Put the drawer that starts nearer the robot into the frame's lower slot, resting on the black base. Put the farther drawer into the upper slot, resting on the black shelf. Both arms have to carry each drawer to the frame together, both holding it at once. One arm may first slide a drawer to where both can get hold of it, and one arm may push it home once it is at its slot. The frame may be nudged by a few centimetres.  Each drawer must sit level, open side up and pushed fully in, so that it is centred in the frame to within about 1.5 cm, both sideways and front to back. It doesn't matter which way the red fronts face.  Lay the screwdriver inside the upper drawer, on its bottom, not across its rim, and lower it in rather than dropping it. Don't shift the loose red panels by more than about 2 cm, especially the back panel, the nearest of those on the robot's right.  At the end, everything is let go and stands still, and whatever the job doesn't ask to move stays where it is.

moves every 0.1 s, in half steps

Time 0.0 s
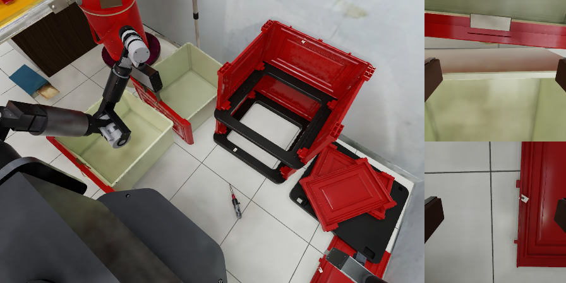C564 R600697235513597519576502435074e580691171 L432691400502600499578498437075e393678360

L501500502500504500500e497500503
L505502506500512497500e491498508
L509504514502524496500e479496515
L512506518503534495500e469494522
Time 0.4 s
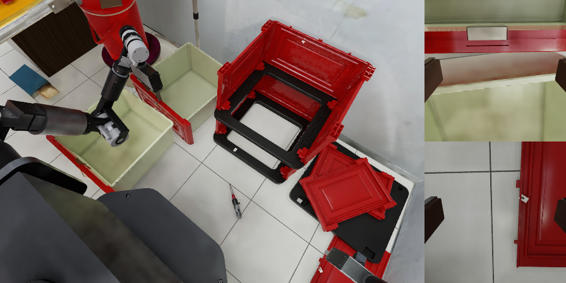C564 R600697235513597519576502435074e580691171 L434692402504600500568497427075e390678362

L514506520504542492500e460492527
L515508519502550490500e452488533
L517510517502558490500e445484537
L514510514501562489500e442480539
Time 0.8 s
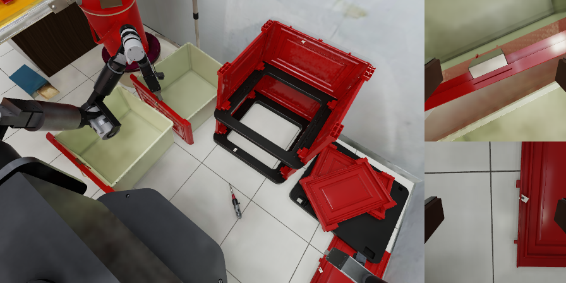C564 R600697235513597519576502435074e580691171 L439694406512599498533494406075e379675369

L512510508500562487500e436476539
L510510500500562487500e433472538
L506510495499562486500e432470537
L502508490497560484500e434466536
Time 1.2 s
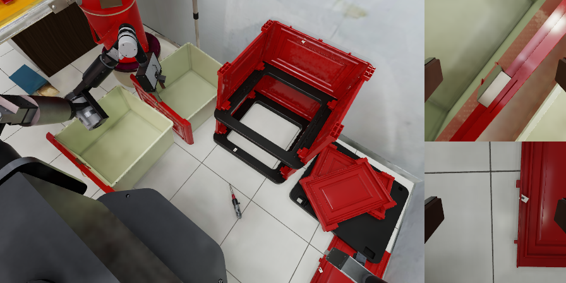C564 R600697235513597519576502435074e580691171 L442696405521597489484492402075e365669377

L499506486496556483500e434464533
L496504485496552483500e436462529
L492502483496546483500e440462525
L492498483495540481500e445464521
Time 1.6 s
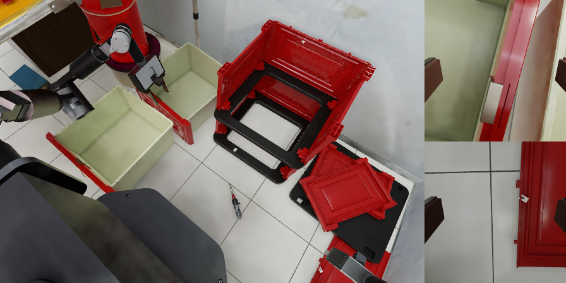C564 R600697235513597519576502435074e580691171 L442696401529593477447495415074e352661383

L490498485495534484500e451466519
L490496488496528485500e459468516
L492496491498520488500e468474511
L493498495498514491500e475482507
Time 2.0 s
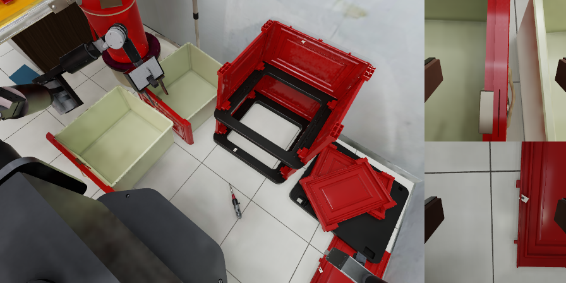C564 R600697235513597519576502435074e580691171 L440695398533589468432499427074e344655386

L495498497498508494500e485490504
Le494496502
hold
hold
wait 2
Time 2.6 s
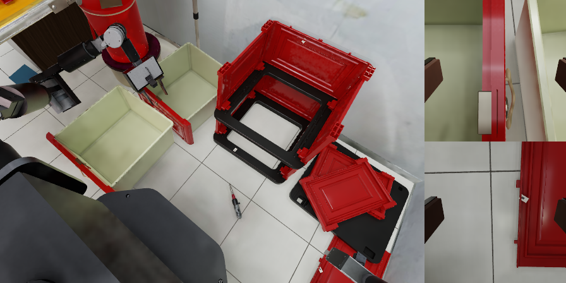C564 R600697235513597519576502435074e580691171 L440695398534588467430500428074e343654386

R495502504500498500495 L500500500500500500460
R489504506500496500495 L500500500500500500460
R480506511500492500492 L504506499500500500480
R474508516500488500494 L506510498500500500494
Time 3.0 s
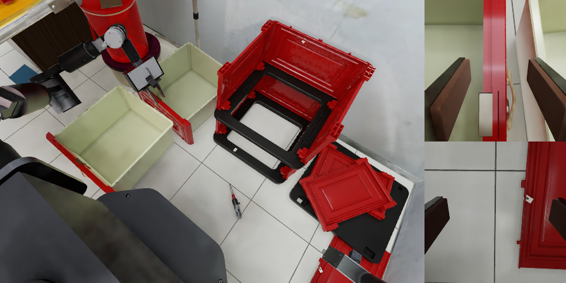C564 R597698236512597519579502438066e579691172 L440696398534588467430500428036e343655386

R465512523500484500493 L506516495
R456514528499482498494 L511522494
R447516533499478498492 L512530490
R441518538500474500494e490504513 L514536486
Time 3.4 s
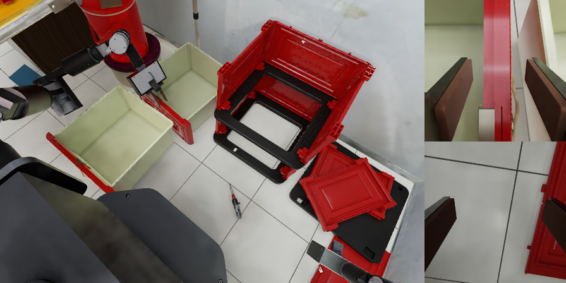C564 R587701243510597521587502451057e575693175 L443701396534588467430500428034e344657385

R437520540498472501493e491504515 L516540485
R437522540497472500494 L516542485
R434522543500472500492 L513532487
R433520541500472500494 L508522491
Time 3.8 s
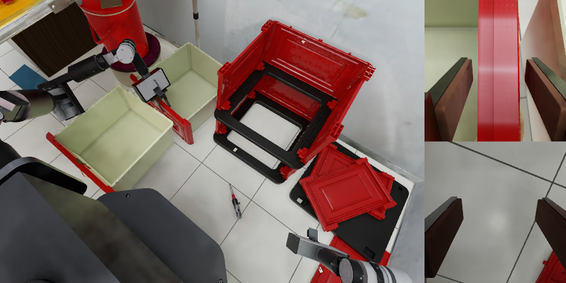C564 R573706252505597522595501470048e572694179 L446709393534588467430500428034e346661382

R436520539499474498500 L502510496500500500466
R437522540499474498500 L500502500501500502466
R439524539500474500500 L500500500501500502487
R442526537500476500500 L502500499500500500488
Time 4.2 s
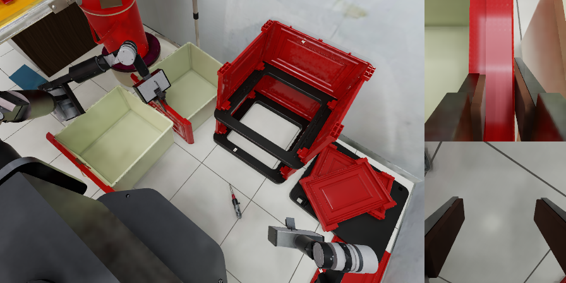C564 R560711260502598522599501489047e567695183 L446709393533588467430500428013e347661382

R442528534500478500500 L507500502500498500488
R445528534500480500500 L512500506500496500490
R448530531497480500500 L524500511500490500490
R450532530497482500500 L534500514500486500490
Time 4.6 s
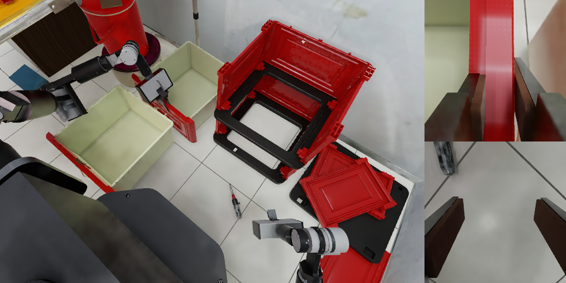C564 R548717268499598521600500504047e563696187 L449709394535588469434500425013e349662382

R450532530500484500500 L539500517500484500490
R450534530500482500500 L542500517500484500490
R451534529500482500500 L542500517500484500490
R453532528500484500500 L542500517500484500490
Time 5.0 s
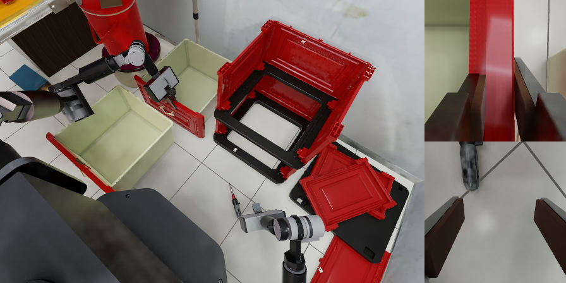C564 R538724274496598521599500517047e559696190 L458709398539588473443500418013e356663382

R460528524499486498500 L542500517500484500490
R465524520499488498500 L542500517500484500490
R471518518500490500500 L541500516500486500490
R476514514498492501500 L538500515500486500490
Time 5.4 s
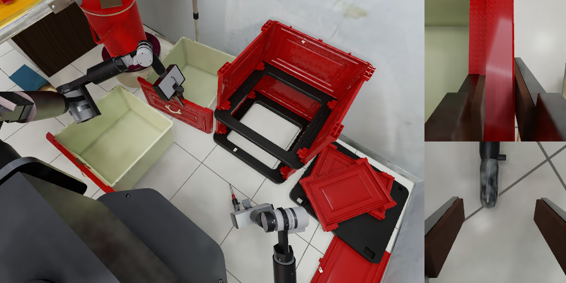C564 R531729279495598520597500525047e556696193 L467710402541588478452500412013e362664382

R485510510 L527500511500490500490
R489506506500496500500 L519500508500494500490
R495504504 L508500504
L503500500
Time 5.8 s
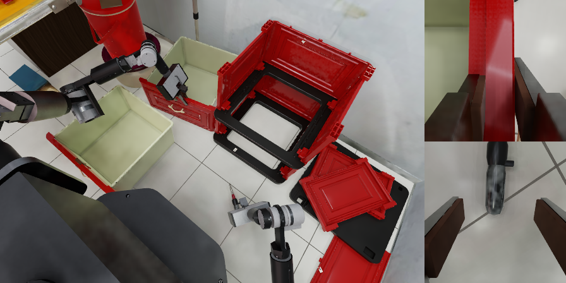C564 R529730280494598520596500527047e555696194 L470710403542588479456500410013e365664382

hold
hold
R498510501 L500500500500500500519
R497522505500502500500 L500500500500500500519
R495544509500504500500 L497490503500500500510
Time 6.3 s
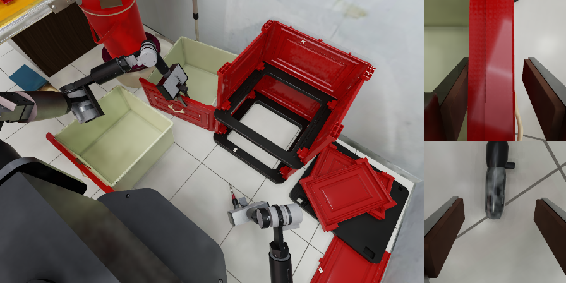C564 R529734281494598520596500527047e554697193 L470709403542588479456500410031e365663382

R493562513500504500500 L491482505
R492562512 L479462509
R493558511500504500500 L472444513498498501500
R496548508 L451440506493492503507
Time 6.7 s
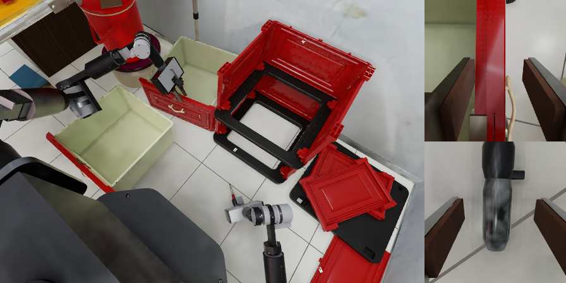C564 R528746284495598521597500524047e551698190 L465700405542588478457498410033e361660384

R497542505 L431442497487486506507
R498530504 L407458480479478512508
R500518503 L392470469471472515506
R498508501 L385476462469470515508
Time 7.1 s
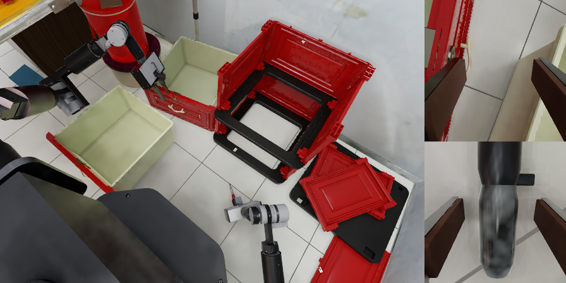C564 R527752285495598521597500524047e550699190 L444691399538587469475478406045e347657385

L380478460467468516506
R500500500500500500460 L379480462468470518500
R500500500500500500460 L379482464468470518500
R500500500500500500475 L379492474470470517500
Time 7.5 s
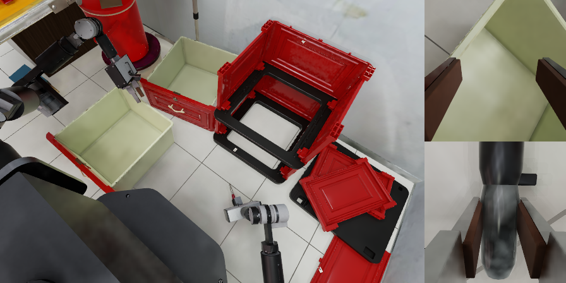C564 R527752285495598521597500524020e550699190 L418687391536583457502453412049e326654380

R500500500500500500481 L379500484470470517500
R500500500500500500481 L379510497471472515500
R500500500500500500481 L380518504473474514500
L381520506474476513500
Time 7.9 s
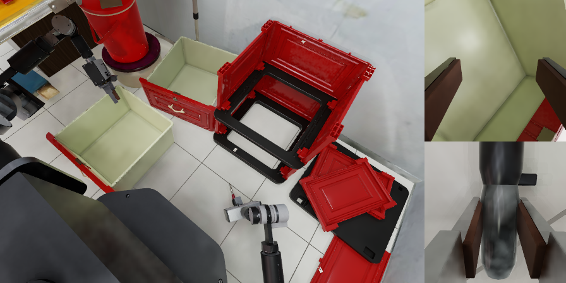C564 R527752285495598521597500524020e550699190 L392689391537576447524437426049e308649372

L381520509476476514500
R502492499 L381520509474474516500
R502484499 L383520507473474514500
R503468500 L388522508474476513500
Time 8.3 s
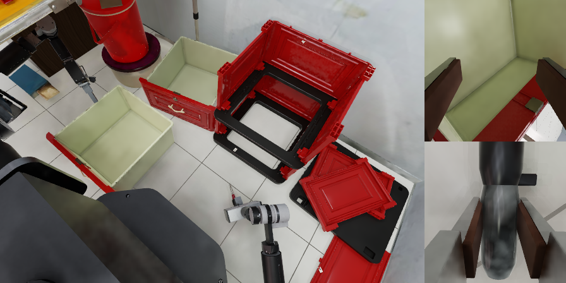C564 R527749284495598520597500524020e551698190 L367694393540569440544428446049e298646365

R504454499 L395526510478478510500
R504448499 L419534514485484507500
R503448500 L439538516489490506500
R501462502 L463530512494496502500
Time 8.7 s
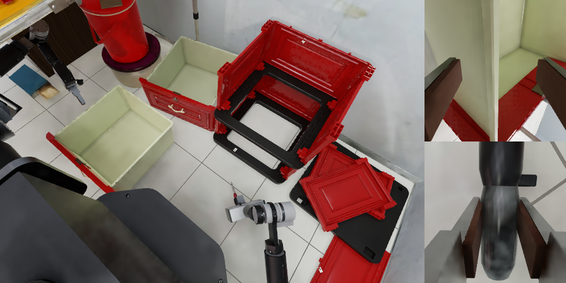C564 R528739284495598520597500524020e552697193 L351701396543565437553426459049e295645363

R501476502 L485522510
R501488502 L494512505
R501496502
hold
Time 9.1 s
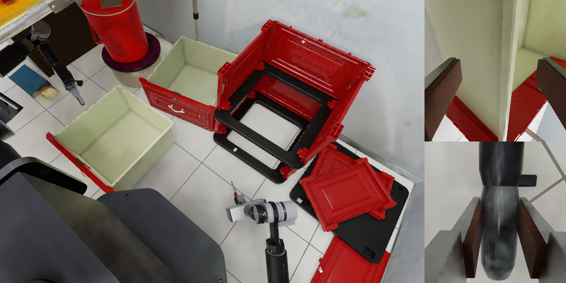C564 R528737284495598521597500524020e553697194 L349703397543565437553425459049e296645364

hold
R508502491500504500490
R519502482500506500490
R539504466500512500490
R555504453500518500490
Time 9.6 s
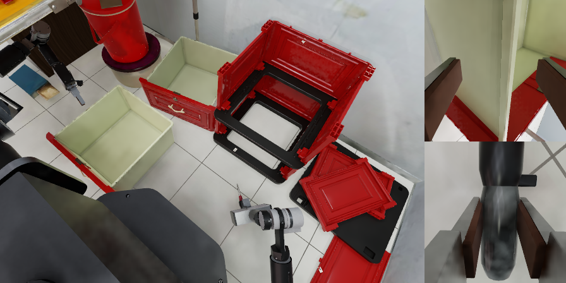C564 R534737279496598521599500517020e555698188 L349703397543565437553425459049e296645364

R567506440498524501490
R575506434498526501490
R577508433499526498490
R578508432499528498490
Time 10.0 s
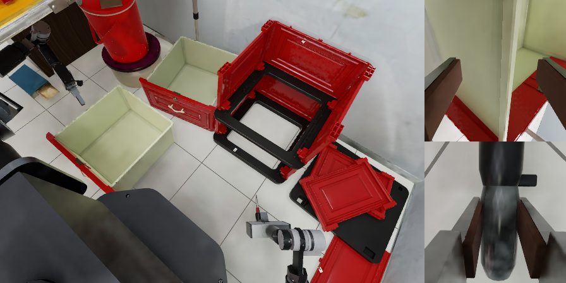C564 R550738265501598521600500497020e559699174 L349703397543565437553425459049e296645364

R574512435500524500490
R567516440500522500490
R555526450500516500490
R546534458500508500490
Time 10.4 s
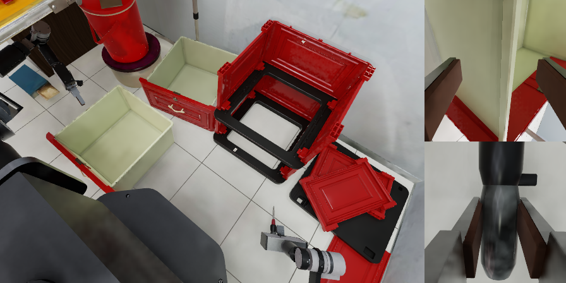C564 R563743254503598521599500484020e562699160 L349703397543565437553425459049e296645364

R532540469
R521542481
R510532490
R503524495
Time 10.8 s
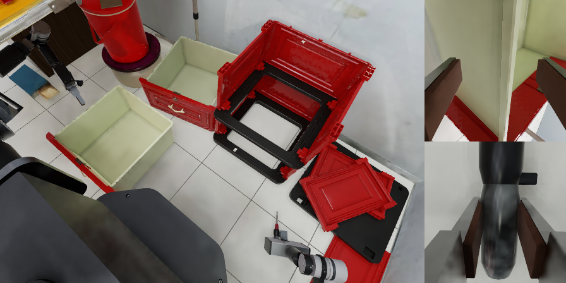C564 R567750251504598521599500483020e563698154 L349703397543565437553425459049e296645364

R502516499
R500510497
R500506497500500500523
R502502499500500500523
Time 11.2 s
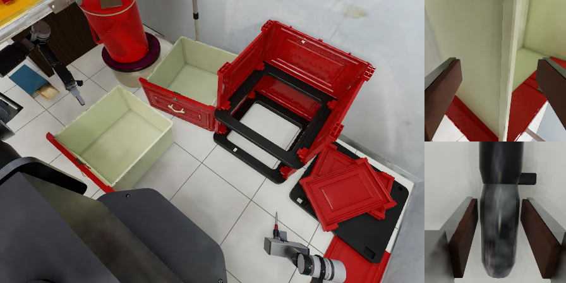C564 R567752251503598521598500483035e562698153 L349703397543565437553425459049e296645364

R500500500500500500513
hold
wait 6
R500490497 L503504497
R499480496 L505506493
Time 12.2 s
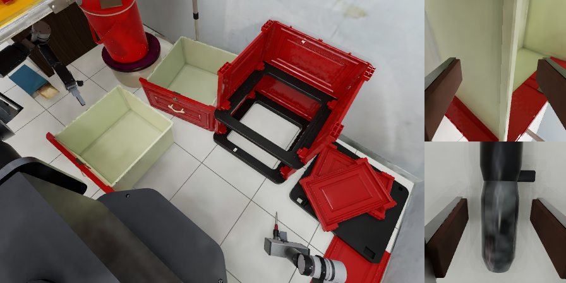C564 R567750250503598521599500483041e563698154 L350703396543565437552425459049e296646363

R497458497498502501500 L508512488
R496440498 L512518483
R490420516498506504500 L515522477
R484406528496512508500 L515524475
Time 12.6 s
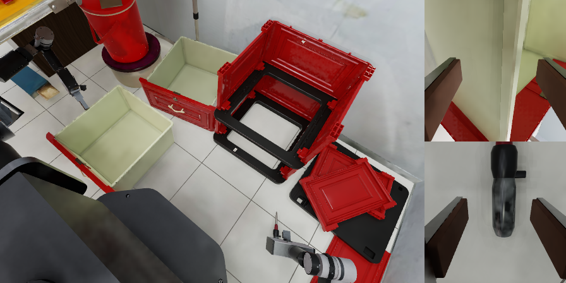C564 R565736251501598518598502479041e564698163 L353707392543565437552425459049e295648361

R477396552494518512507 L514522476
R471394569491520515507 L514522479
R467390583490522516505 L510516484
R465390587491524518500 L507510489
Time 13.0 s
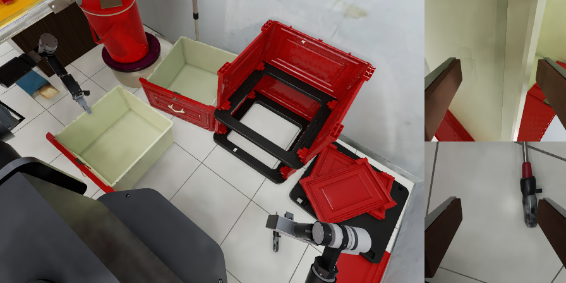C564 R559714264492599510592511463050e563694192 L355711389543565437552425459049e295651358

R455400585494522518500 L503506495501500502460
R447412581495520517500 L502502499501500502460
R430428579501516517500 L500500500500500500467
R418442577507514515500 L500500500500500500467
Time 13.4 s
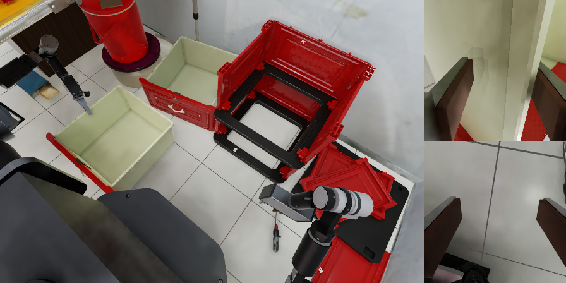C564 R546697281481598510584522450050e555685216 L355712388543565438553426459033e295652357

R406458571511512514500 L504500499500500500467
R396466569514510514500 L508498501
R392472564514510514500 L518500501
R393476561514508514500 L526500500
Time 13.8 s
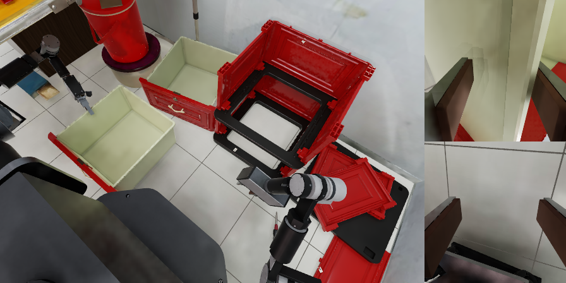C564 R525690296472593523576536446050e540682224 L358712388542566438553426459033e296652358

R396484553511506514500e456496510 L531500500
R403490545510504515500e471498505 L536500500
R416500532509500514500 L538500500
R418506523506498513500 L537500501
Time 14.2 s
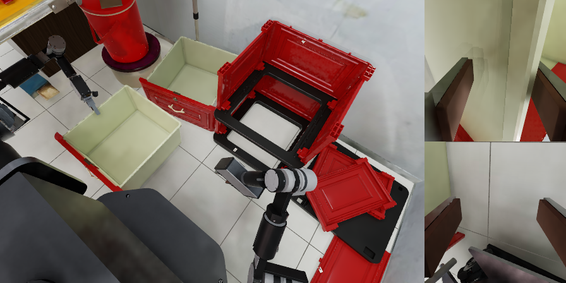C564 R505688305463588530571547448050e531683224 L365712388542565437553426459033e298654360

R420510519504498515500 L532500502
R421512517504498515500e494508489 L530500502
R423512516504496515500e508510491 L521500501
R429514514504496515500 L513500500
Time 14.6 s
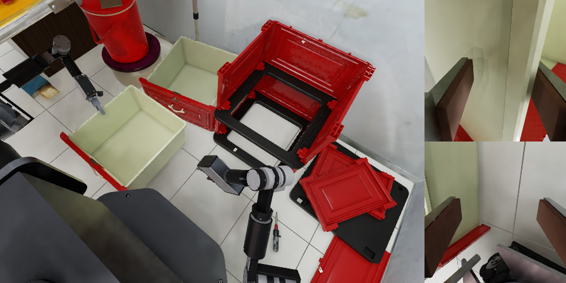C564 R488691310453582532566557451050e527684222 L370712388543565437553426459033e301655361

R424514515504496515500 L507500499
R423514516504496515500e491506492
R423512516503496516500e503506495
R427514515503496513500
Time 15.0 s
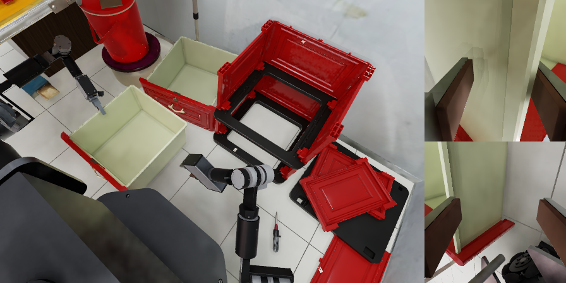C564 R472693313443575534560566455050e524685220 L371712388543565438553426459033e301655361

R424512515503496513500
R457508507502498509500e513502500 Le501500502
R457508507502498509500e524504501
R472508507e520500502 Le501500502
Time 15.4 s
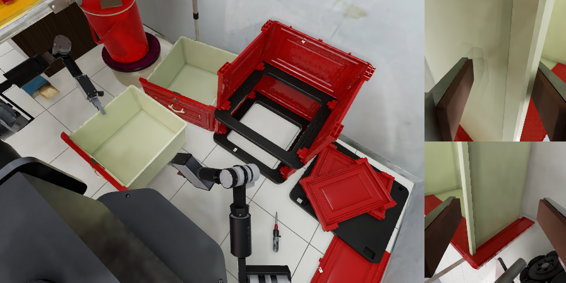C564 R461695316437570534556571457050e524686220 L371712388543565438553426459033e301655361

R462510510501498504500
R473510509e512498506 Le501500502
R490502500e531498506 Le501500502
R475508510501500504500
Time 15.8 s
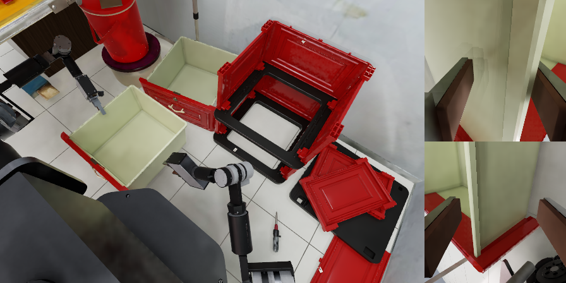C564 R455696317435568534554573458050e527685221 L371712388543565438553426459033e301655361

R472508510e512498506 Le501500502
R465514510e512494511
R455524521501500502500
R453522518
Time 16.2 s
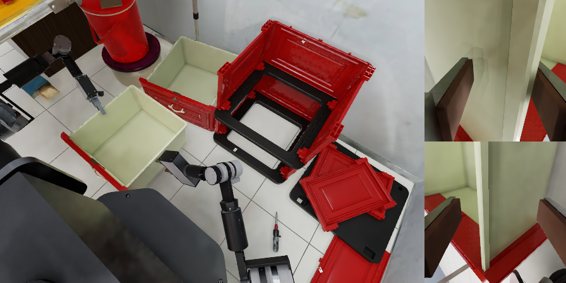C564 R447700321434566535553574459050e526684223 L371712388543565438553426459033e301655361

R477510506e514492514 Le501500502
R481510508e522488518
R484514513
R485508507
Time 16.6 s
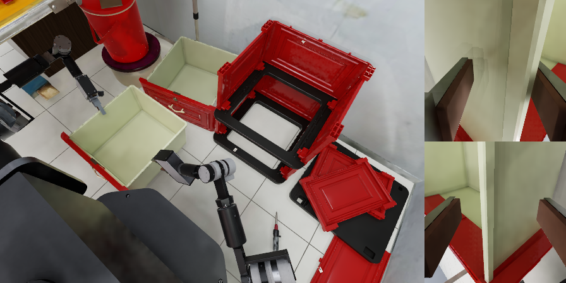C564 R443702323433566534552574458050e527682226 L371712388543565438553426459033e301655361

R493502503
Re511496507
Re512496506
hold
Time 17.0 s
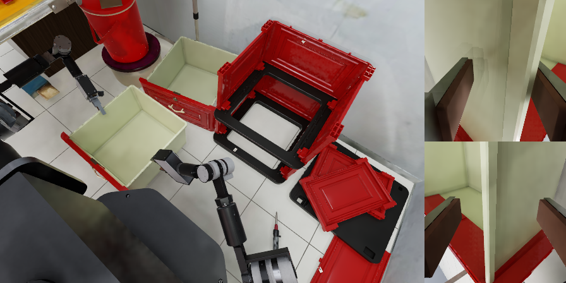C564 R442702323433566534553574459050e528682227 L371712388543565438553426459033e301655361

hold
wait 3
R496504501
R491508502
R484516505
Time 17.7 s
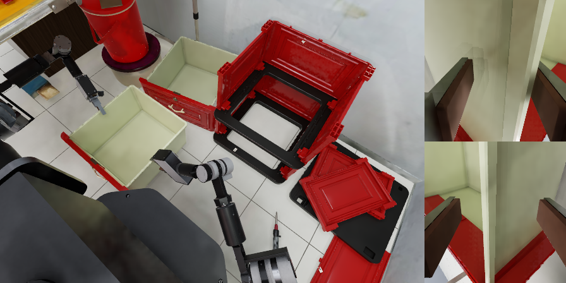C564 R441704324434566535552574458050e527681227 L371712388543565438553426459033e301655361

R478522508e505494509
R473526509e504490512
R487518506e509492511 Le501500502
R483516508
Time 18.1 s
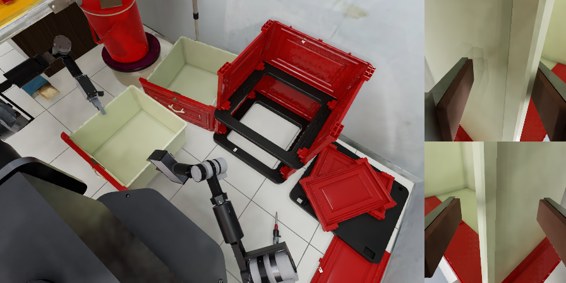C564 R436708325433566535552574458050e528680229 L371712388543565438553426459033e301655361

R488512507e506492511 Le501500502
R485512504
R494510505e506494508 Le501500502
R488512504
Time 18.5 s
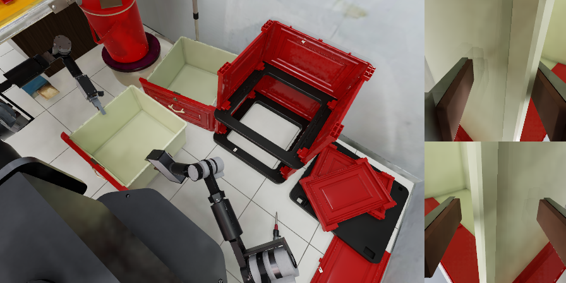C564 R434710327433566534552574459050e528678231 L371712388543565438553426459033e301655361

R491512505
R493506503
R497502503500500500460
R500500500500500500460
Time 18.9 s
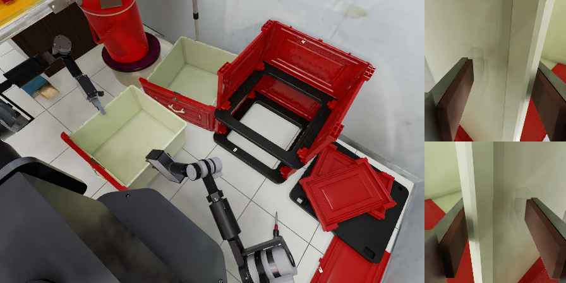C564 R433712327434566534553574458034e527678231 L371712388543565438553426459033e301655361

R500500500500500500467
R500500500502500499466
R500500500502500499466
hold
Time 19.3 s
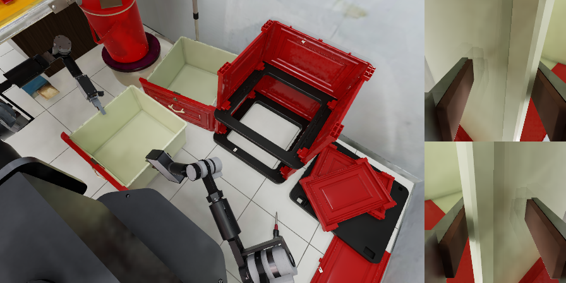C564 R433712327434567535553574458034e527678231 L371712388543565438553426459033e301655361

hold
R500496500 L500496500
R500492500 L500494500
R500482500 L500484500
R500472500 L500474500
R498468501 L500470500
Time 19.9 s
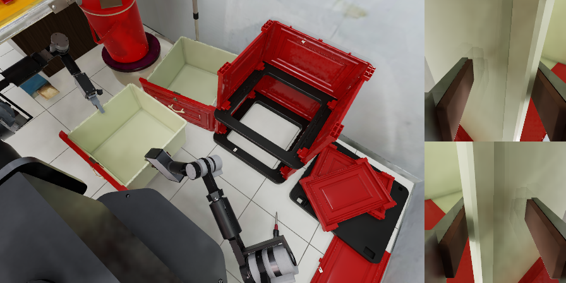C564 R433708327434567535553574458034e527677232 L371708388543565437553426458033e300653362

R498468501 L500468500
R500476500 L500476500
R500484500 L500486500
R500492500 L500494500
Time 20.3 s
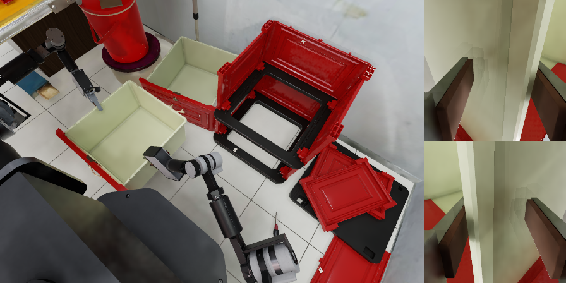C564 R433704327434567535553574459034e528676234 L371703388543565438553426458033e299652362

hold
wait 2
R509500508498498501490 L505498503498498501490
R518498516 L509498505498494501490
R537498527500492500490 L518498506500490500490
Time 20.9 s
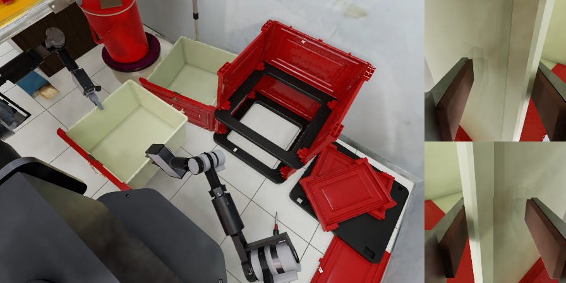C564 R436703329433566533553574459034e529674235 L373703389544565439555426461033e299652362

R553500534498486501490 L525500505498488501490
R563498534500486500490 L532500498500486500490
R568498530500486500490 L535498490500484500490
R566500518500486500490 L536500478500486500490
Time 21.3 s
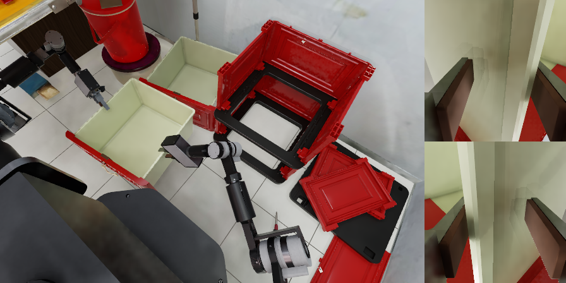C564 R449703335429566525558574466034e535668240 L380703388551565444559426467033e299655359

R563498508500488500490 L539502471500488500490
R560498498500490500490 L540502467499490498490
R558498492500492500490 L541500464499492498490
R556498483 L544498465
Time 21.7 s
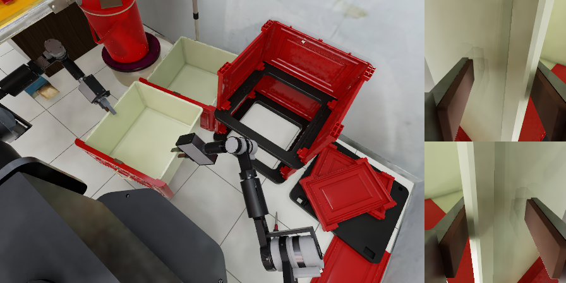C564 R462703334428567519560574470034e542667241 L388703381555565447561426472033e298659354

R555498479498496501490 L548498467500498500490
R555498473 L555498469
R559498471 L557498469
R560498469498504501490 L561498471498502501490
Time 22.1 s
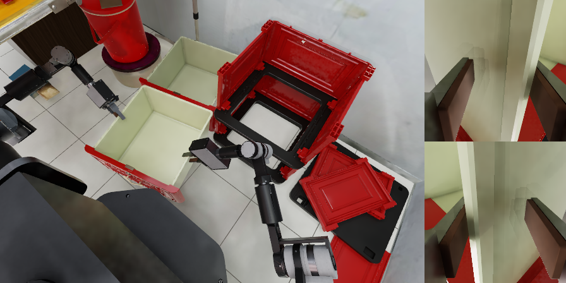C564 R474702328427566518560574470034e552671236 L400703374555565447562426473032e301662354

R557498469 L564498474497504500490
R558498466498504501490 L565496476
R560500467 L565496476502504499490
R559500468500504500490 L564498474
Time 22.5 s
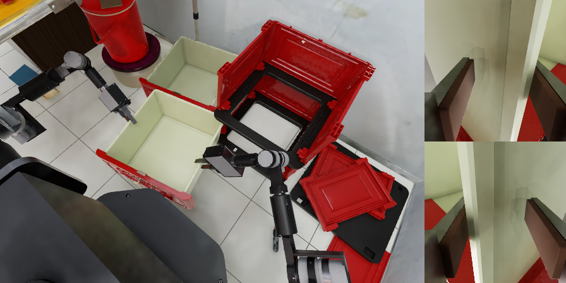C564 R487702321428566519559574468034e561675228 L414703369553565446562426472032e309666359

R559500468e526524459 L564498474502504499490
R558500466498504501490e523524458 L565498473499504498490
R558500466 L567498474499504498490
R558502463500506500490 L567498474502506499490
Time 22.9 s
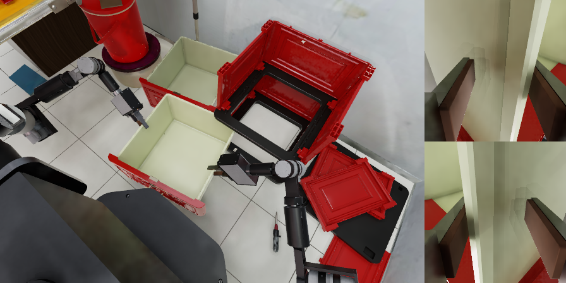C564 R499702314428566521558574467034e567679220 L427703363552565444561426471031e319670362

R555500463500506500490 L565496476502506499490
R554500462498506501490 L567496474499506498490
R555500460500508500490 L568498476500506497490
R554502459500508500490 L567498474502508499490
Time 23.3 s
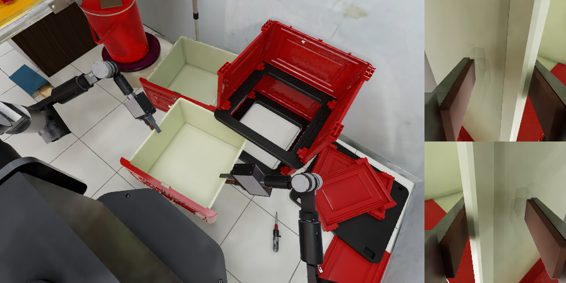C564 R511702305429566524557574464034e574682209 L441703358549565442560426468031e331674365

R550502457498508501490 L565498473500508500490
R550500454498508501490e516518446 L566496470499508498490
R550500454500506500490e513518446 L564496468500506497490
R549500455500506500490 L563498467502506499490
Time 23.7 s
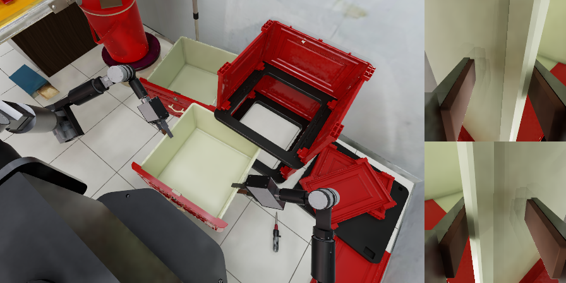C564 R522702296430566528555574462034e579685198 L455703352546565440558426465031e345677367

R549500453498506501490 L562498465502506499490e559504509
R549502453498506501490 L561496464500506497490e555504507
R548502454500506500490 L559498462499506498490
R549500453500506500490 L559498462500506500490
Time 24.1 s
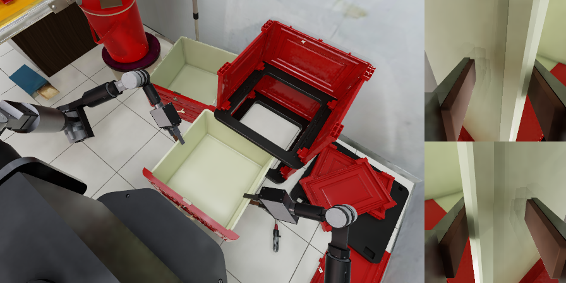C564 R532702286431566530554574460034e584687187 L467703344544565438557426463031e357679368

R548500451 L558496461502506499490
R544500456500504500490 L555496463
R541502462498506501490e505504455 L550498467499504498490
R529502472e500506469 L535498477
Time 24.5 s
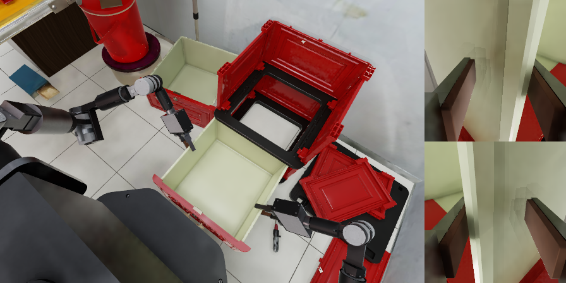C564 R541702277432566532552574458034e587687177 L478703337542565437556426462030e368680366

R516500482 L523498487
R508500491 L512498493
L505498496
hold
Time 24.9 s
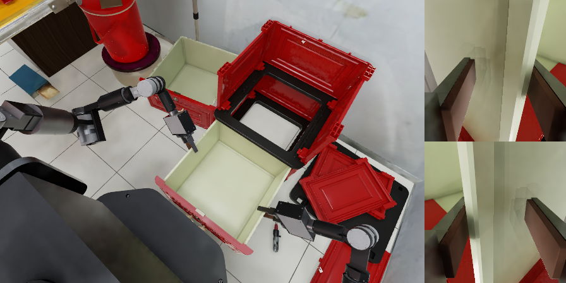C564 R543702275432566532552574458034e587687175 L480703336542565437556426462031e370680366

hold
L503498500502502499490
R500500500500502500490 L503496500
R501502502 L505496503
R503502503501502502490 L508496507502502499490
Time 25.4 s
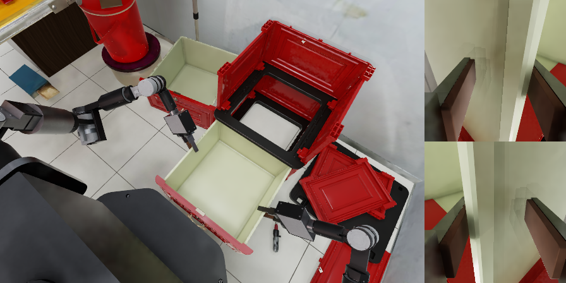C564 R543702276432566533552574458034e587687175 L480702337542565437555427461031e371679367

R508502509 L512496511
R513504516503502500490 L515498516502502499490
R517504525 L522500524503502497490
R521506529 L525500528
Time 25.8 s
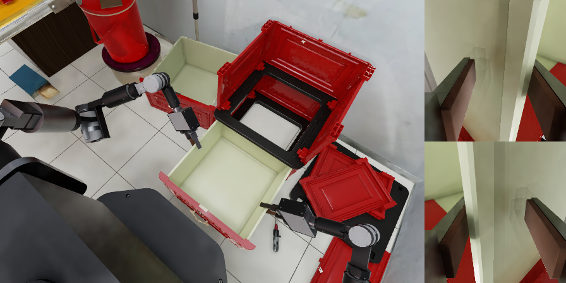C564 R546703280433565535551575459034e587686176 L484703341541566437555427459031e375677368

R524506532502500499490 L525502531503500497490
R524504532503500497490 L526504533505502496490
R524508532505500496490 L527506530506502495490
R522510531505500496490 L525506528506500495490
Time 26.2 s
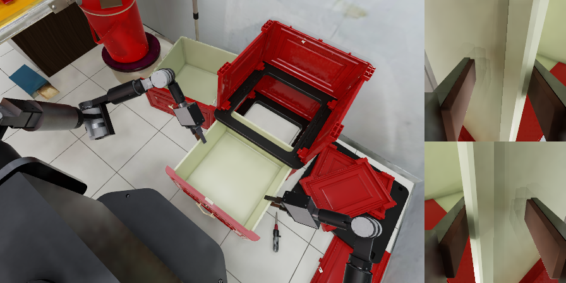C564 R552705286434566537554575461034e588685181 L489704348543567440553427457031e379675370

R519510526505502496490 L520506525506500495490
R515512521506502495490 L518508519508500494490
R510510512 L513506513505502493490
R506506508502500499490 L508504507
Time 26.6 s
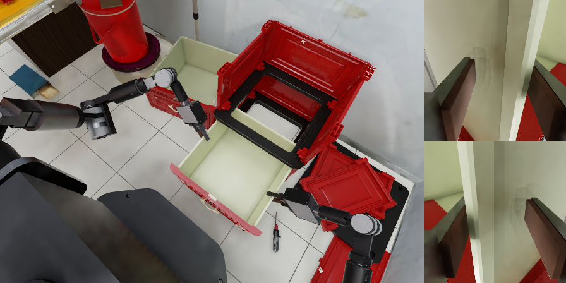C564 R555707290436566539556575464034e589684182 L492706352545568442551427454031e381674370

R502502506 L505500503
hold
R499500498500500500514 L502498499502500499518
R499500498500500500514 L502498499502500499518
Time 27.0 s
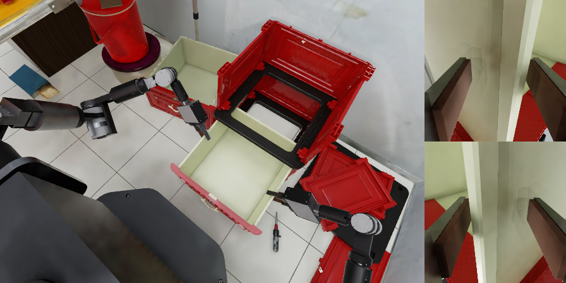C564 R555707291436566540556575465043e589684183 L493705352546568442550427454042e381674370

R500500500498500501509 L502500499500500500512
hold
hold
hold
R505494496 L495494504
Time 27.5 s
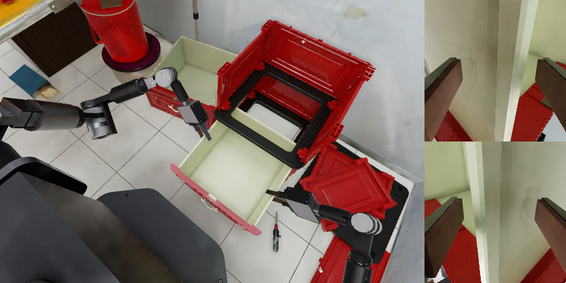C564 R555707291436566539556575464048e589684183 L493705352545568442550427454048e381674370

R512488493 L492490509
R522474482499502498490 L484478521
R527464476499502496490 L479468528
R511458463494502487476e515490490 L467460539505496506513
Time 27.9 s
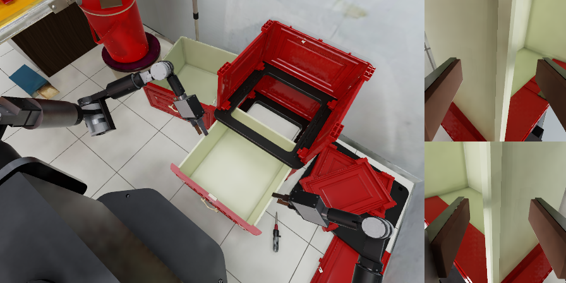C564 R558701286439569539558573462033e592682181 L489700356545569443551428453052e378671374

R491454451491502479478e517488496 L455456549509494511513
R458454441485504469473 L447454556514494517515
R433456433479506458479 L441454561516492523510
R414462444481502454500 L439460565520488528506
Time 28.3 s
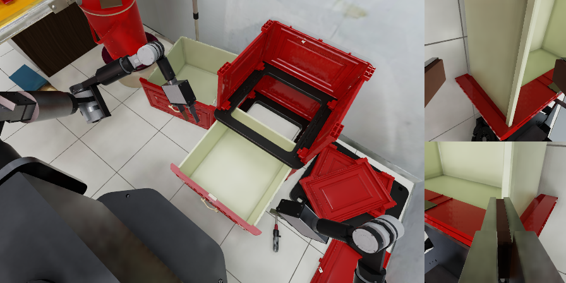C564 R548692272460587530572549451000e594679188 L476691368536580453564442450071e375662383

R402470458482502455500 L439464567524486530500
R391484480484500461500e429486645 L448474573523488528500
R383496499485498466500e398490647 L458484578519488526500
R375506514486498470500 L470496584517490525500
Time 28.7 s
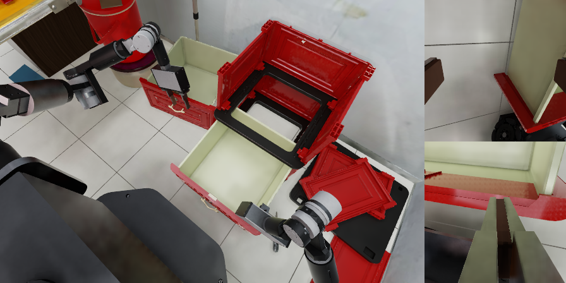C564 R525690269488598517581520445000e579675215 L466686384521593469579465449073e375650390

R374512522487498472500 L479504589518490522500
R391526521490498478500 L486508588516490520500
R407540519492496481500e396504546 L489514591515492521500
R436566513496498485500e424526505 L490514590514492520500
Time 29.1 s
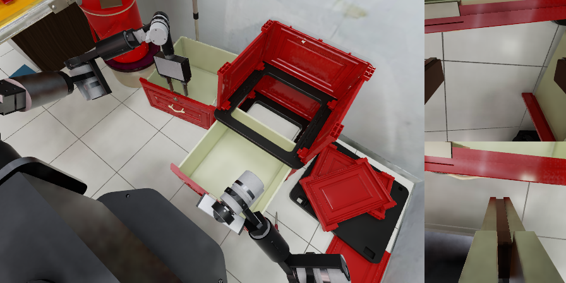C564 R503698273504599511584503445000e559674231 L462689404507598481586484452073e381641393

R456584510500498490500 L491512584514492520500
R481586505501500494500 L493510570511494517500
R491580502503500497500 L495508558510494512500
R499558498e484536459 L496506539506496508500
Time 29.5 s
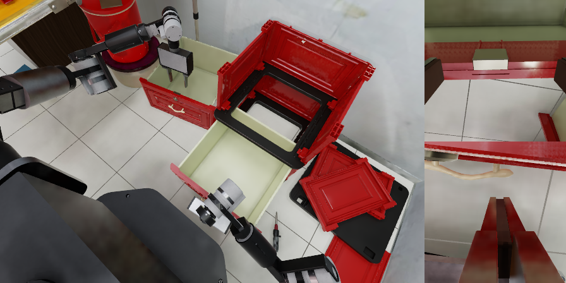C564 R499714275508599513584501446000e555680225 L460691418497599489590498455073e387635394

R500538500e475532466 L497502525504498505500
R497520500 L499502511
R500504497
hold
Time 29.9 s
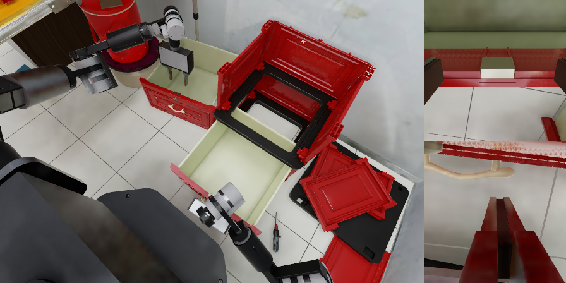C564 R499718275508599513584500446000e552683222 L460692420495599491590500456073e388634395

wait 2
R503500503
R505500506502498499500
R510500512505498496500
R513500516506498495500e491508492
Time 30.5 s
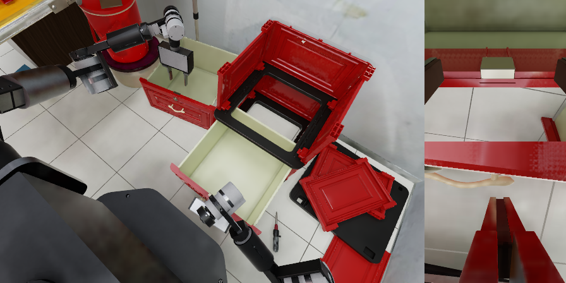C564 R500718277509598515585500447000e553683222 L460692420495599491590500456073e388634395

R516498520506496495500e491510489
R518496522506496495500
R523492528511494494500
R526488533512494493500
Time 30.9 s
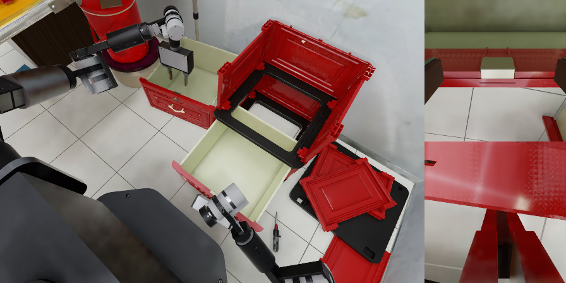C564 R504716282512597522587500450000e554683221 L460692420495599491590500456073e388634395

R528482534512494493500e506500498
R529478536512492493500e503502495
R529480536512492493500
R531480539513492494500
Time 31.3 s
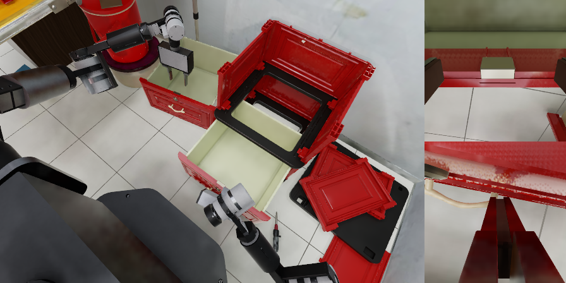C564 R510712290516593532590500455000e557682221 L460692420495599491590500456073e388634395

R534482542513492494500
R536486545515490493500e518500491
R540490550517488492500e518506481
R543496553517488492500
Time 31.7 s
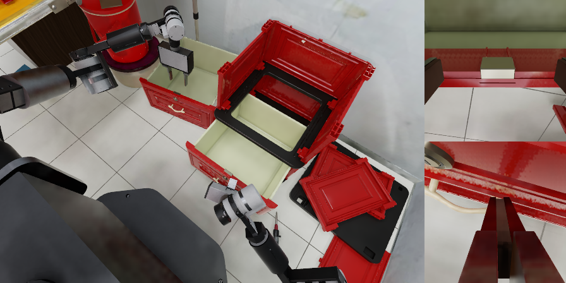C564 R518709300517588544593500463000e562682219 L460692420495599491590500456073e388634395

R547498558518488493500
R549500558518486493500
R551500557515486493500e523510471
R551500557513488494500e513512472
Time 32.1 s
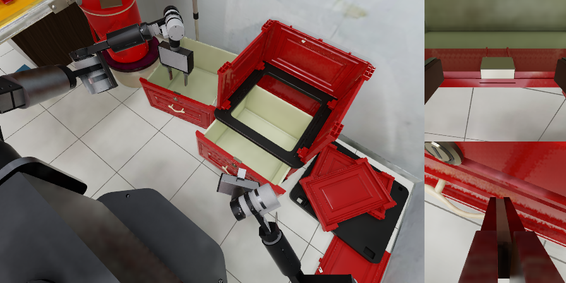C564 R528709313516581557596500474000e570681215 L460692420495599491590500456073e388634395

R547502558513490497500
R551502559513490497500
R552500561512492496500
R551500559510492497500e511500491
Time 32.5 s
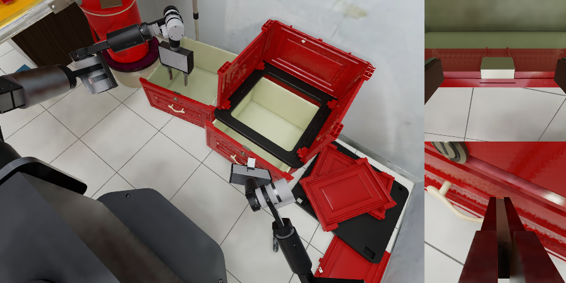C564 R538709327513574566598500481000e575680213 L460692420495599491590500456073e388634395

R547500555510492497500e504504492
R542502549509494498500
R534502539504496499500
R528500531504498499500
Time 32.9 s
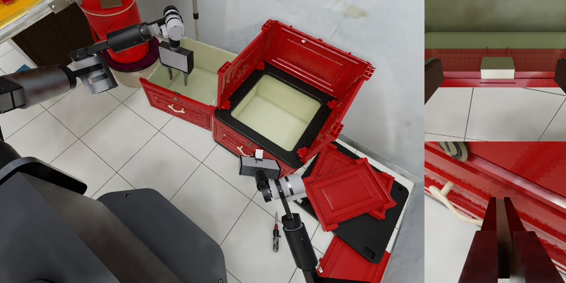C564 R546709337510570571599500486000e577680212 L460692420495599491590500456073e388634395

R520500522
R514502514
R509500511e488504502
R506500508e487506500
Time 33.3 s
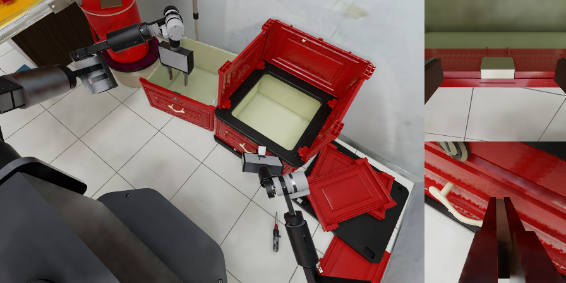C564 R548709340510569571599500486000e577679213 L460692420495599491590500456073e388634395

hold
hold
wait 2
R501496494 L501510502
R498494491 L501522502
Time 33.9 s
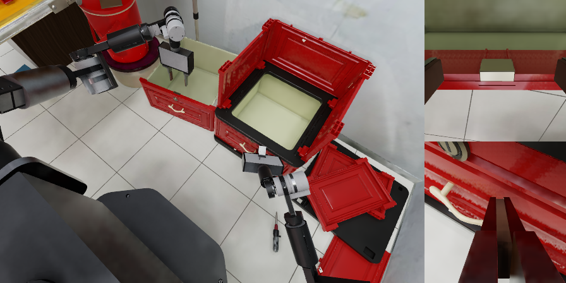C564 R548708339510569571599500486000e576680213 L460693421496599491590500456073e388635394

R493488482 L499546498
R491482473 L499564498
R489478468500500500514 L495568491
R487474462498500501506 L490566485
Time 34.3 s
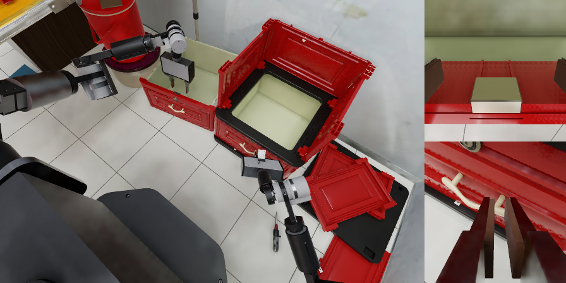C564 R546704333510570571599500486006e577681211 L460706419496599491590500456073e387640392

R481474461498498504507 L483548475498500501500
R477474462496498508507 L475532466497502503500
R470476465493500513515 L466518455493502503500
R465478469492500519511 L459508446491502505500
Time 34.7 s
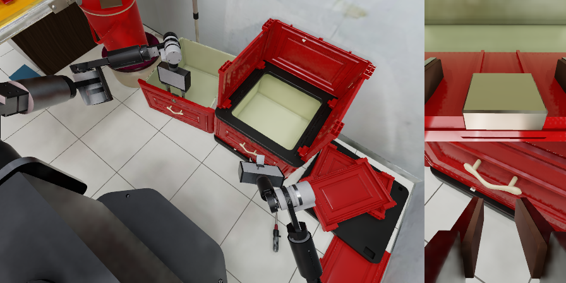C564 R540699325504573568599507486022e577681210 L454712411494599487589500455073e381646391

R459480471490498523515 L450504435488502507500
R456482474489498524511 L442504426485502507500
R454482475487498526515e475508510 L439504418483504508500
R453482474487498526511e472508510 L435504413482504509500
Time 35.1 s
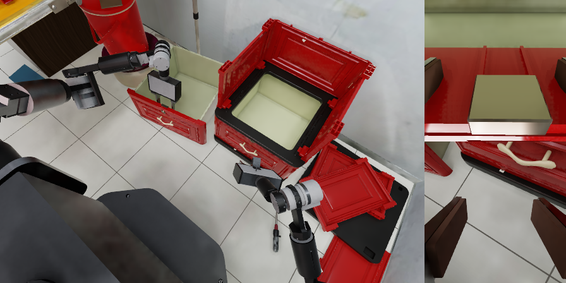C564 R531695319489578561596524486044e574682211 L442712394487596476588500453073e372651390

R453482474487498526512 L438502411482504509500e461536483
R454482475487498526509 L439504408482504509500e464536481
R454484481487498526500 L442504406482504509500
R452488485487498526500 L441504408482504509500
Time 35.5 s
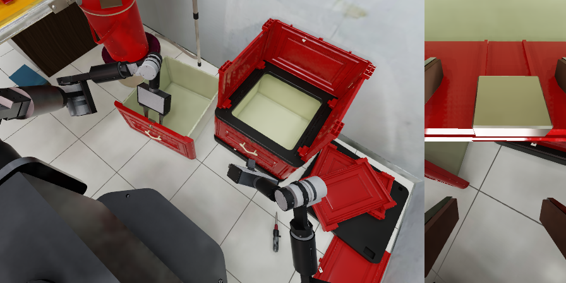C564 R521692314472580553590541485054e569683213 L429713374480591464587500451073e363658386

R451492493489498524500 L441504408482504509500
R449496500489498524500 L440502407483504511500
R447500507488498523500 L441502408483504511500
R446502510489500522500 L441504408482504509500
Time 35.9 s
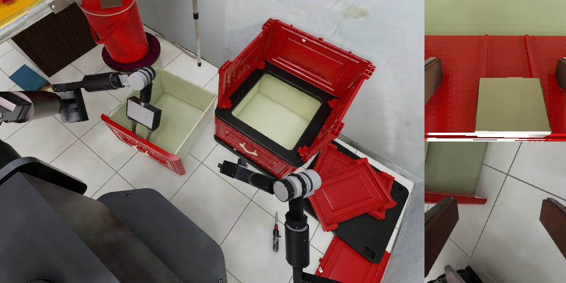C564 R510692314458578546582555482055e563683216 L416713354472584453586500448073e356663382

R445502511489500522500 L444504414485504510500
R446502513489498522500 L447502422485504510500
R446502513489498522500 L456502436488504507500
R446502513489498522500 L462502446489502506500
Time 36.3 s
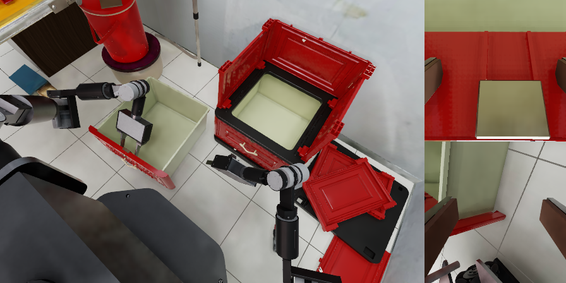C564 R498692317445574539572566478055e555683220 L406713339465577446584500446073e350667379

R446502513490498523500 L474496465493502503500
R448502512490498523500 L485492481495502504500e491490508
R446504510488498523500 L496470508e500472523
R445502511488498523500 L504448530
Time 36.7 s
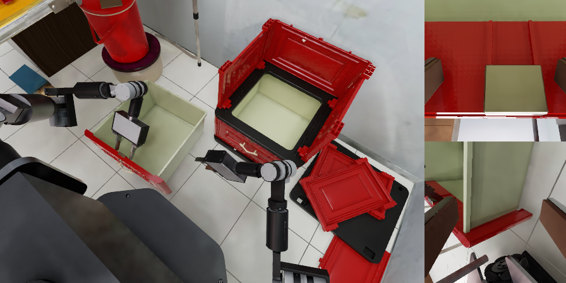C564 R487693320432566532560575472055e548683222 L404709337463574444584500445073e347664381

R448502512489498519500 L502438553501498492495
R450506512491498518500 L497432569499496483495
R455510511494498515500 L479450589496492467491
R458512511495498509500e492496509 L463472604495488453492e356422503
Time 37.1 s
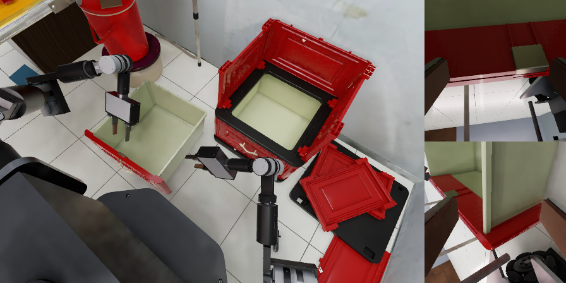C564 R476694322424559528551580469055e541683224 L402697353481578441584481449064e335653384

R463516512497500505500e499494508 L447490612495484443490e327414477
R469520510 L438498620494484435492
R471522508 L436504618494484438495
R471522508 L442508613495484443500
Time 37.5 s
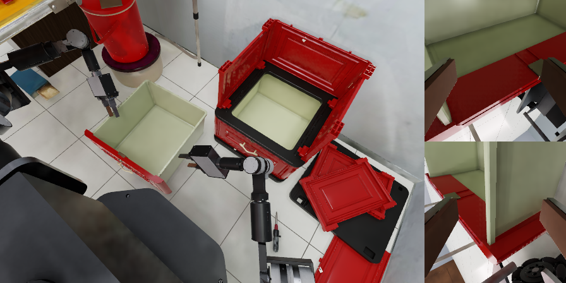C564 R470699325423558528549581468055e539682225 L390696379526573437569441459055e306640377

R471522508 L457516606495486455500
R469522510e502494509 L472524599494488464500
R475518507e508494509 L489526588497492471500
R484516505 L499526578498496481500
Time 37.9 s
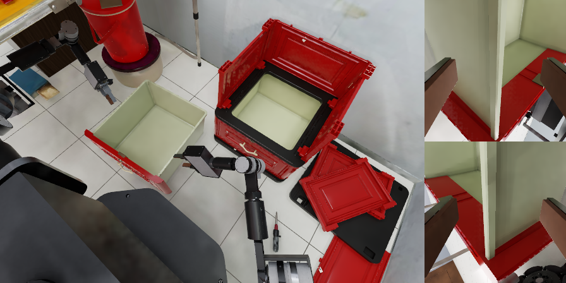C564 R464703327423558528549581468055e538681226 L385702399547562438555424466055e306644374

R485510504 L503518554498498488500
R490506503 L505508535501498492500
R496504501e509496505 L501504517
Re513496503 L501500504
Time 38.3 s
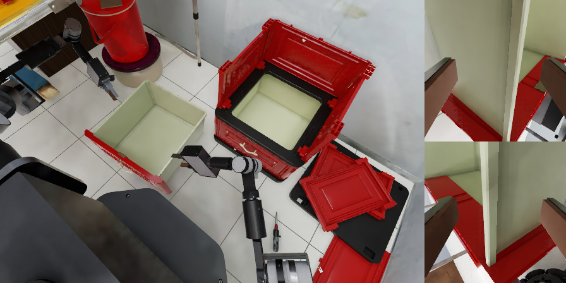C564 R462704327423558527549581468055e538681227 L385704406551560438552421466055e312646377

hold
hold
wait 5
R498502501 L505504496
R496506501 L511508491
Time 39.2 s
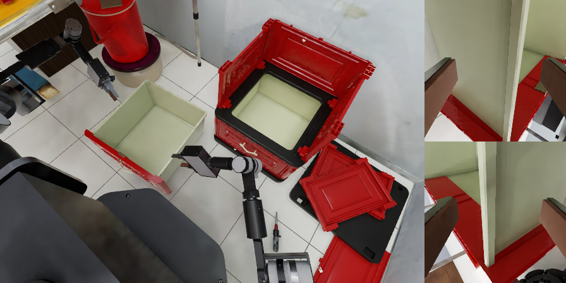C564 R462704327423558527549581468055e539681227 L386704405551560438551421466055e312647377

R490512503 L520514484
R484518505 L525518477
R475522507e499494508 L524522473
R469524510e496492511 L524526473
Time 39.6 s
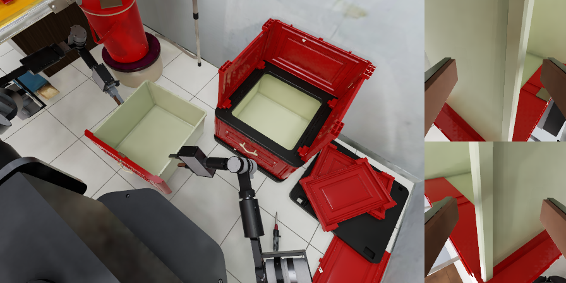C564 R458708329423558528549581468055e537680228 L391708400551560438551421466055e312650375

R473522509 L520524476
R475518507 L516520479
R484512505 L510512487
R491506502 L504506492
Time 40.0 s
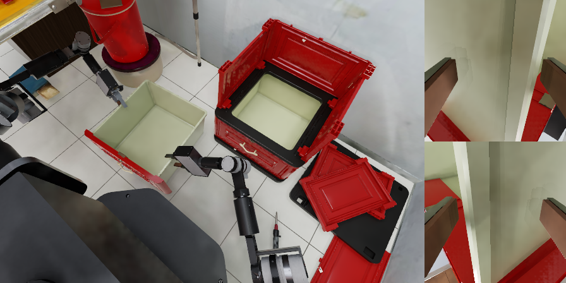C564 R454711330423558527549581468055e535679229 L394712397551560438551421466055e312653373

R496504501500500500460e509496505 L502502496498500501460
R498502501500500500460e512496506 L500500500498500501460
R503500500500498500462 L500500500500500500463
R500500500500498500462 L502500499500500500463
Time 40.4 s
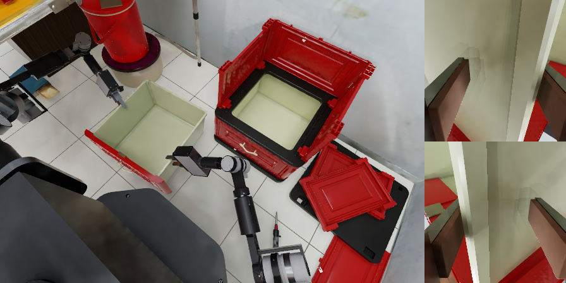C564 R454712330423558527550581468039e536679230 L394712397551560438552421466038e312653373

R500500500500500500462 L502500499500500500463
hold
hold
R500496500 L500496500
R500494500 L500494500
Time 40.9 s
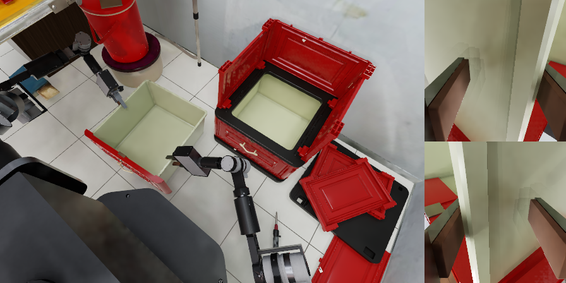C564 R454712330423558527550581467039e536679230 L394712397550560438552422466038e312652373

R500484500 L500484500
R500476500 L500476500
R501474502 L500474500
R501474502e523490510 L500474500
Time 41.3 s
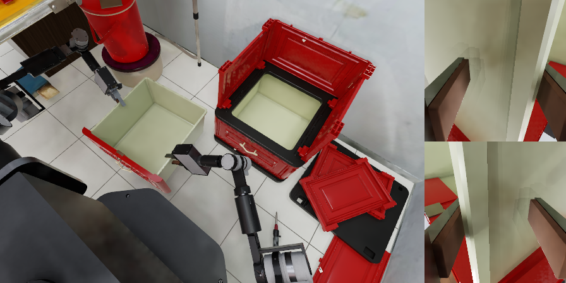C564 R454707330423558527550581467039e537678231 L394707397550560438552422466038e311651374

R500480500e525490508 L500482500
R500488500 L500488500
R500494500 L500494500
hold
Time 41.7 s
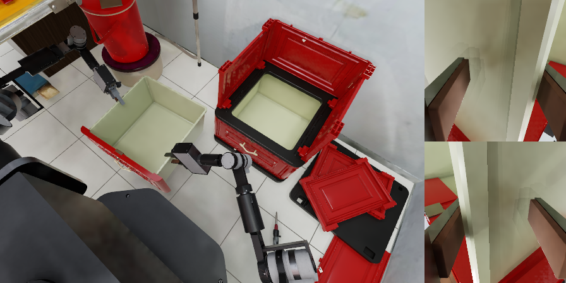C564 R454705330423558527550580467039e540676232 L394705397550560438552422466038e310649374

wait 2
R500488500 L500492500
R500478500 L500484500499500498490
R498460501499500498490 L500468500497500497490
R498444501499500496490 L498456501
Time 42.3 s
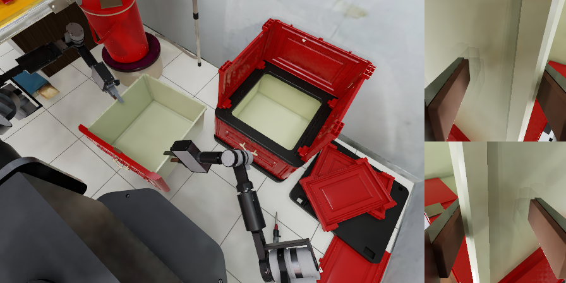C564 R454698330424559526550580467038e541674235 L394700396551559437551420467038e309648374

R498426504499500496490 L498442501499500496490
R498414504499500496490 L498432501498498494490
R497408503498500494490 L497428503498500494490
R497406503496500495490 L497428503496500495490
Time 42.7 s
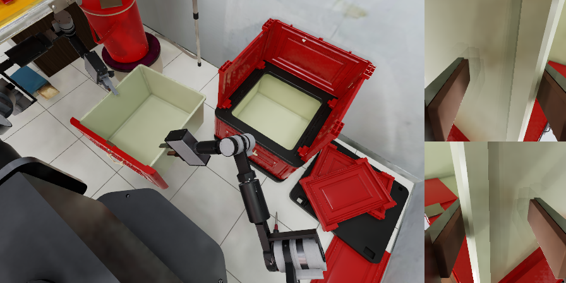C564 R453680330426563525553577465038e543666242 L394685397554555436548418469038e307643375

R495404504496500495490 L498428501496500495490
R495406504498500494490 L498428501498500494490
R495406504499500496490 L498428501498500494490
R495406504499500496490 L498428501498500494490
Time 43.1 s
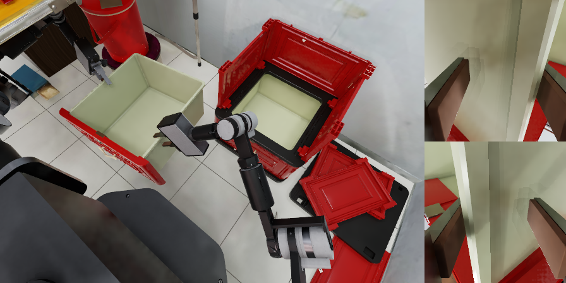C564 R453661330429566523556574463038e543654250 L393669397556551435545415472038e305637377

R502416499498500494490e483450529 L506436498498500494490
R508424494e482460522 L511444494496500495490
R517442486499500498490 L523458487
R528458480 L533468481500502497490
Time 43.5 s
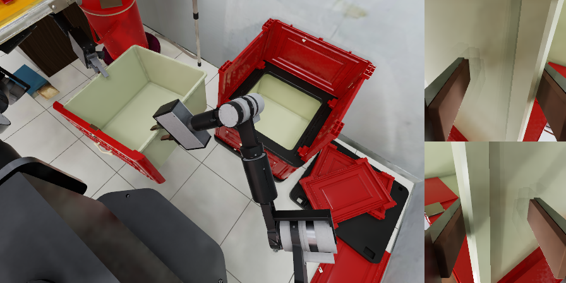C564 R455647328431569522558571461038e543646254 L397659395557549434542414473038e305635378

R539474471499502498490 L544482472
R546486465 L553492467499502498490
R552490463e519530482 L558496463
R557492462502502499490e515532480 L559494462499502498490
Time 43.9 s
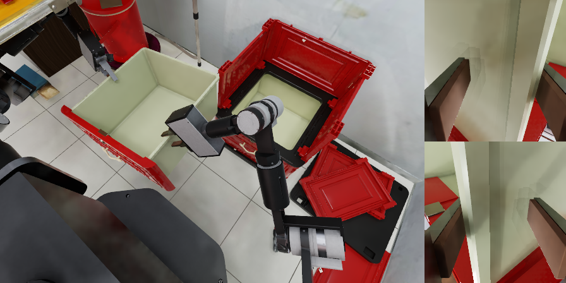C564 R466644320432570522559570460038e548649252 L408657387557548433541413473038e309637380

R555490460 L561494461499504498490
R558488461500502497490 L564496458
R560488459 L565496460500502497490e526510513
R560488459 L564494458e528510513
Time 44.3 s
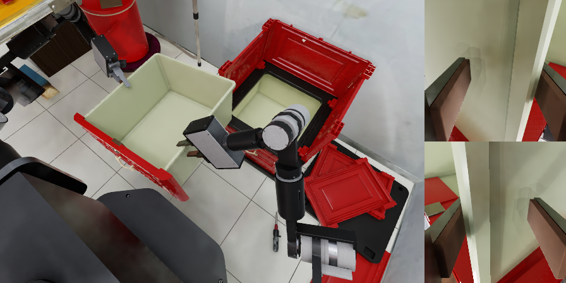C564 R479641311433571523559569459038e555653248 L422656379556547432540412473037e315641382

R560488459500502500490e520518484 L563492460497502497490
R560488459e516516485 L564494458
R560486459499502498490 L564494458
R560484459 L563492457500502497490
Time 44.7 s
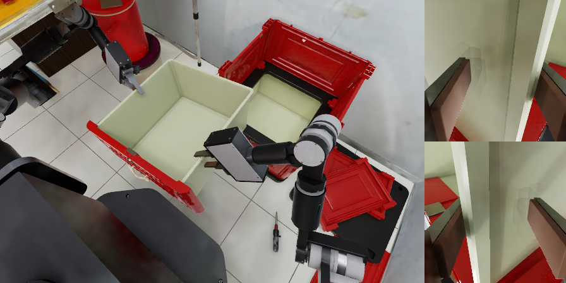C564 R491639302434572523559568457038e561655245 L436655370556545431539412474037e323645384

R560482459 L563490457
R561484461499500498490e517504489 L563488457497502497490
R561484461e511504491 L562488455
R558482461 L562488455e543502514
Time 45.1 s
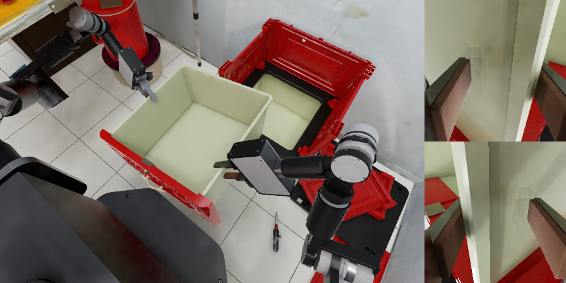C564 R505635292435573522560567456038e566656242 L449652361556544430537411475037e333649387

R560482459 L562486455e544498516
R560482459502500499490 L562484455
R560490459e513506487 L560486457
R557496459504502502490e506518482 L557486459503502500490
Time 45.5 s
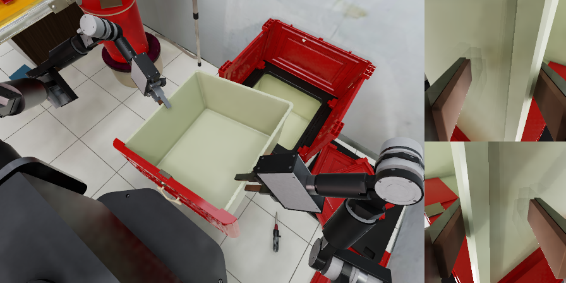C564 R517633283435573523560567457038e571657238 L462650352556544430537411474036e344649390

R550508460506502508490 L554486462504502505490
R550520460508502509490 L552488463506502508490
R547534459509502511490 L548492464509502508490e560468523
R543542460510502512490e500566436 L544492465509504511490e562462522
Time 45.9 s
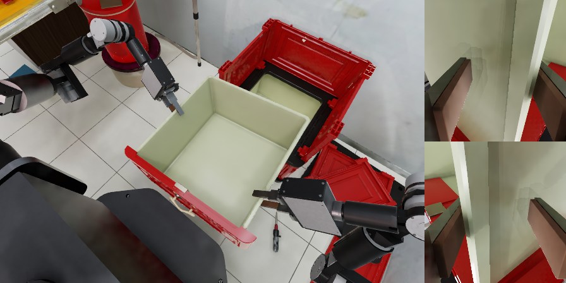C564 R528638274430566527554574459038e574667228 L472648344552551432543415469035e357645393

R539544466509502511490e494562435 L543494470509504511490
R537542470509502511490 L544494475508502509490
R532532479508504509490 L537496483506502508490
R526524487505502506490 L531496490505502506490
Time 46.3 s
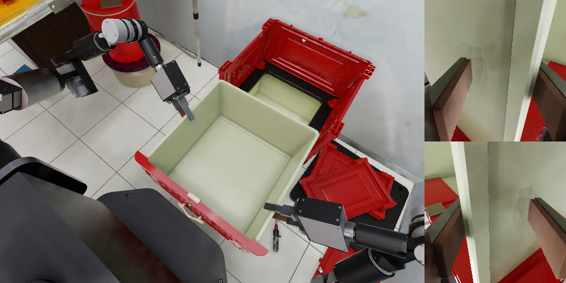C564 R535645268426560532548579463038e574677216 L481648340547559434548420464035e370640396

R515516496 L520498496
R508508501 L513498500
R504502502 L506498501e502486506
Le499486506
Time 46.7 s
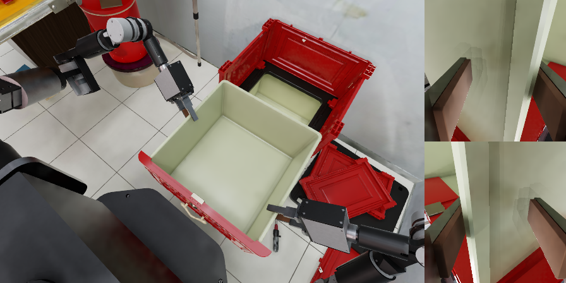C564 R537647268426559533548580464038e574679214 L482648340546560434549421463035e372638396

hold
hold
hold
R501500502501502502490 L503498500502502499490
R501502502
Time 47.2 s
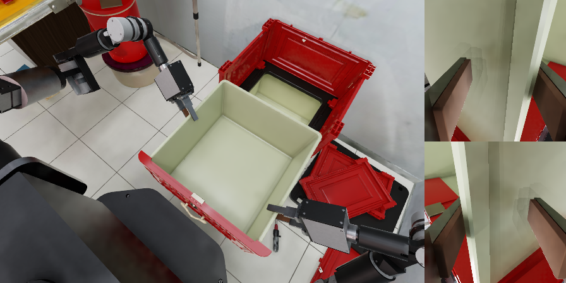C564 R537647268426558533547580464038e574679213 L483648340545560434549421463035e373637396

R501502504 L504498502
R502502506 L507498505
R509502511 L513498513501502502490
R514502517 L517498517e514482504
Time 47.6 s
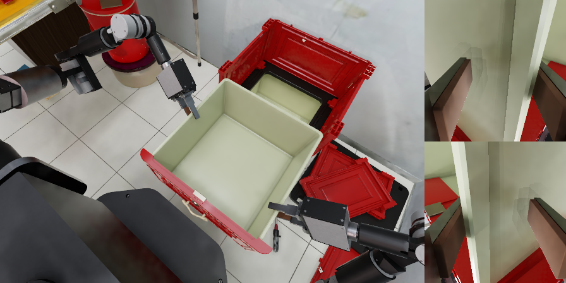C564 R538648270426558534547581464038e575678213 L484648342544561434549422462035e375636396

R520502528 L523498525
R526500535 L526500533
R530500540 L533500538
R532502543 L536500541
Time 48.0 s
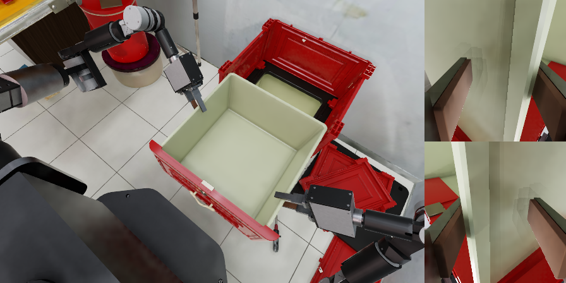C564 R544648278426558533547581463038e578676215 L490648350544561434550422462035e379633397

R534502545 L537500542
R535502546 L537500542
R530502540 L532500536
R525502531 L527500530
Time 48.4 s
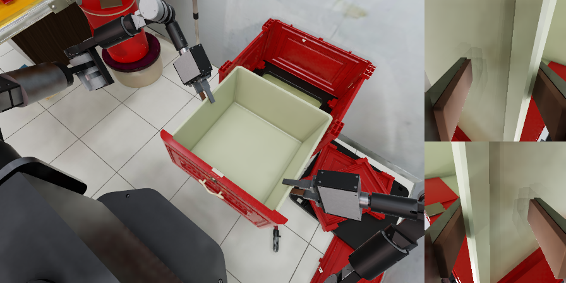C564 R551649286426558533547581464038e582672217 L497649359544561434550422462035e386632396

R518502522 L519500521e524510491
R510502515 L513500513e518514491
R503500507 L508500504500500497515
R503500503 L503500500500500497515
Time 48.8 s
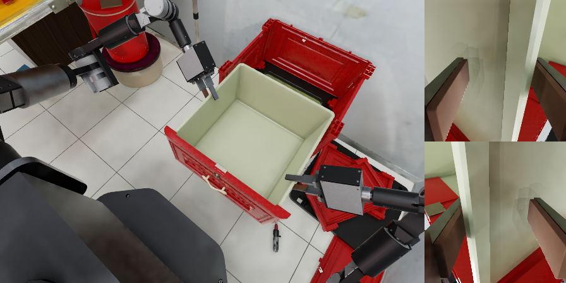C564 R553649289426558534547581464038e583670218 L499648361545560434549422462045e389633395

R506500508 L500498500500500500509
R510500512e495496509 L498498504
R516498523501500502490e499490514 L491488515
R521498529 L485480525e496498501
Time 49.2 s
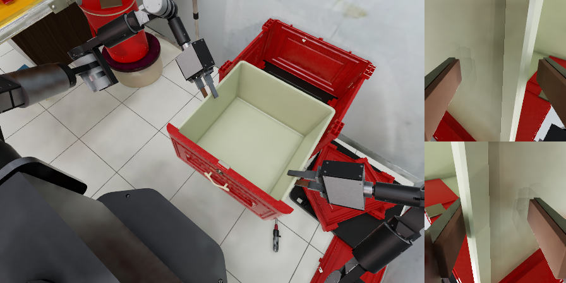C564 R556649293425557534546581464038e583668220 L498647362544560434549422462050e388632395

R525500531 L472474533e488498504
R526498533 L463470537
R525498534 L454476535
R525498534 L446486528
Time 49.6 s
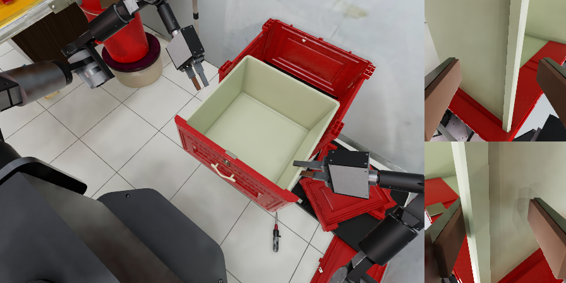C564 R561649300425557534546581464038e586664223 L489641369545560434549422462049e383630397

R526498533 L455496518
R528498534 L469500510e479516499
R526498533500502500490e502474522 L485502504e493516495
R526498533e500476523
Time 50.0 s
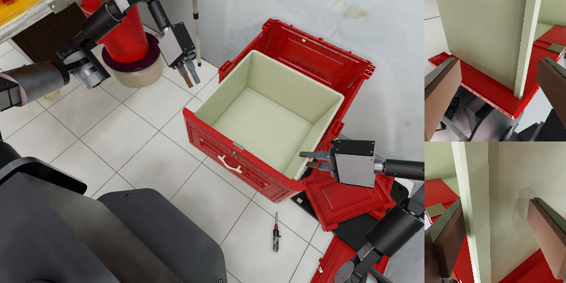C564 R567649307426557534546581464038e588658226 L484641371545560434549422462049e379632397

R521498532
R521498529
R516498520
R510498512
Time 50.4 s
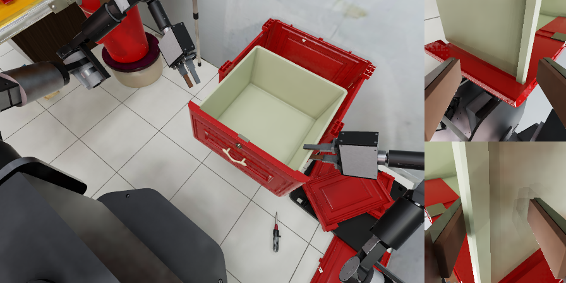C564 R571649312426557534546581463037e589654229 L484641371545560434549422462049e379632397

R505502506
hold
R500502500500500500514 Le506510495
R500500500500500500514e492502506 Le506510495
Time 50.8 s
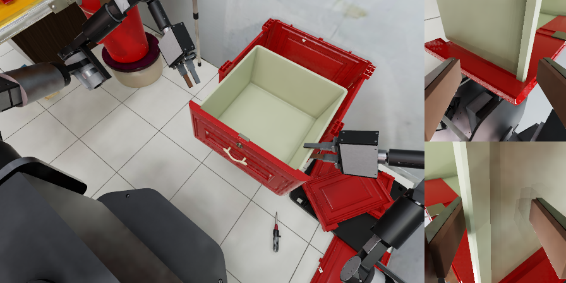C564 R571649313426557535546581464046e589653229 L484641371545560434549422462049e379633397

R500500500500500500509e492500506
hold
hold
hold
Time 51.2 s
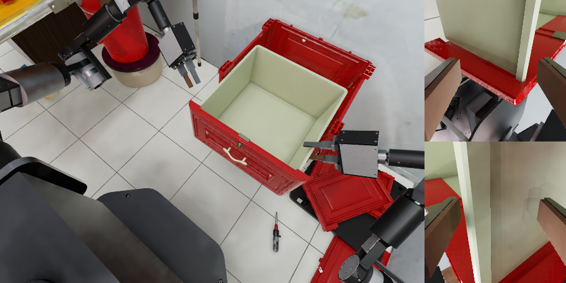C564 R571649313426557535546581464051e589653230 L484641371545560434549422462049e379633397

R507492492
R510484484
R521474472
R529466463
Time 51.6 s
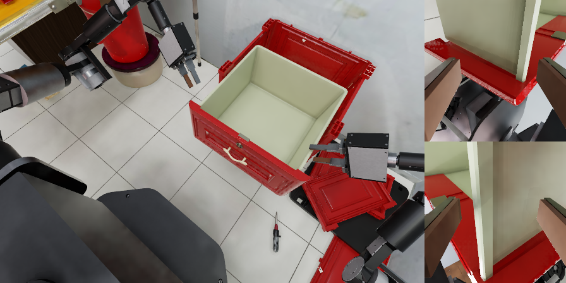C564 R574645308425557534546581464051e590652229 L484641371545560434549422462049e380633396

R525472470
R516482479
R508492491
R503498497e493498508
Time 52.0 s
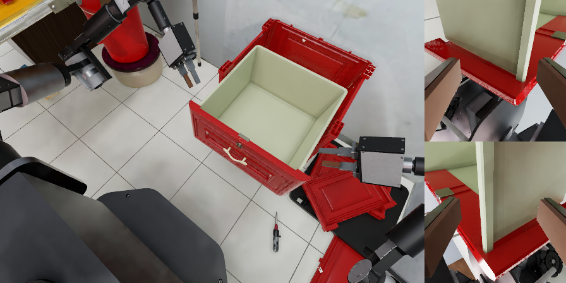C564 R577642305426557535546581464051e593651228 L484641371545560434549422462049e380633396

Re491500508
hold
hold
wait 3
R501504489499502496500
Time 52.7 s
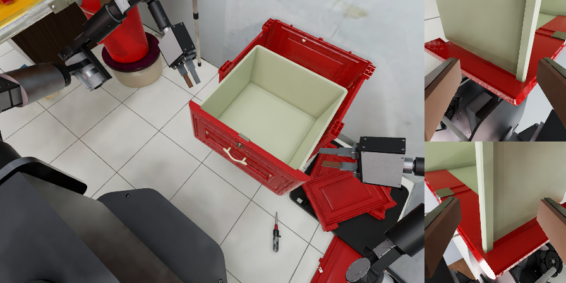C564 R577642304426558535546581464051e592652228 L484641371545560434549422462049e380633396

R503508475501502492500
R506516447505506483500
R508522424504508476500
R508536408503506469500
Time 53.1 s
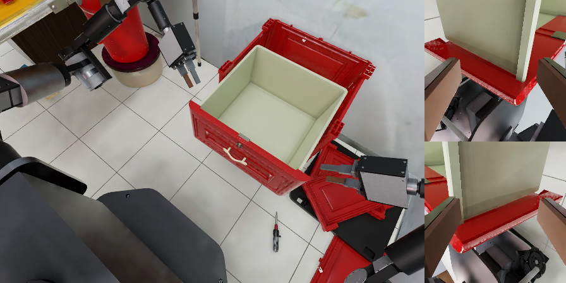C564 R578645291437567539556574464051e592659220 L484641371545560434549422462049e380633396

R508546401504506466500
R505568414497500464500
R502584429490494465500e496544447
R499602444484490464500e492540455
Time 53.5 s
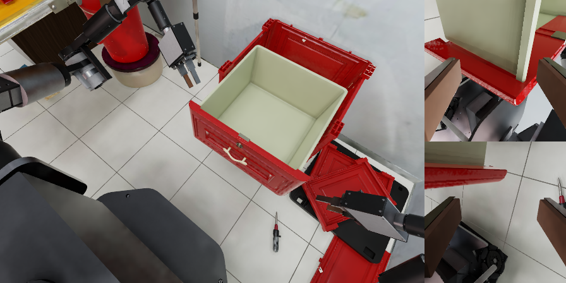C564 R579661274456583535575555463051e593669208 L484641371545560434549422462049e380633396

R493614457480486465500
R491618461478482466495
R491620464477482465495
R489616460480484469500
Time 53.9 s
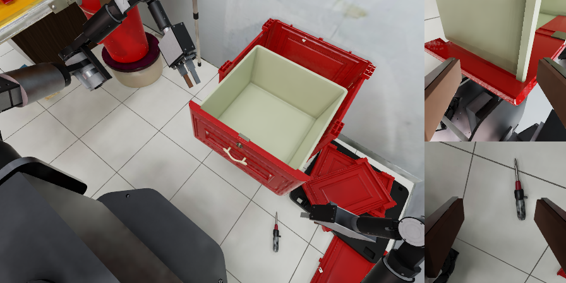C564 R577686266477596516590528467047e591677198 L484641371545560434549422462049e380633396

R486612460486484473500
R480608459490484478500
R476604458492484481500
R476602458496486483500
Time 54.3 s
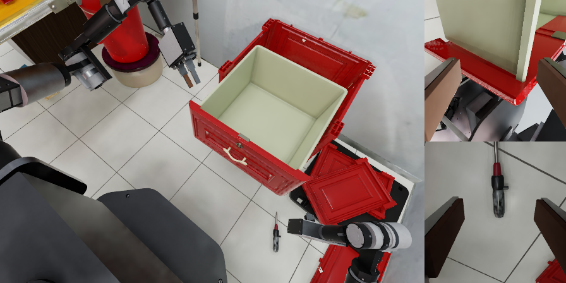C564 R573709258492599508597510477047e588684185 L484641371545560434549422462049e380633396

R473600457499486486500
R476586460498488488500
R481574467497490490500e471524449
R487552477498494494500e478518466
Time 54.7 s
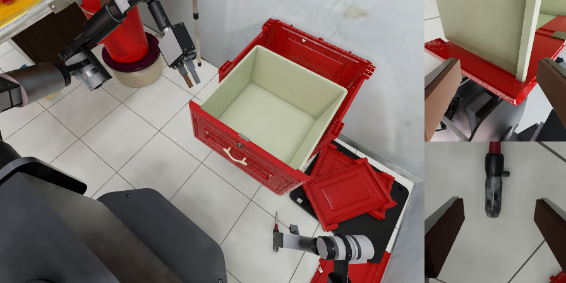C564 R569726251500600507599501485047e583690173 L484641371545560434549422462049e380633396

R489532486499496496500
R497516493
R497504497
hold
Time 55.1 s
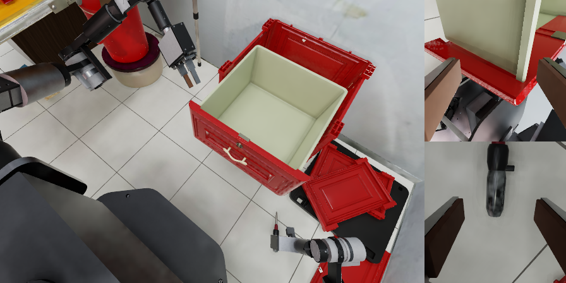C564 R567729249501600507599500486047e582691170 L484641371545560434549422462049e380633396

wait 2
R500510500
R500520500500502500500
R498544501498504501500
R498564501500506503500
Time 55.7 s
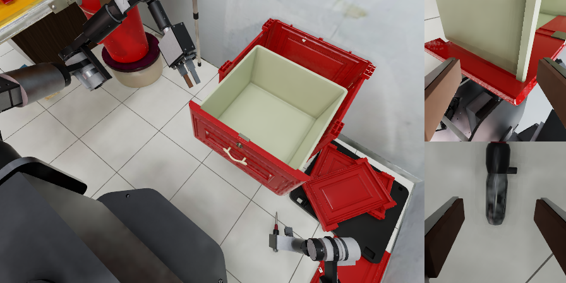C564 R567736250501600507599500484047e580692168 L484641371545560434549422462049e380633396

R497566500
R499562498500502500500
R500552500
R500542500
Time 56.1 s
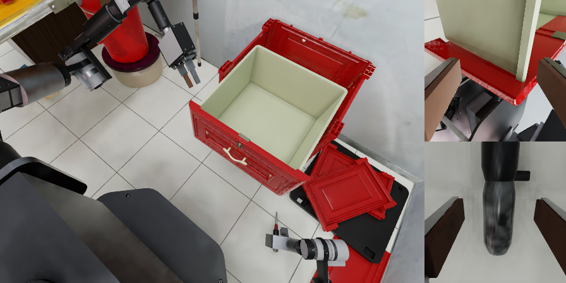C564 R567748250501600507598500483047e577693164 L484641371545560434549422462049e380633396

R500530500
R500520500
R500508500499500498460
R500502500500500500460
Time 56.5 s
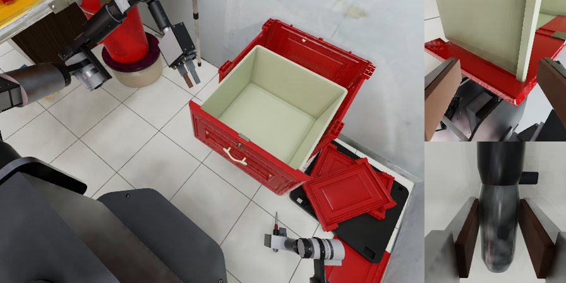C564 R567752250501600507599500483022e576694163 L484641371545560434549422462049e380633396

R498500501500500500475
R500500500500500500481
R500500500500500500481
R500500500500500500481
R500492500
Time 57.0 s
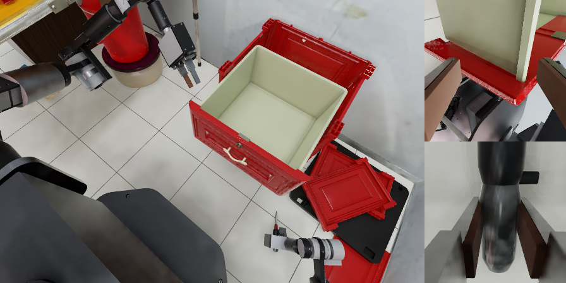C564 R567752250501600507599500483020e576694164 L484641371545560434549422462049e380633396

R500484500
R501466502
R501452502
R501450502
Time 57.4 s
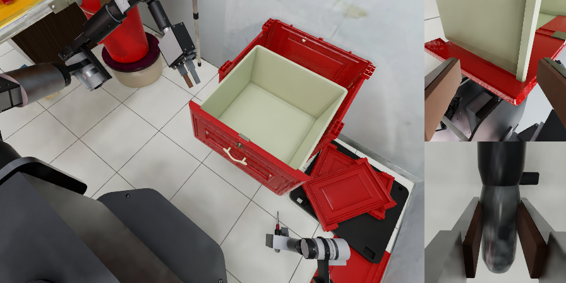C564 R567744250501600507599500483020e578693165 L484641371545560434549422462049e380633396

R501450502
R500462503
R501476504
R501488502
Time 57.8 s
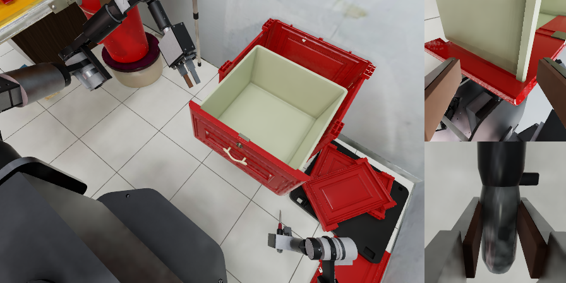C564 R567737250501600507599500483020e579692168 L484641371545560434549422462049e380633396

hold
hold
hold
R498486501502498499490
R496470501500492497490
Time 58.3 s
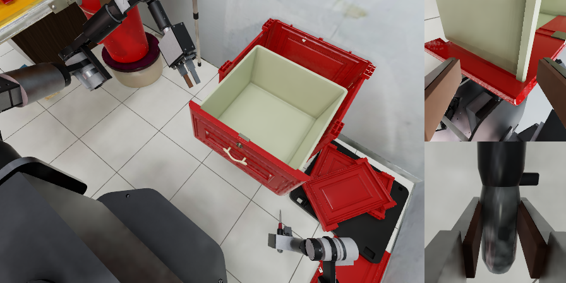C564 R567735250502600507599500485020e580692169 L484641371545560434549422462049e380633396

R491440502503484495490
R487416503507478492490
R477402513508474488490
R468394521510470487490
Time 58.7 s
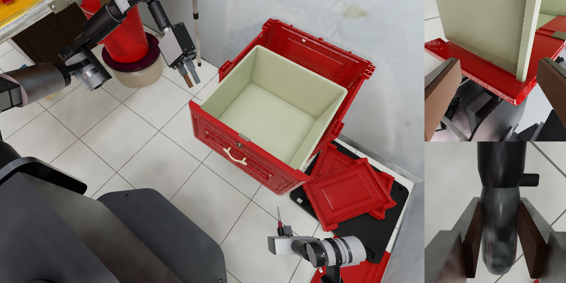C564 R563716251507599512600493502020e583688178 L484641371545560434549422462049e380633396

R449402536513472487490
R437416549514478486490
R420428560516480485490
R410436567519482485490
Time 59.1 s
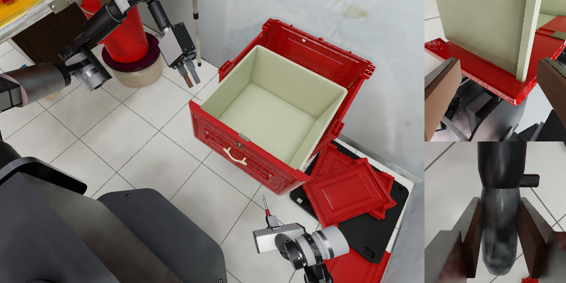C564 R548699262515596524597481516020e579684200 L484641371545560434549422462049e380633396

R407438570519484485490
R406438571516484485490
R406438571516482485490
R407438570517482486490
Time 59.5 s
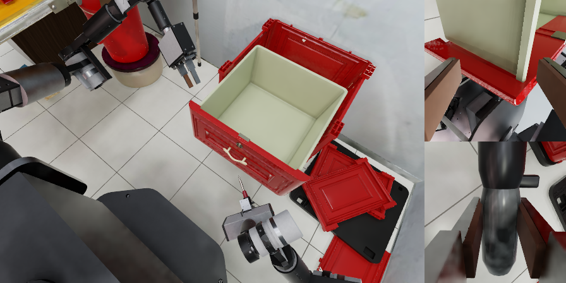C564 R528686277522590538591468525020e567677223 L484641371545560434549422462049e380633396

R407438570517484486490
R406438568517484483490e423456580
R421434564518488488490e428458566
R435430560521494494490
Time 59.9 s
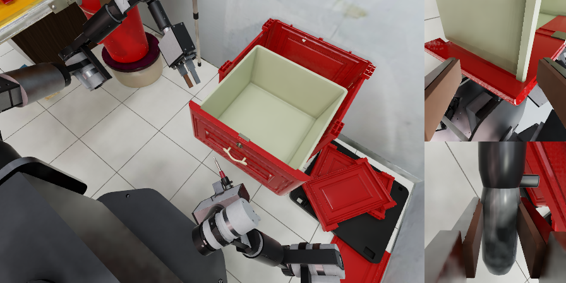C564 R511672291526581552585456527020e553667239 L484641371545560434549422462049e380633396

R467420555523506500490
R493410549523516507490
R518404545526522513490e475470526
R531400542529528517490e479476519
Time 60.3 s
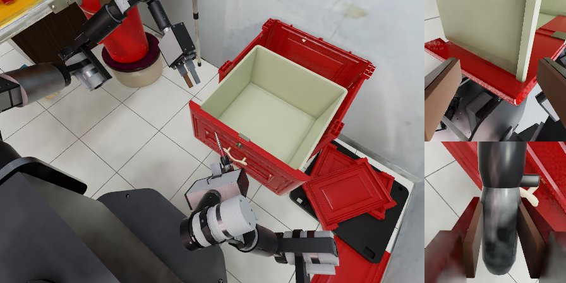C564 R511653302529572563590458507020e548658247 L484641371545560434549422462049e380633396

R534400539528530519490
R537398539528530519490
R545408543526532520490
R553418547522534524490e481476515
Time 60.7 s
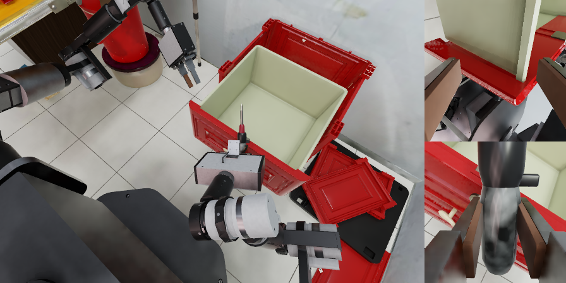C564 R521632311535564569594474477020e546650252 L484641371545560434549422462049e380633396

R566434552517538530490e476482512
R572450555513540536490
R574472556508538532490
R572492557504534530490
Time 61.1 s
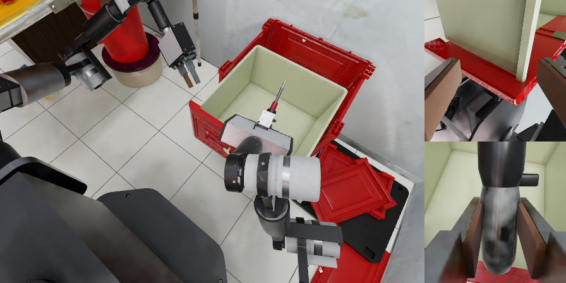C564 R536624323538567564586499449020e543646254 L484641371545560434549422462049e380633396

R560528555496526524490
R547556549488518517490
R538584544483510511490
R531602542479504506490
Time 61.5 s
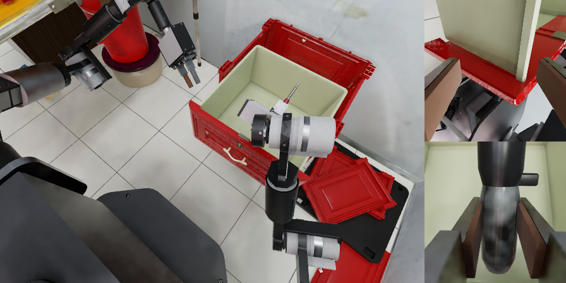C564 R546637334537576553579503439020e543648253 L484641371545560434549422462049e380633396

R522610534473502509490
R517610525472502513490
R509608511467504516490
R500608500461504519490
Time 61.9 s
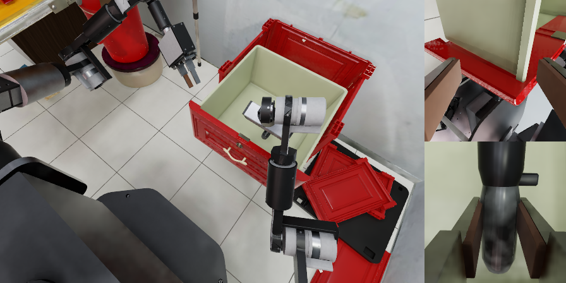C564 R549661338529590532578497437020e542649253 L484641371545560434549422462049e380633396

R492596491466502515490e502484509
R486588483470502514490e503492503
R486572480479504509490
R484558480487502503490
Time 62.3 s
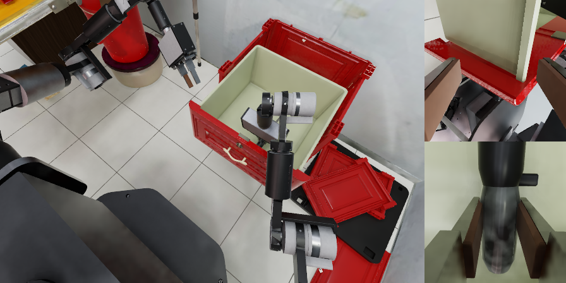C564 R546678335522597514577491437020e542648253 L484641371545560434549422462049e380633396

R487544484493500501490
R492532491
R497518497
R499510498
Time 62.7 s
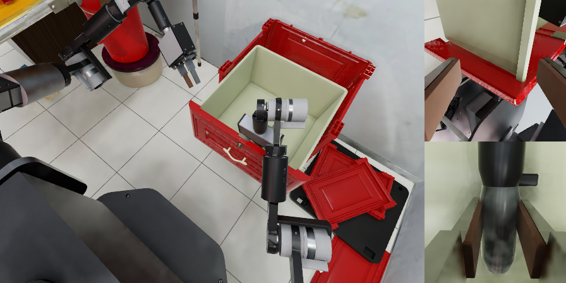C564 R545684333522597512577490437020e540651252 L484641371545560434549422462049e380633396

R500504500500500500519
R500502500500500500519e511496501
R500500500500500500511e511496501
hold
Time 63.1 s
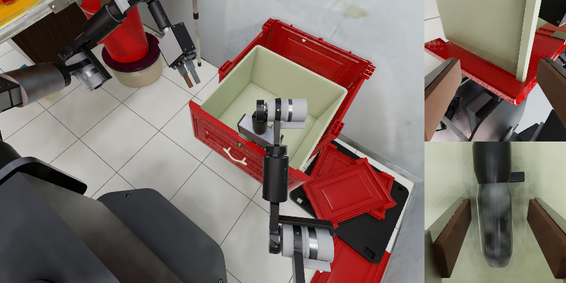C564 R545684333522597512577490437037e542651252 L484641371545560434549422462049e380633396

hold
hold
hold
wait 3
R504490502
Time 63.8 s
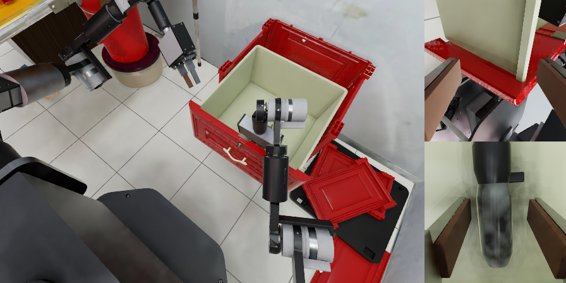C564 R545684333522597512577490437037e542651252 L484641371545560434549422462049e380633396

R505478503504500499500
R510452512512498498500
R516432520515496496500
R527408530519494495500
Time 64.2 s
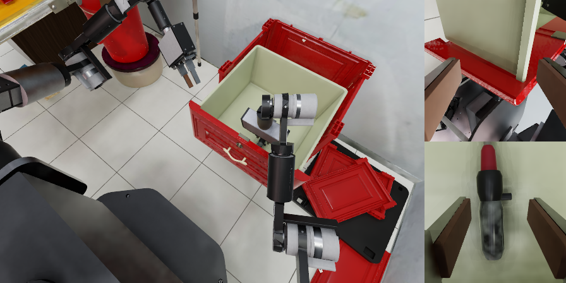C564 R548672337523595520578494438037e544648253 L484641371545560434549422462049e380633396

R531390539522494495500
R523386528522494492483
R514386514524494488484
R491392489526498484480
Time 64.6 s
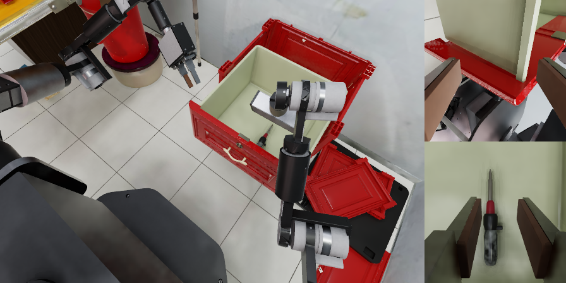C564 R552648341529588538581499441018e546642255 L484641371545560434549422462049e380633396

R471396467529502482485
R456404448531502478486
R447412435531502478491
R437436428532500482500
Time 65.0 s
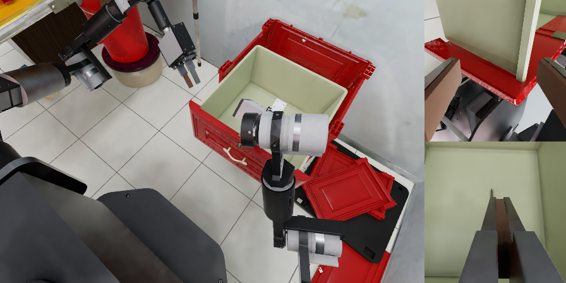C564 R542628328542572555579500439000e543645255 L484641371545560434549422462049e380633396

R427454423530498486500
R421484418525494493500
R418504417526492497500
R432528432517494499500
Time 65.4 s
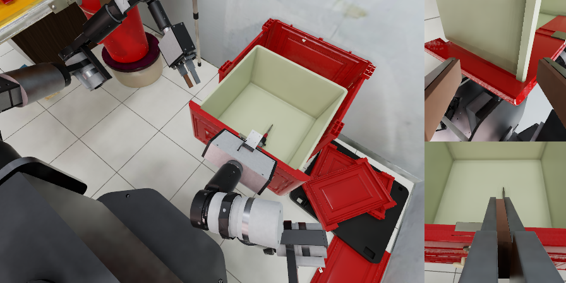C564 R525626311544558569582507443000e538653251 L484641371545560434549422462049e380633396

R449548446509494498500
R475570469497498497500
R493588485487502497500
R506582498486502499500
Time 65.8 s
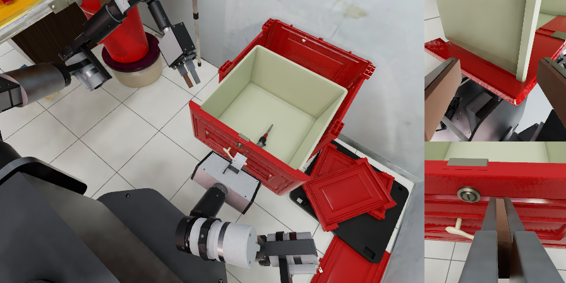C564 R521641306544559568583504444000e537664244 L484641371545560434549422462049e380633396

R513570507489500499500
R517548512492498499500
R518528516494496499500
R519514521497494500500
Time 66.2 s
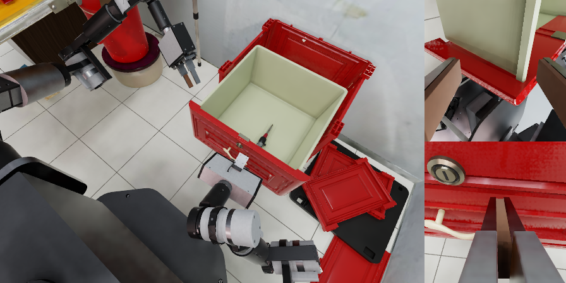C564 R524650309543562566584500446000e541669240 L484641371545560434549422462049e380633396

R522506524498494501500
R525504528498492501500e536496500
R528504531498490501500e542494497
R534500539500488500500
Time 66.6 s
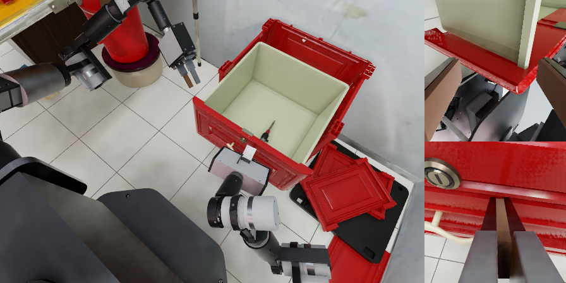C564 R529651315537563568588500452000e548669238 L484641371545560434549422462049e380633396

R538500544500484500500
R541502547500482500500
R543502550500482500500
R546500553498482501500
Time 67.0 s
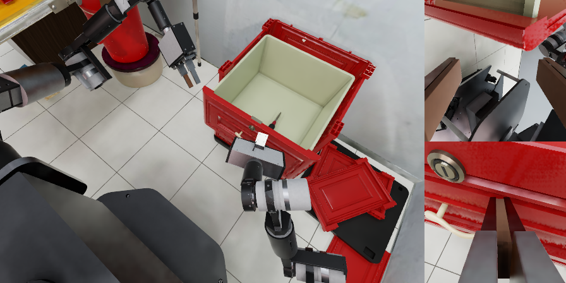C564 R537651326527563573594500465000e556669236 L484641371545560434549422462049e380633396

R547500555498482501500
R542502549500484500500
R537502542500486500500
R528500531500492500500e503500497
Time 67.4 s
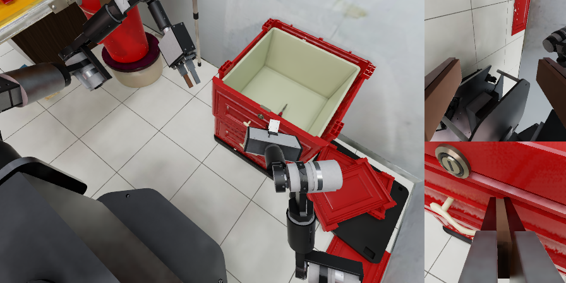C564 R545651336518563576597500476000e563667235 L484641371545560434549422462049e380633396

R520500522e493502501
R513502516
R510500512
R508500509
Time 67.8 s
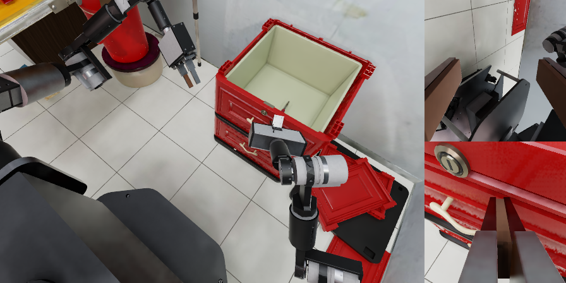C564 R548651340518563576597500477000e562667235 L484641371545560434549422462049e380633396

R505500506
Re488504502
Re487504500
hold
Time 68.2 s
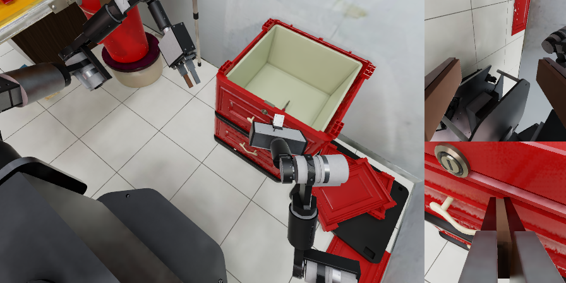C564 R548651340518563576597500477000e561668235 L484641371545560434549422462049e380633396

hold
hold
R497496490500498500519
R494494479500498500519
R487490462500500500528
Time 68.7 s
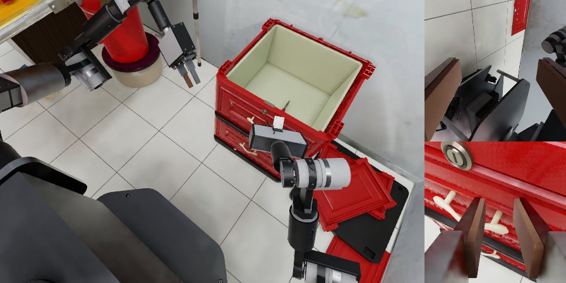C564 R547650337517563576597500478025e561668235 L484641371545560434549422462049e380633396

R482484445500500500519
R481482441500500500513
R481484441500500500507
R484488459e486510496
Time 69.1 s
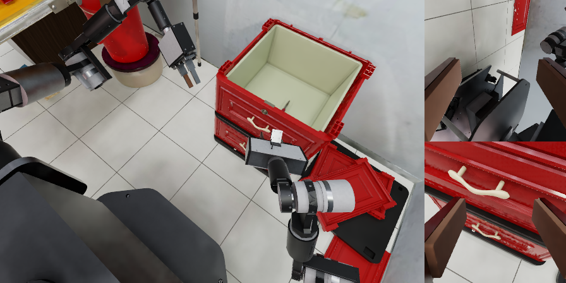C564 R543647325517563575597500478044e561670234 L484641371545560434549422462049e380633396

R491492476e487508497
R496496488
hold
hold
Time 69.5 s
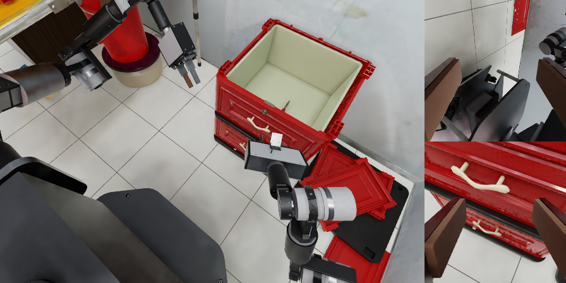C564 R542646322517563575597500478044e559670233 L484641371545560434549422462049e380633396

hold
hold
hold
hold
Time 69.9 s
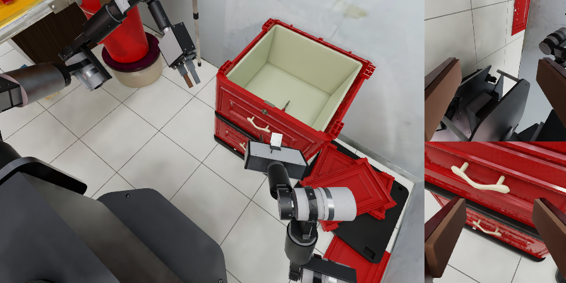C564 R542646322517563575597500478044e559670233 L484641371545560434549422462049e380633396

hold
hold
hold
hold
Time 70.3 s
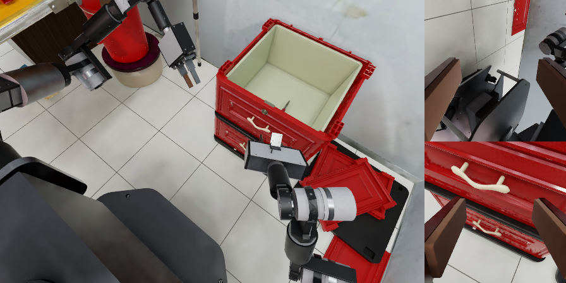C564 R542646322517563575597500478044e559670233 L484641371545560434549422462049e380633396

hold
hold
hold
hold
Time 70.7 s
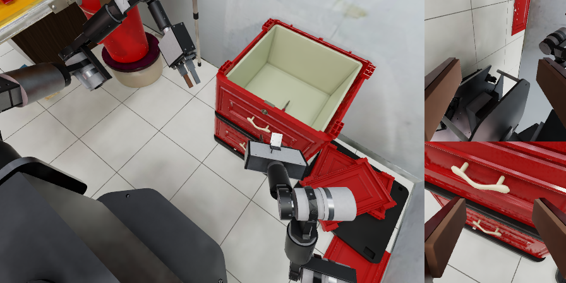C564 R542646322517563575597500478044e559670233 L484641371545560434549422462049e380633396

done
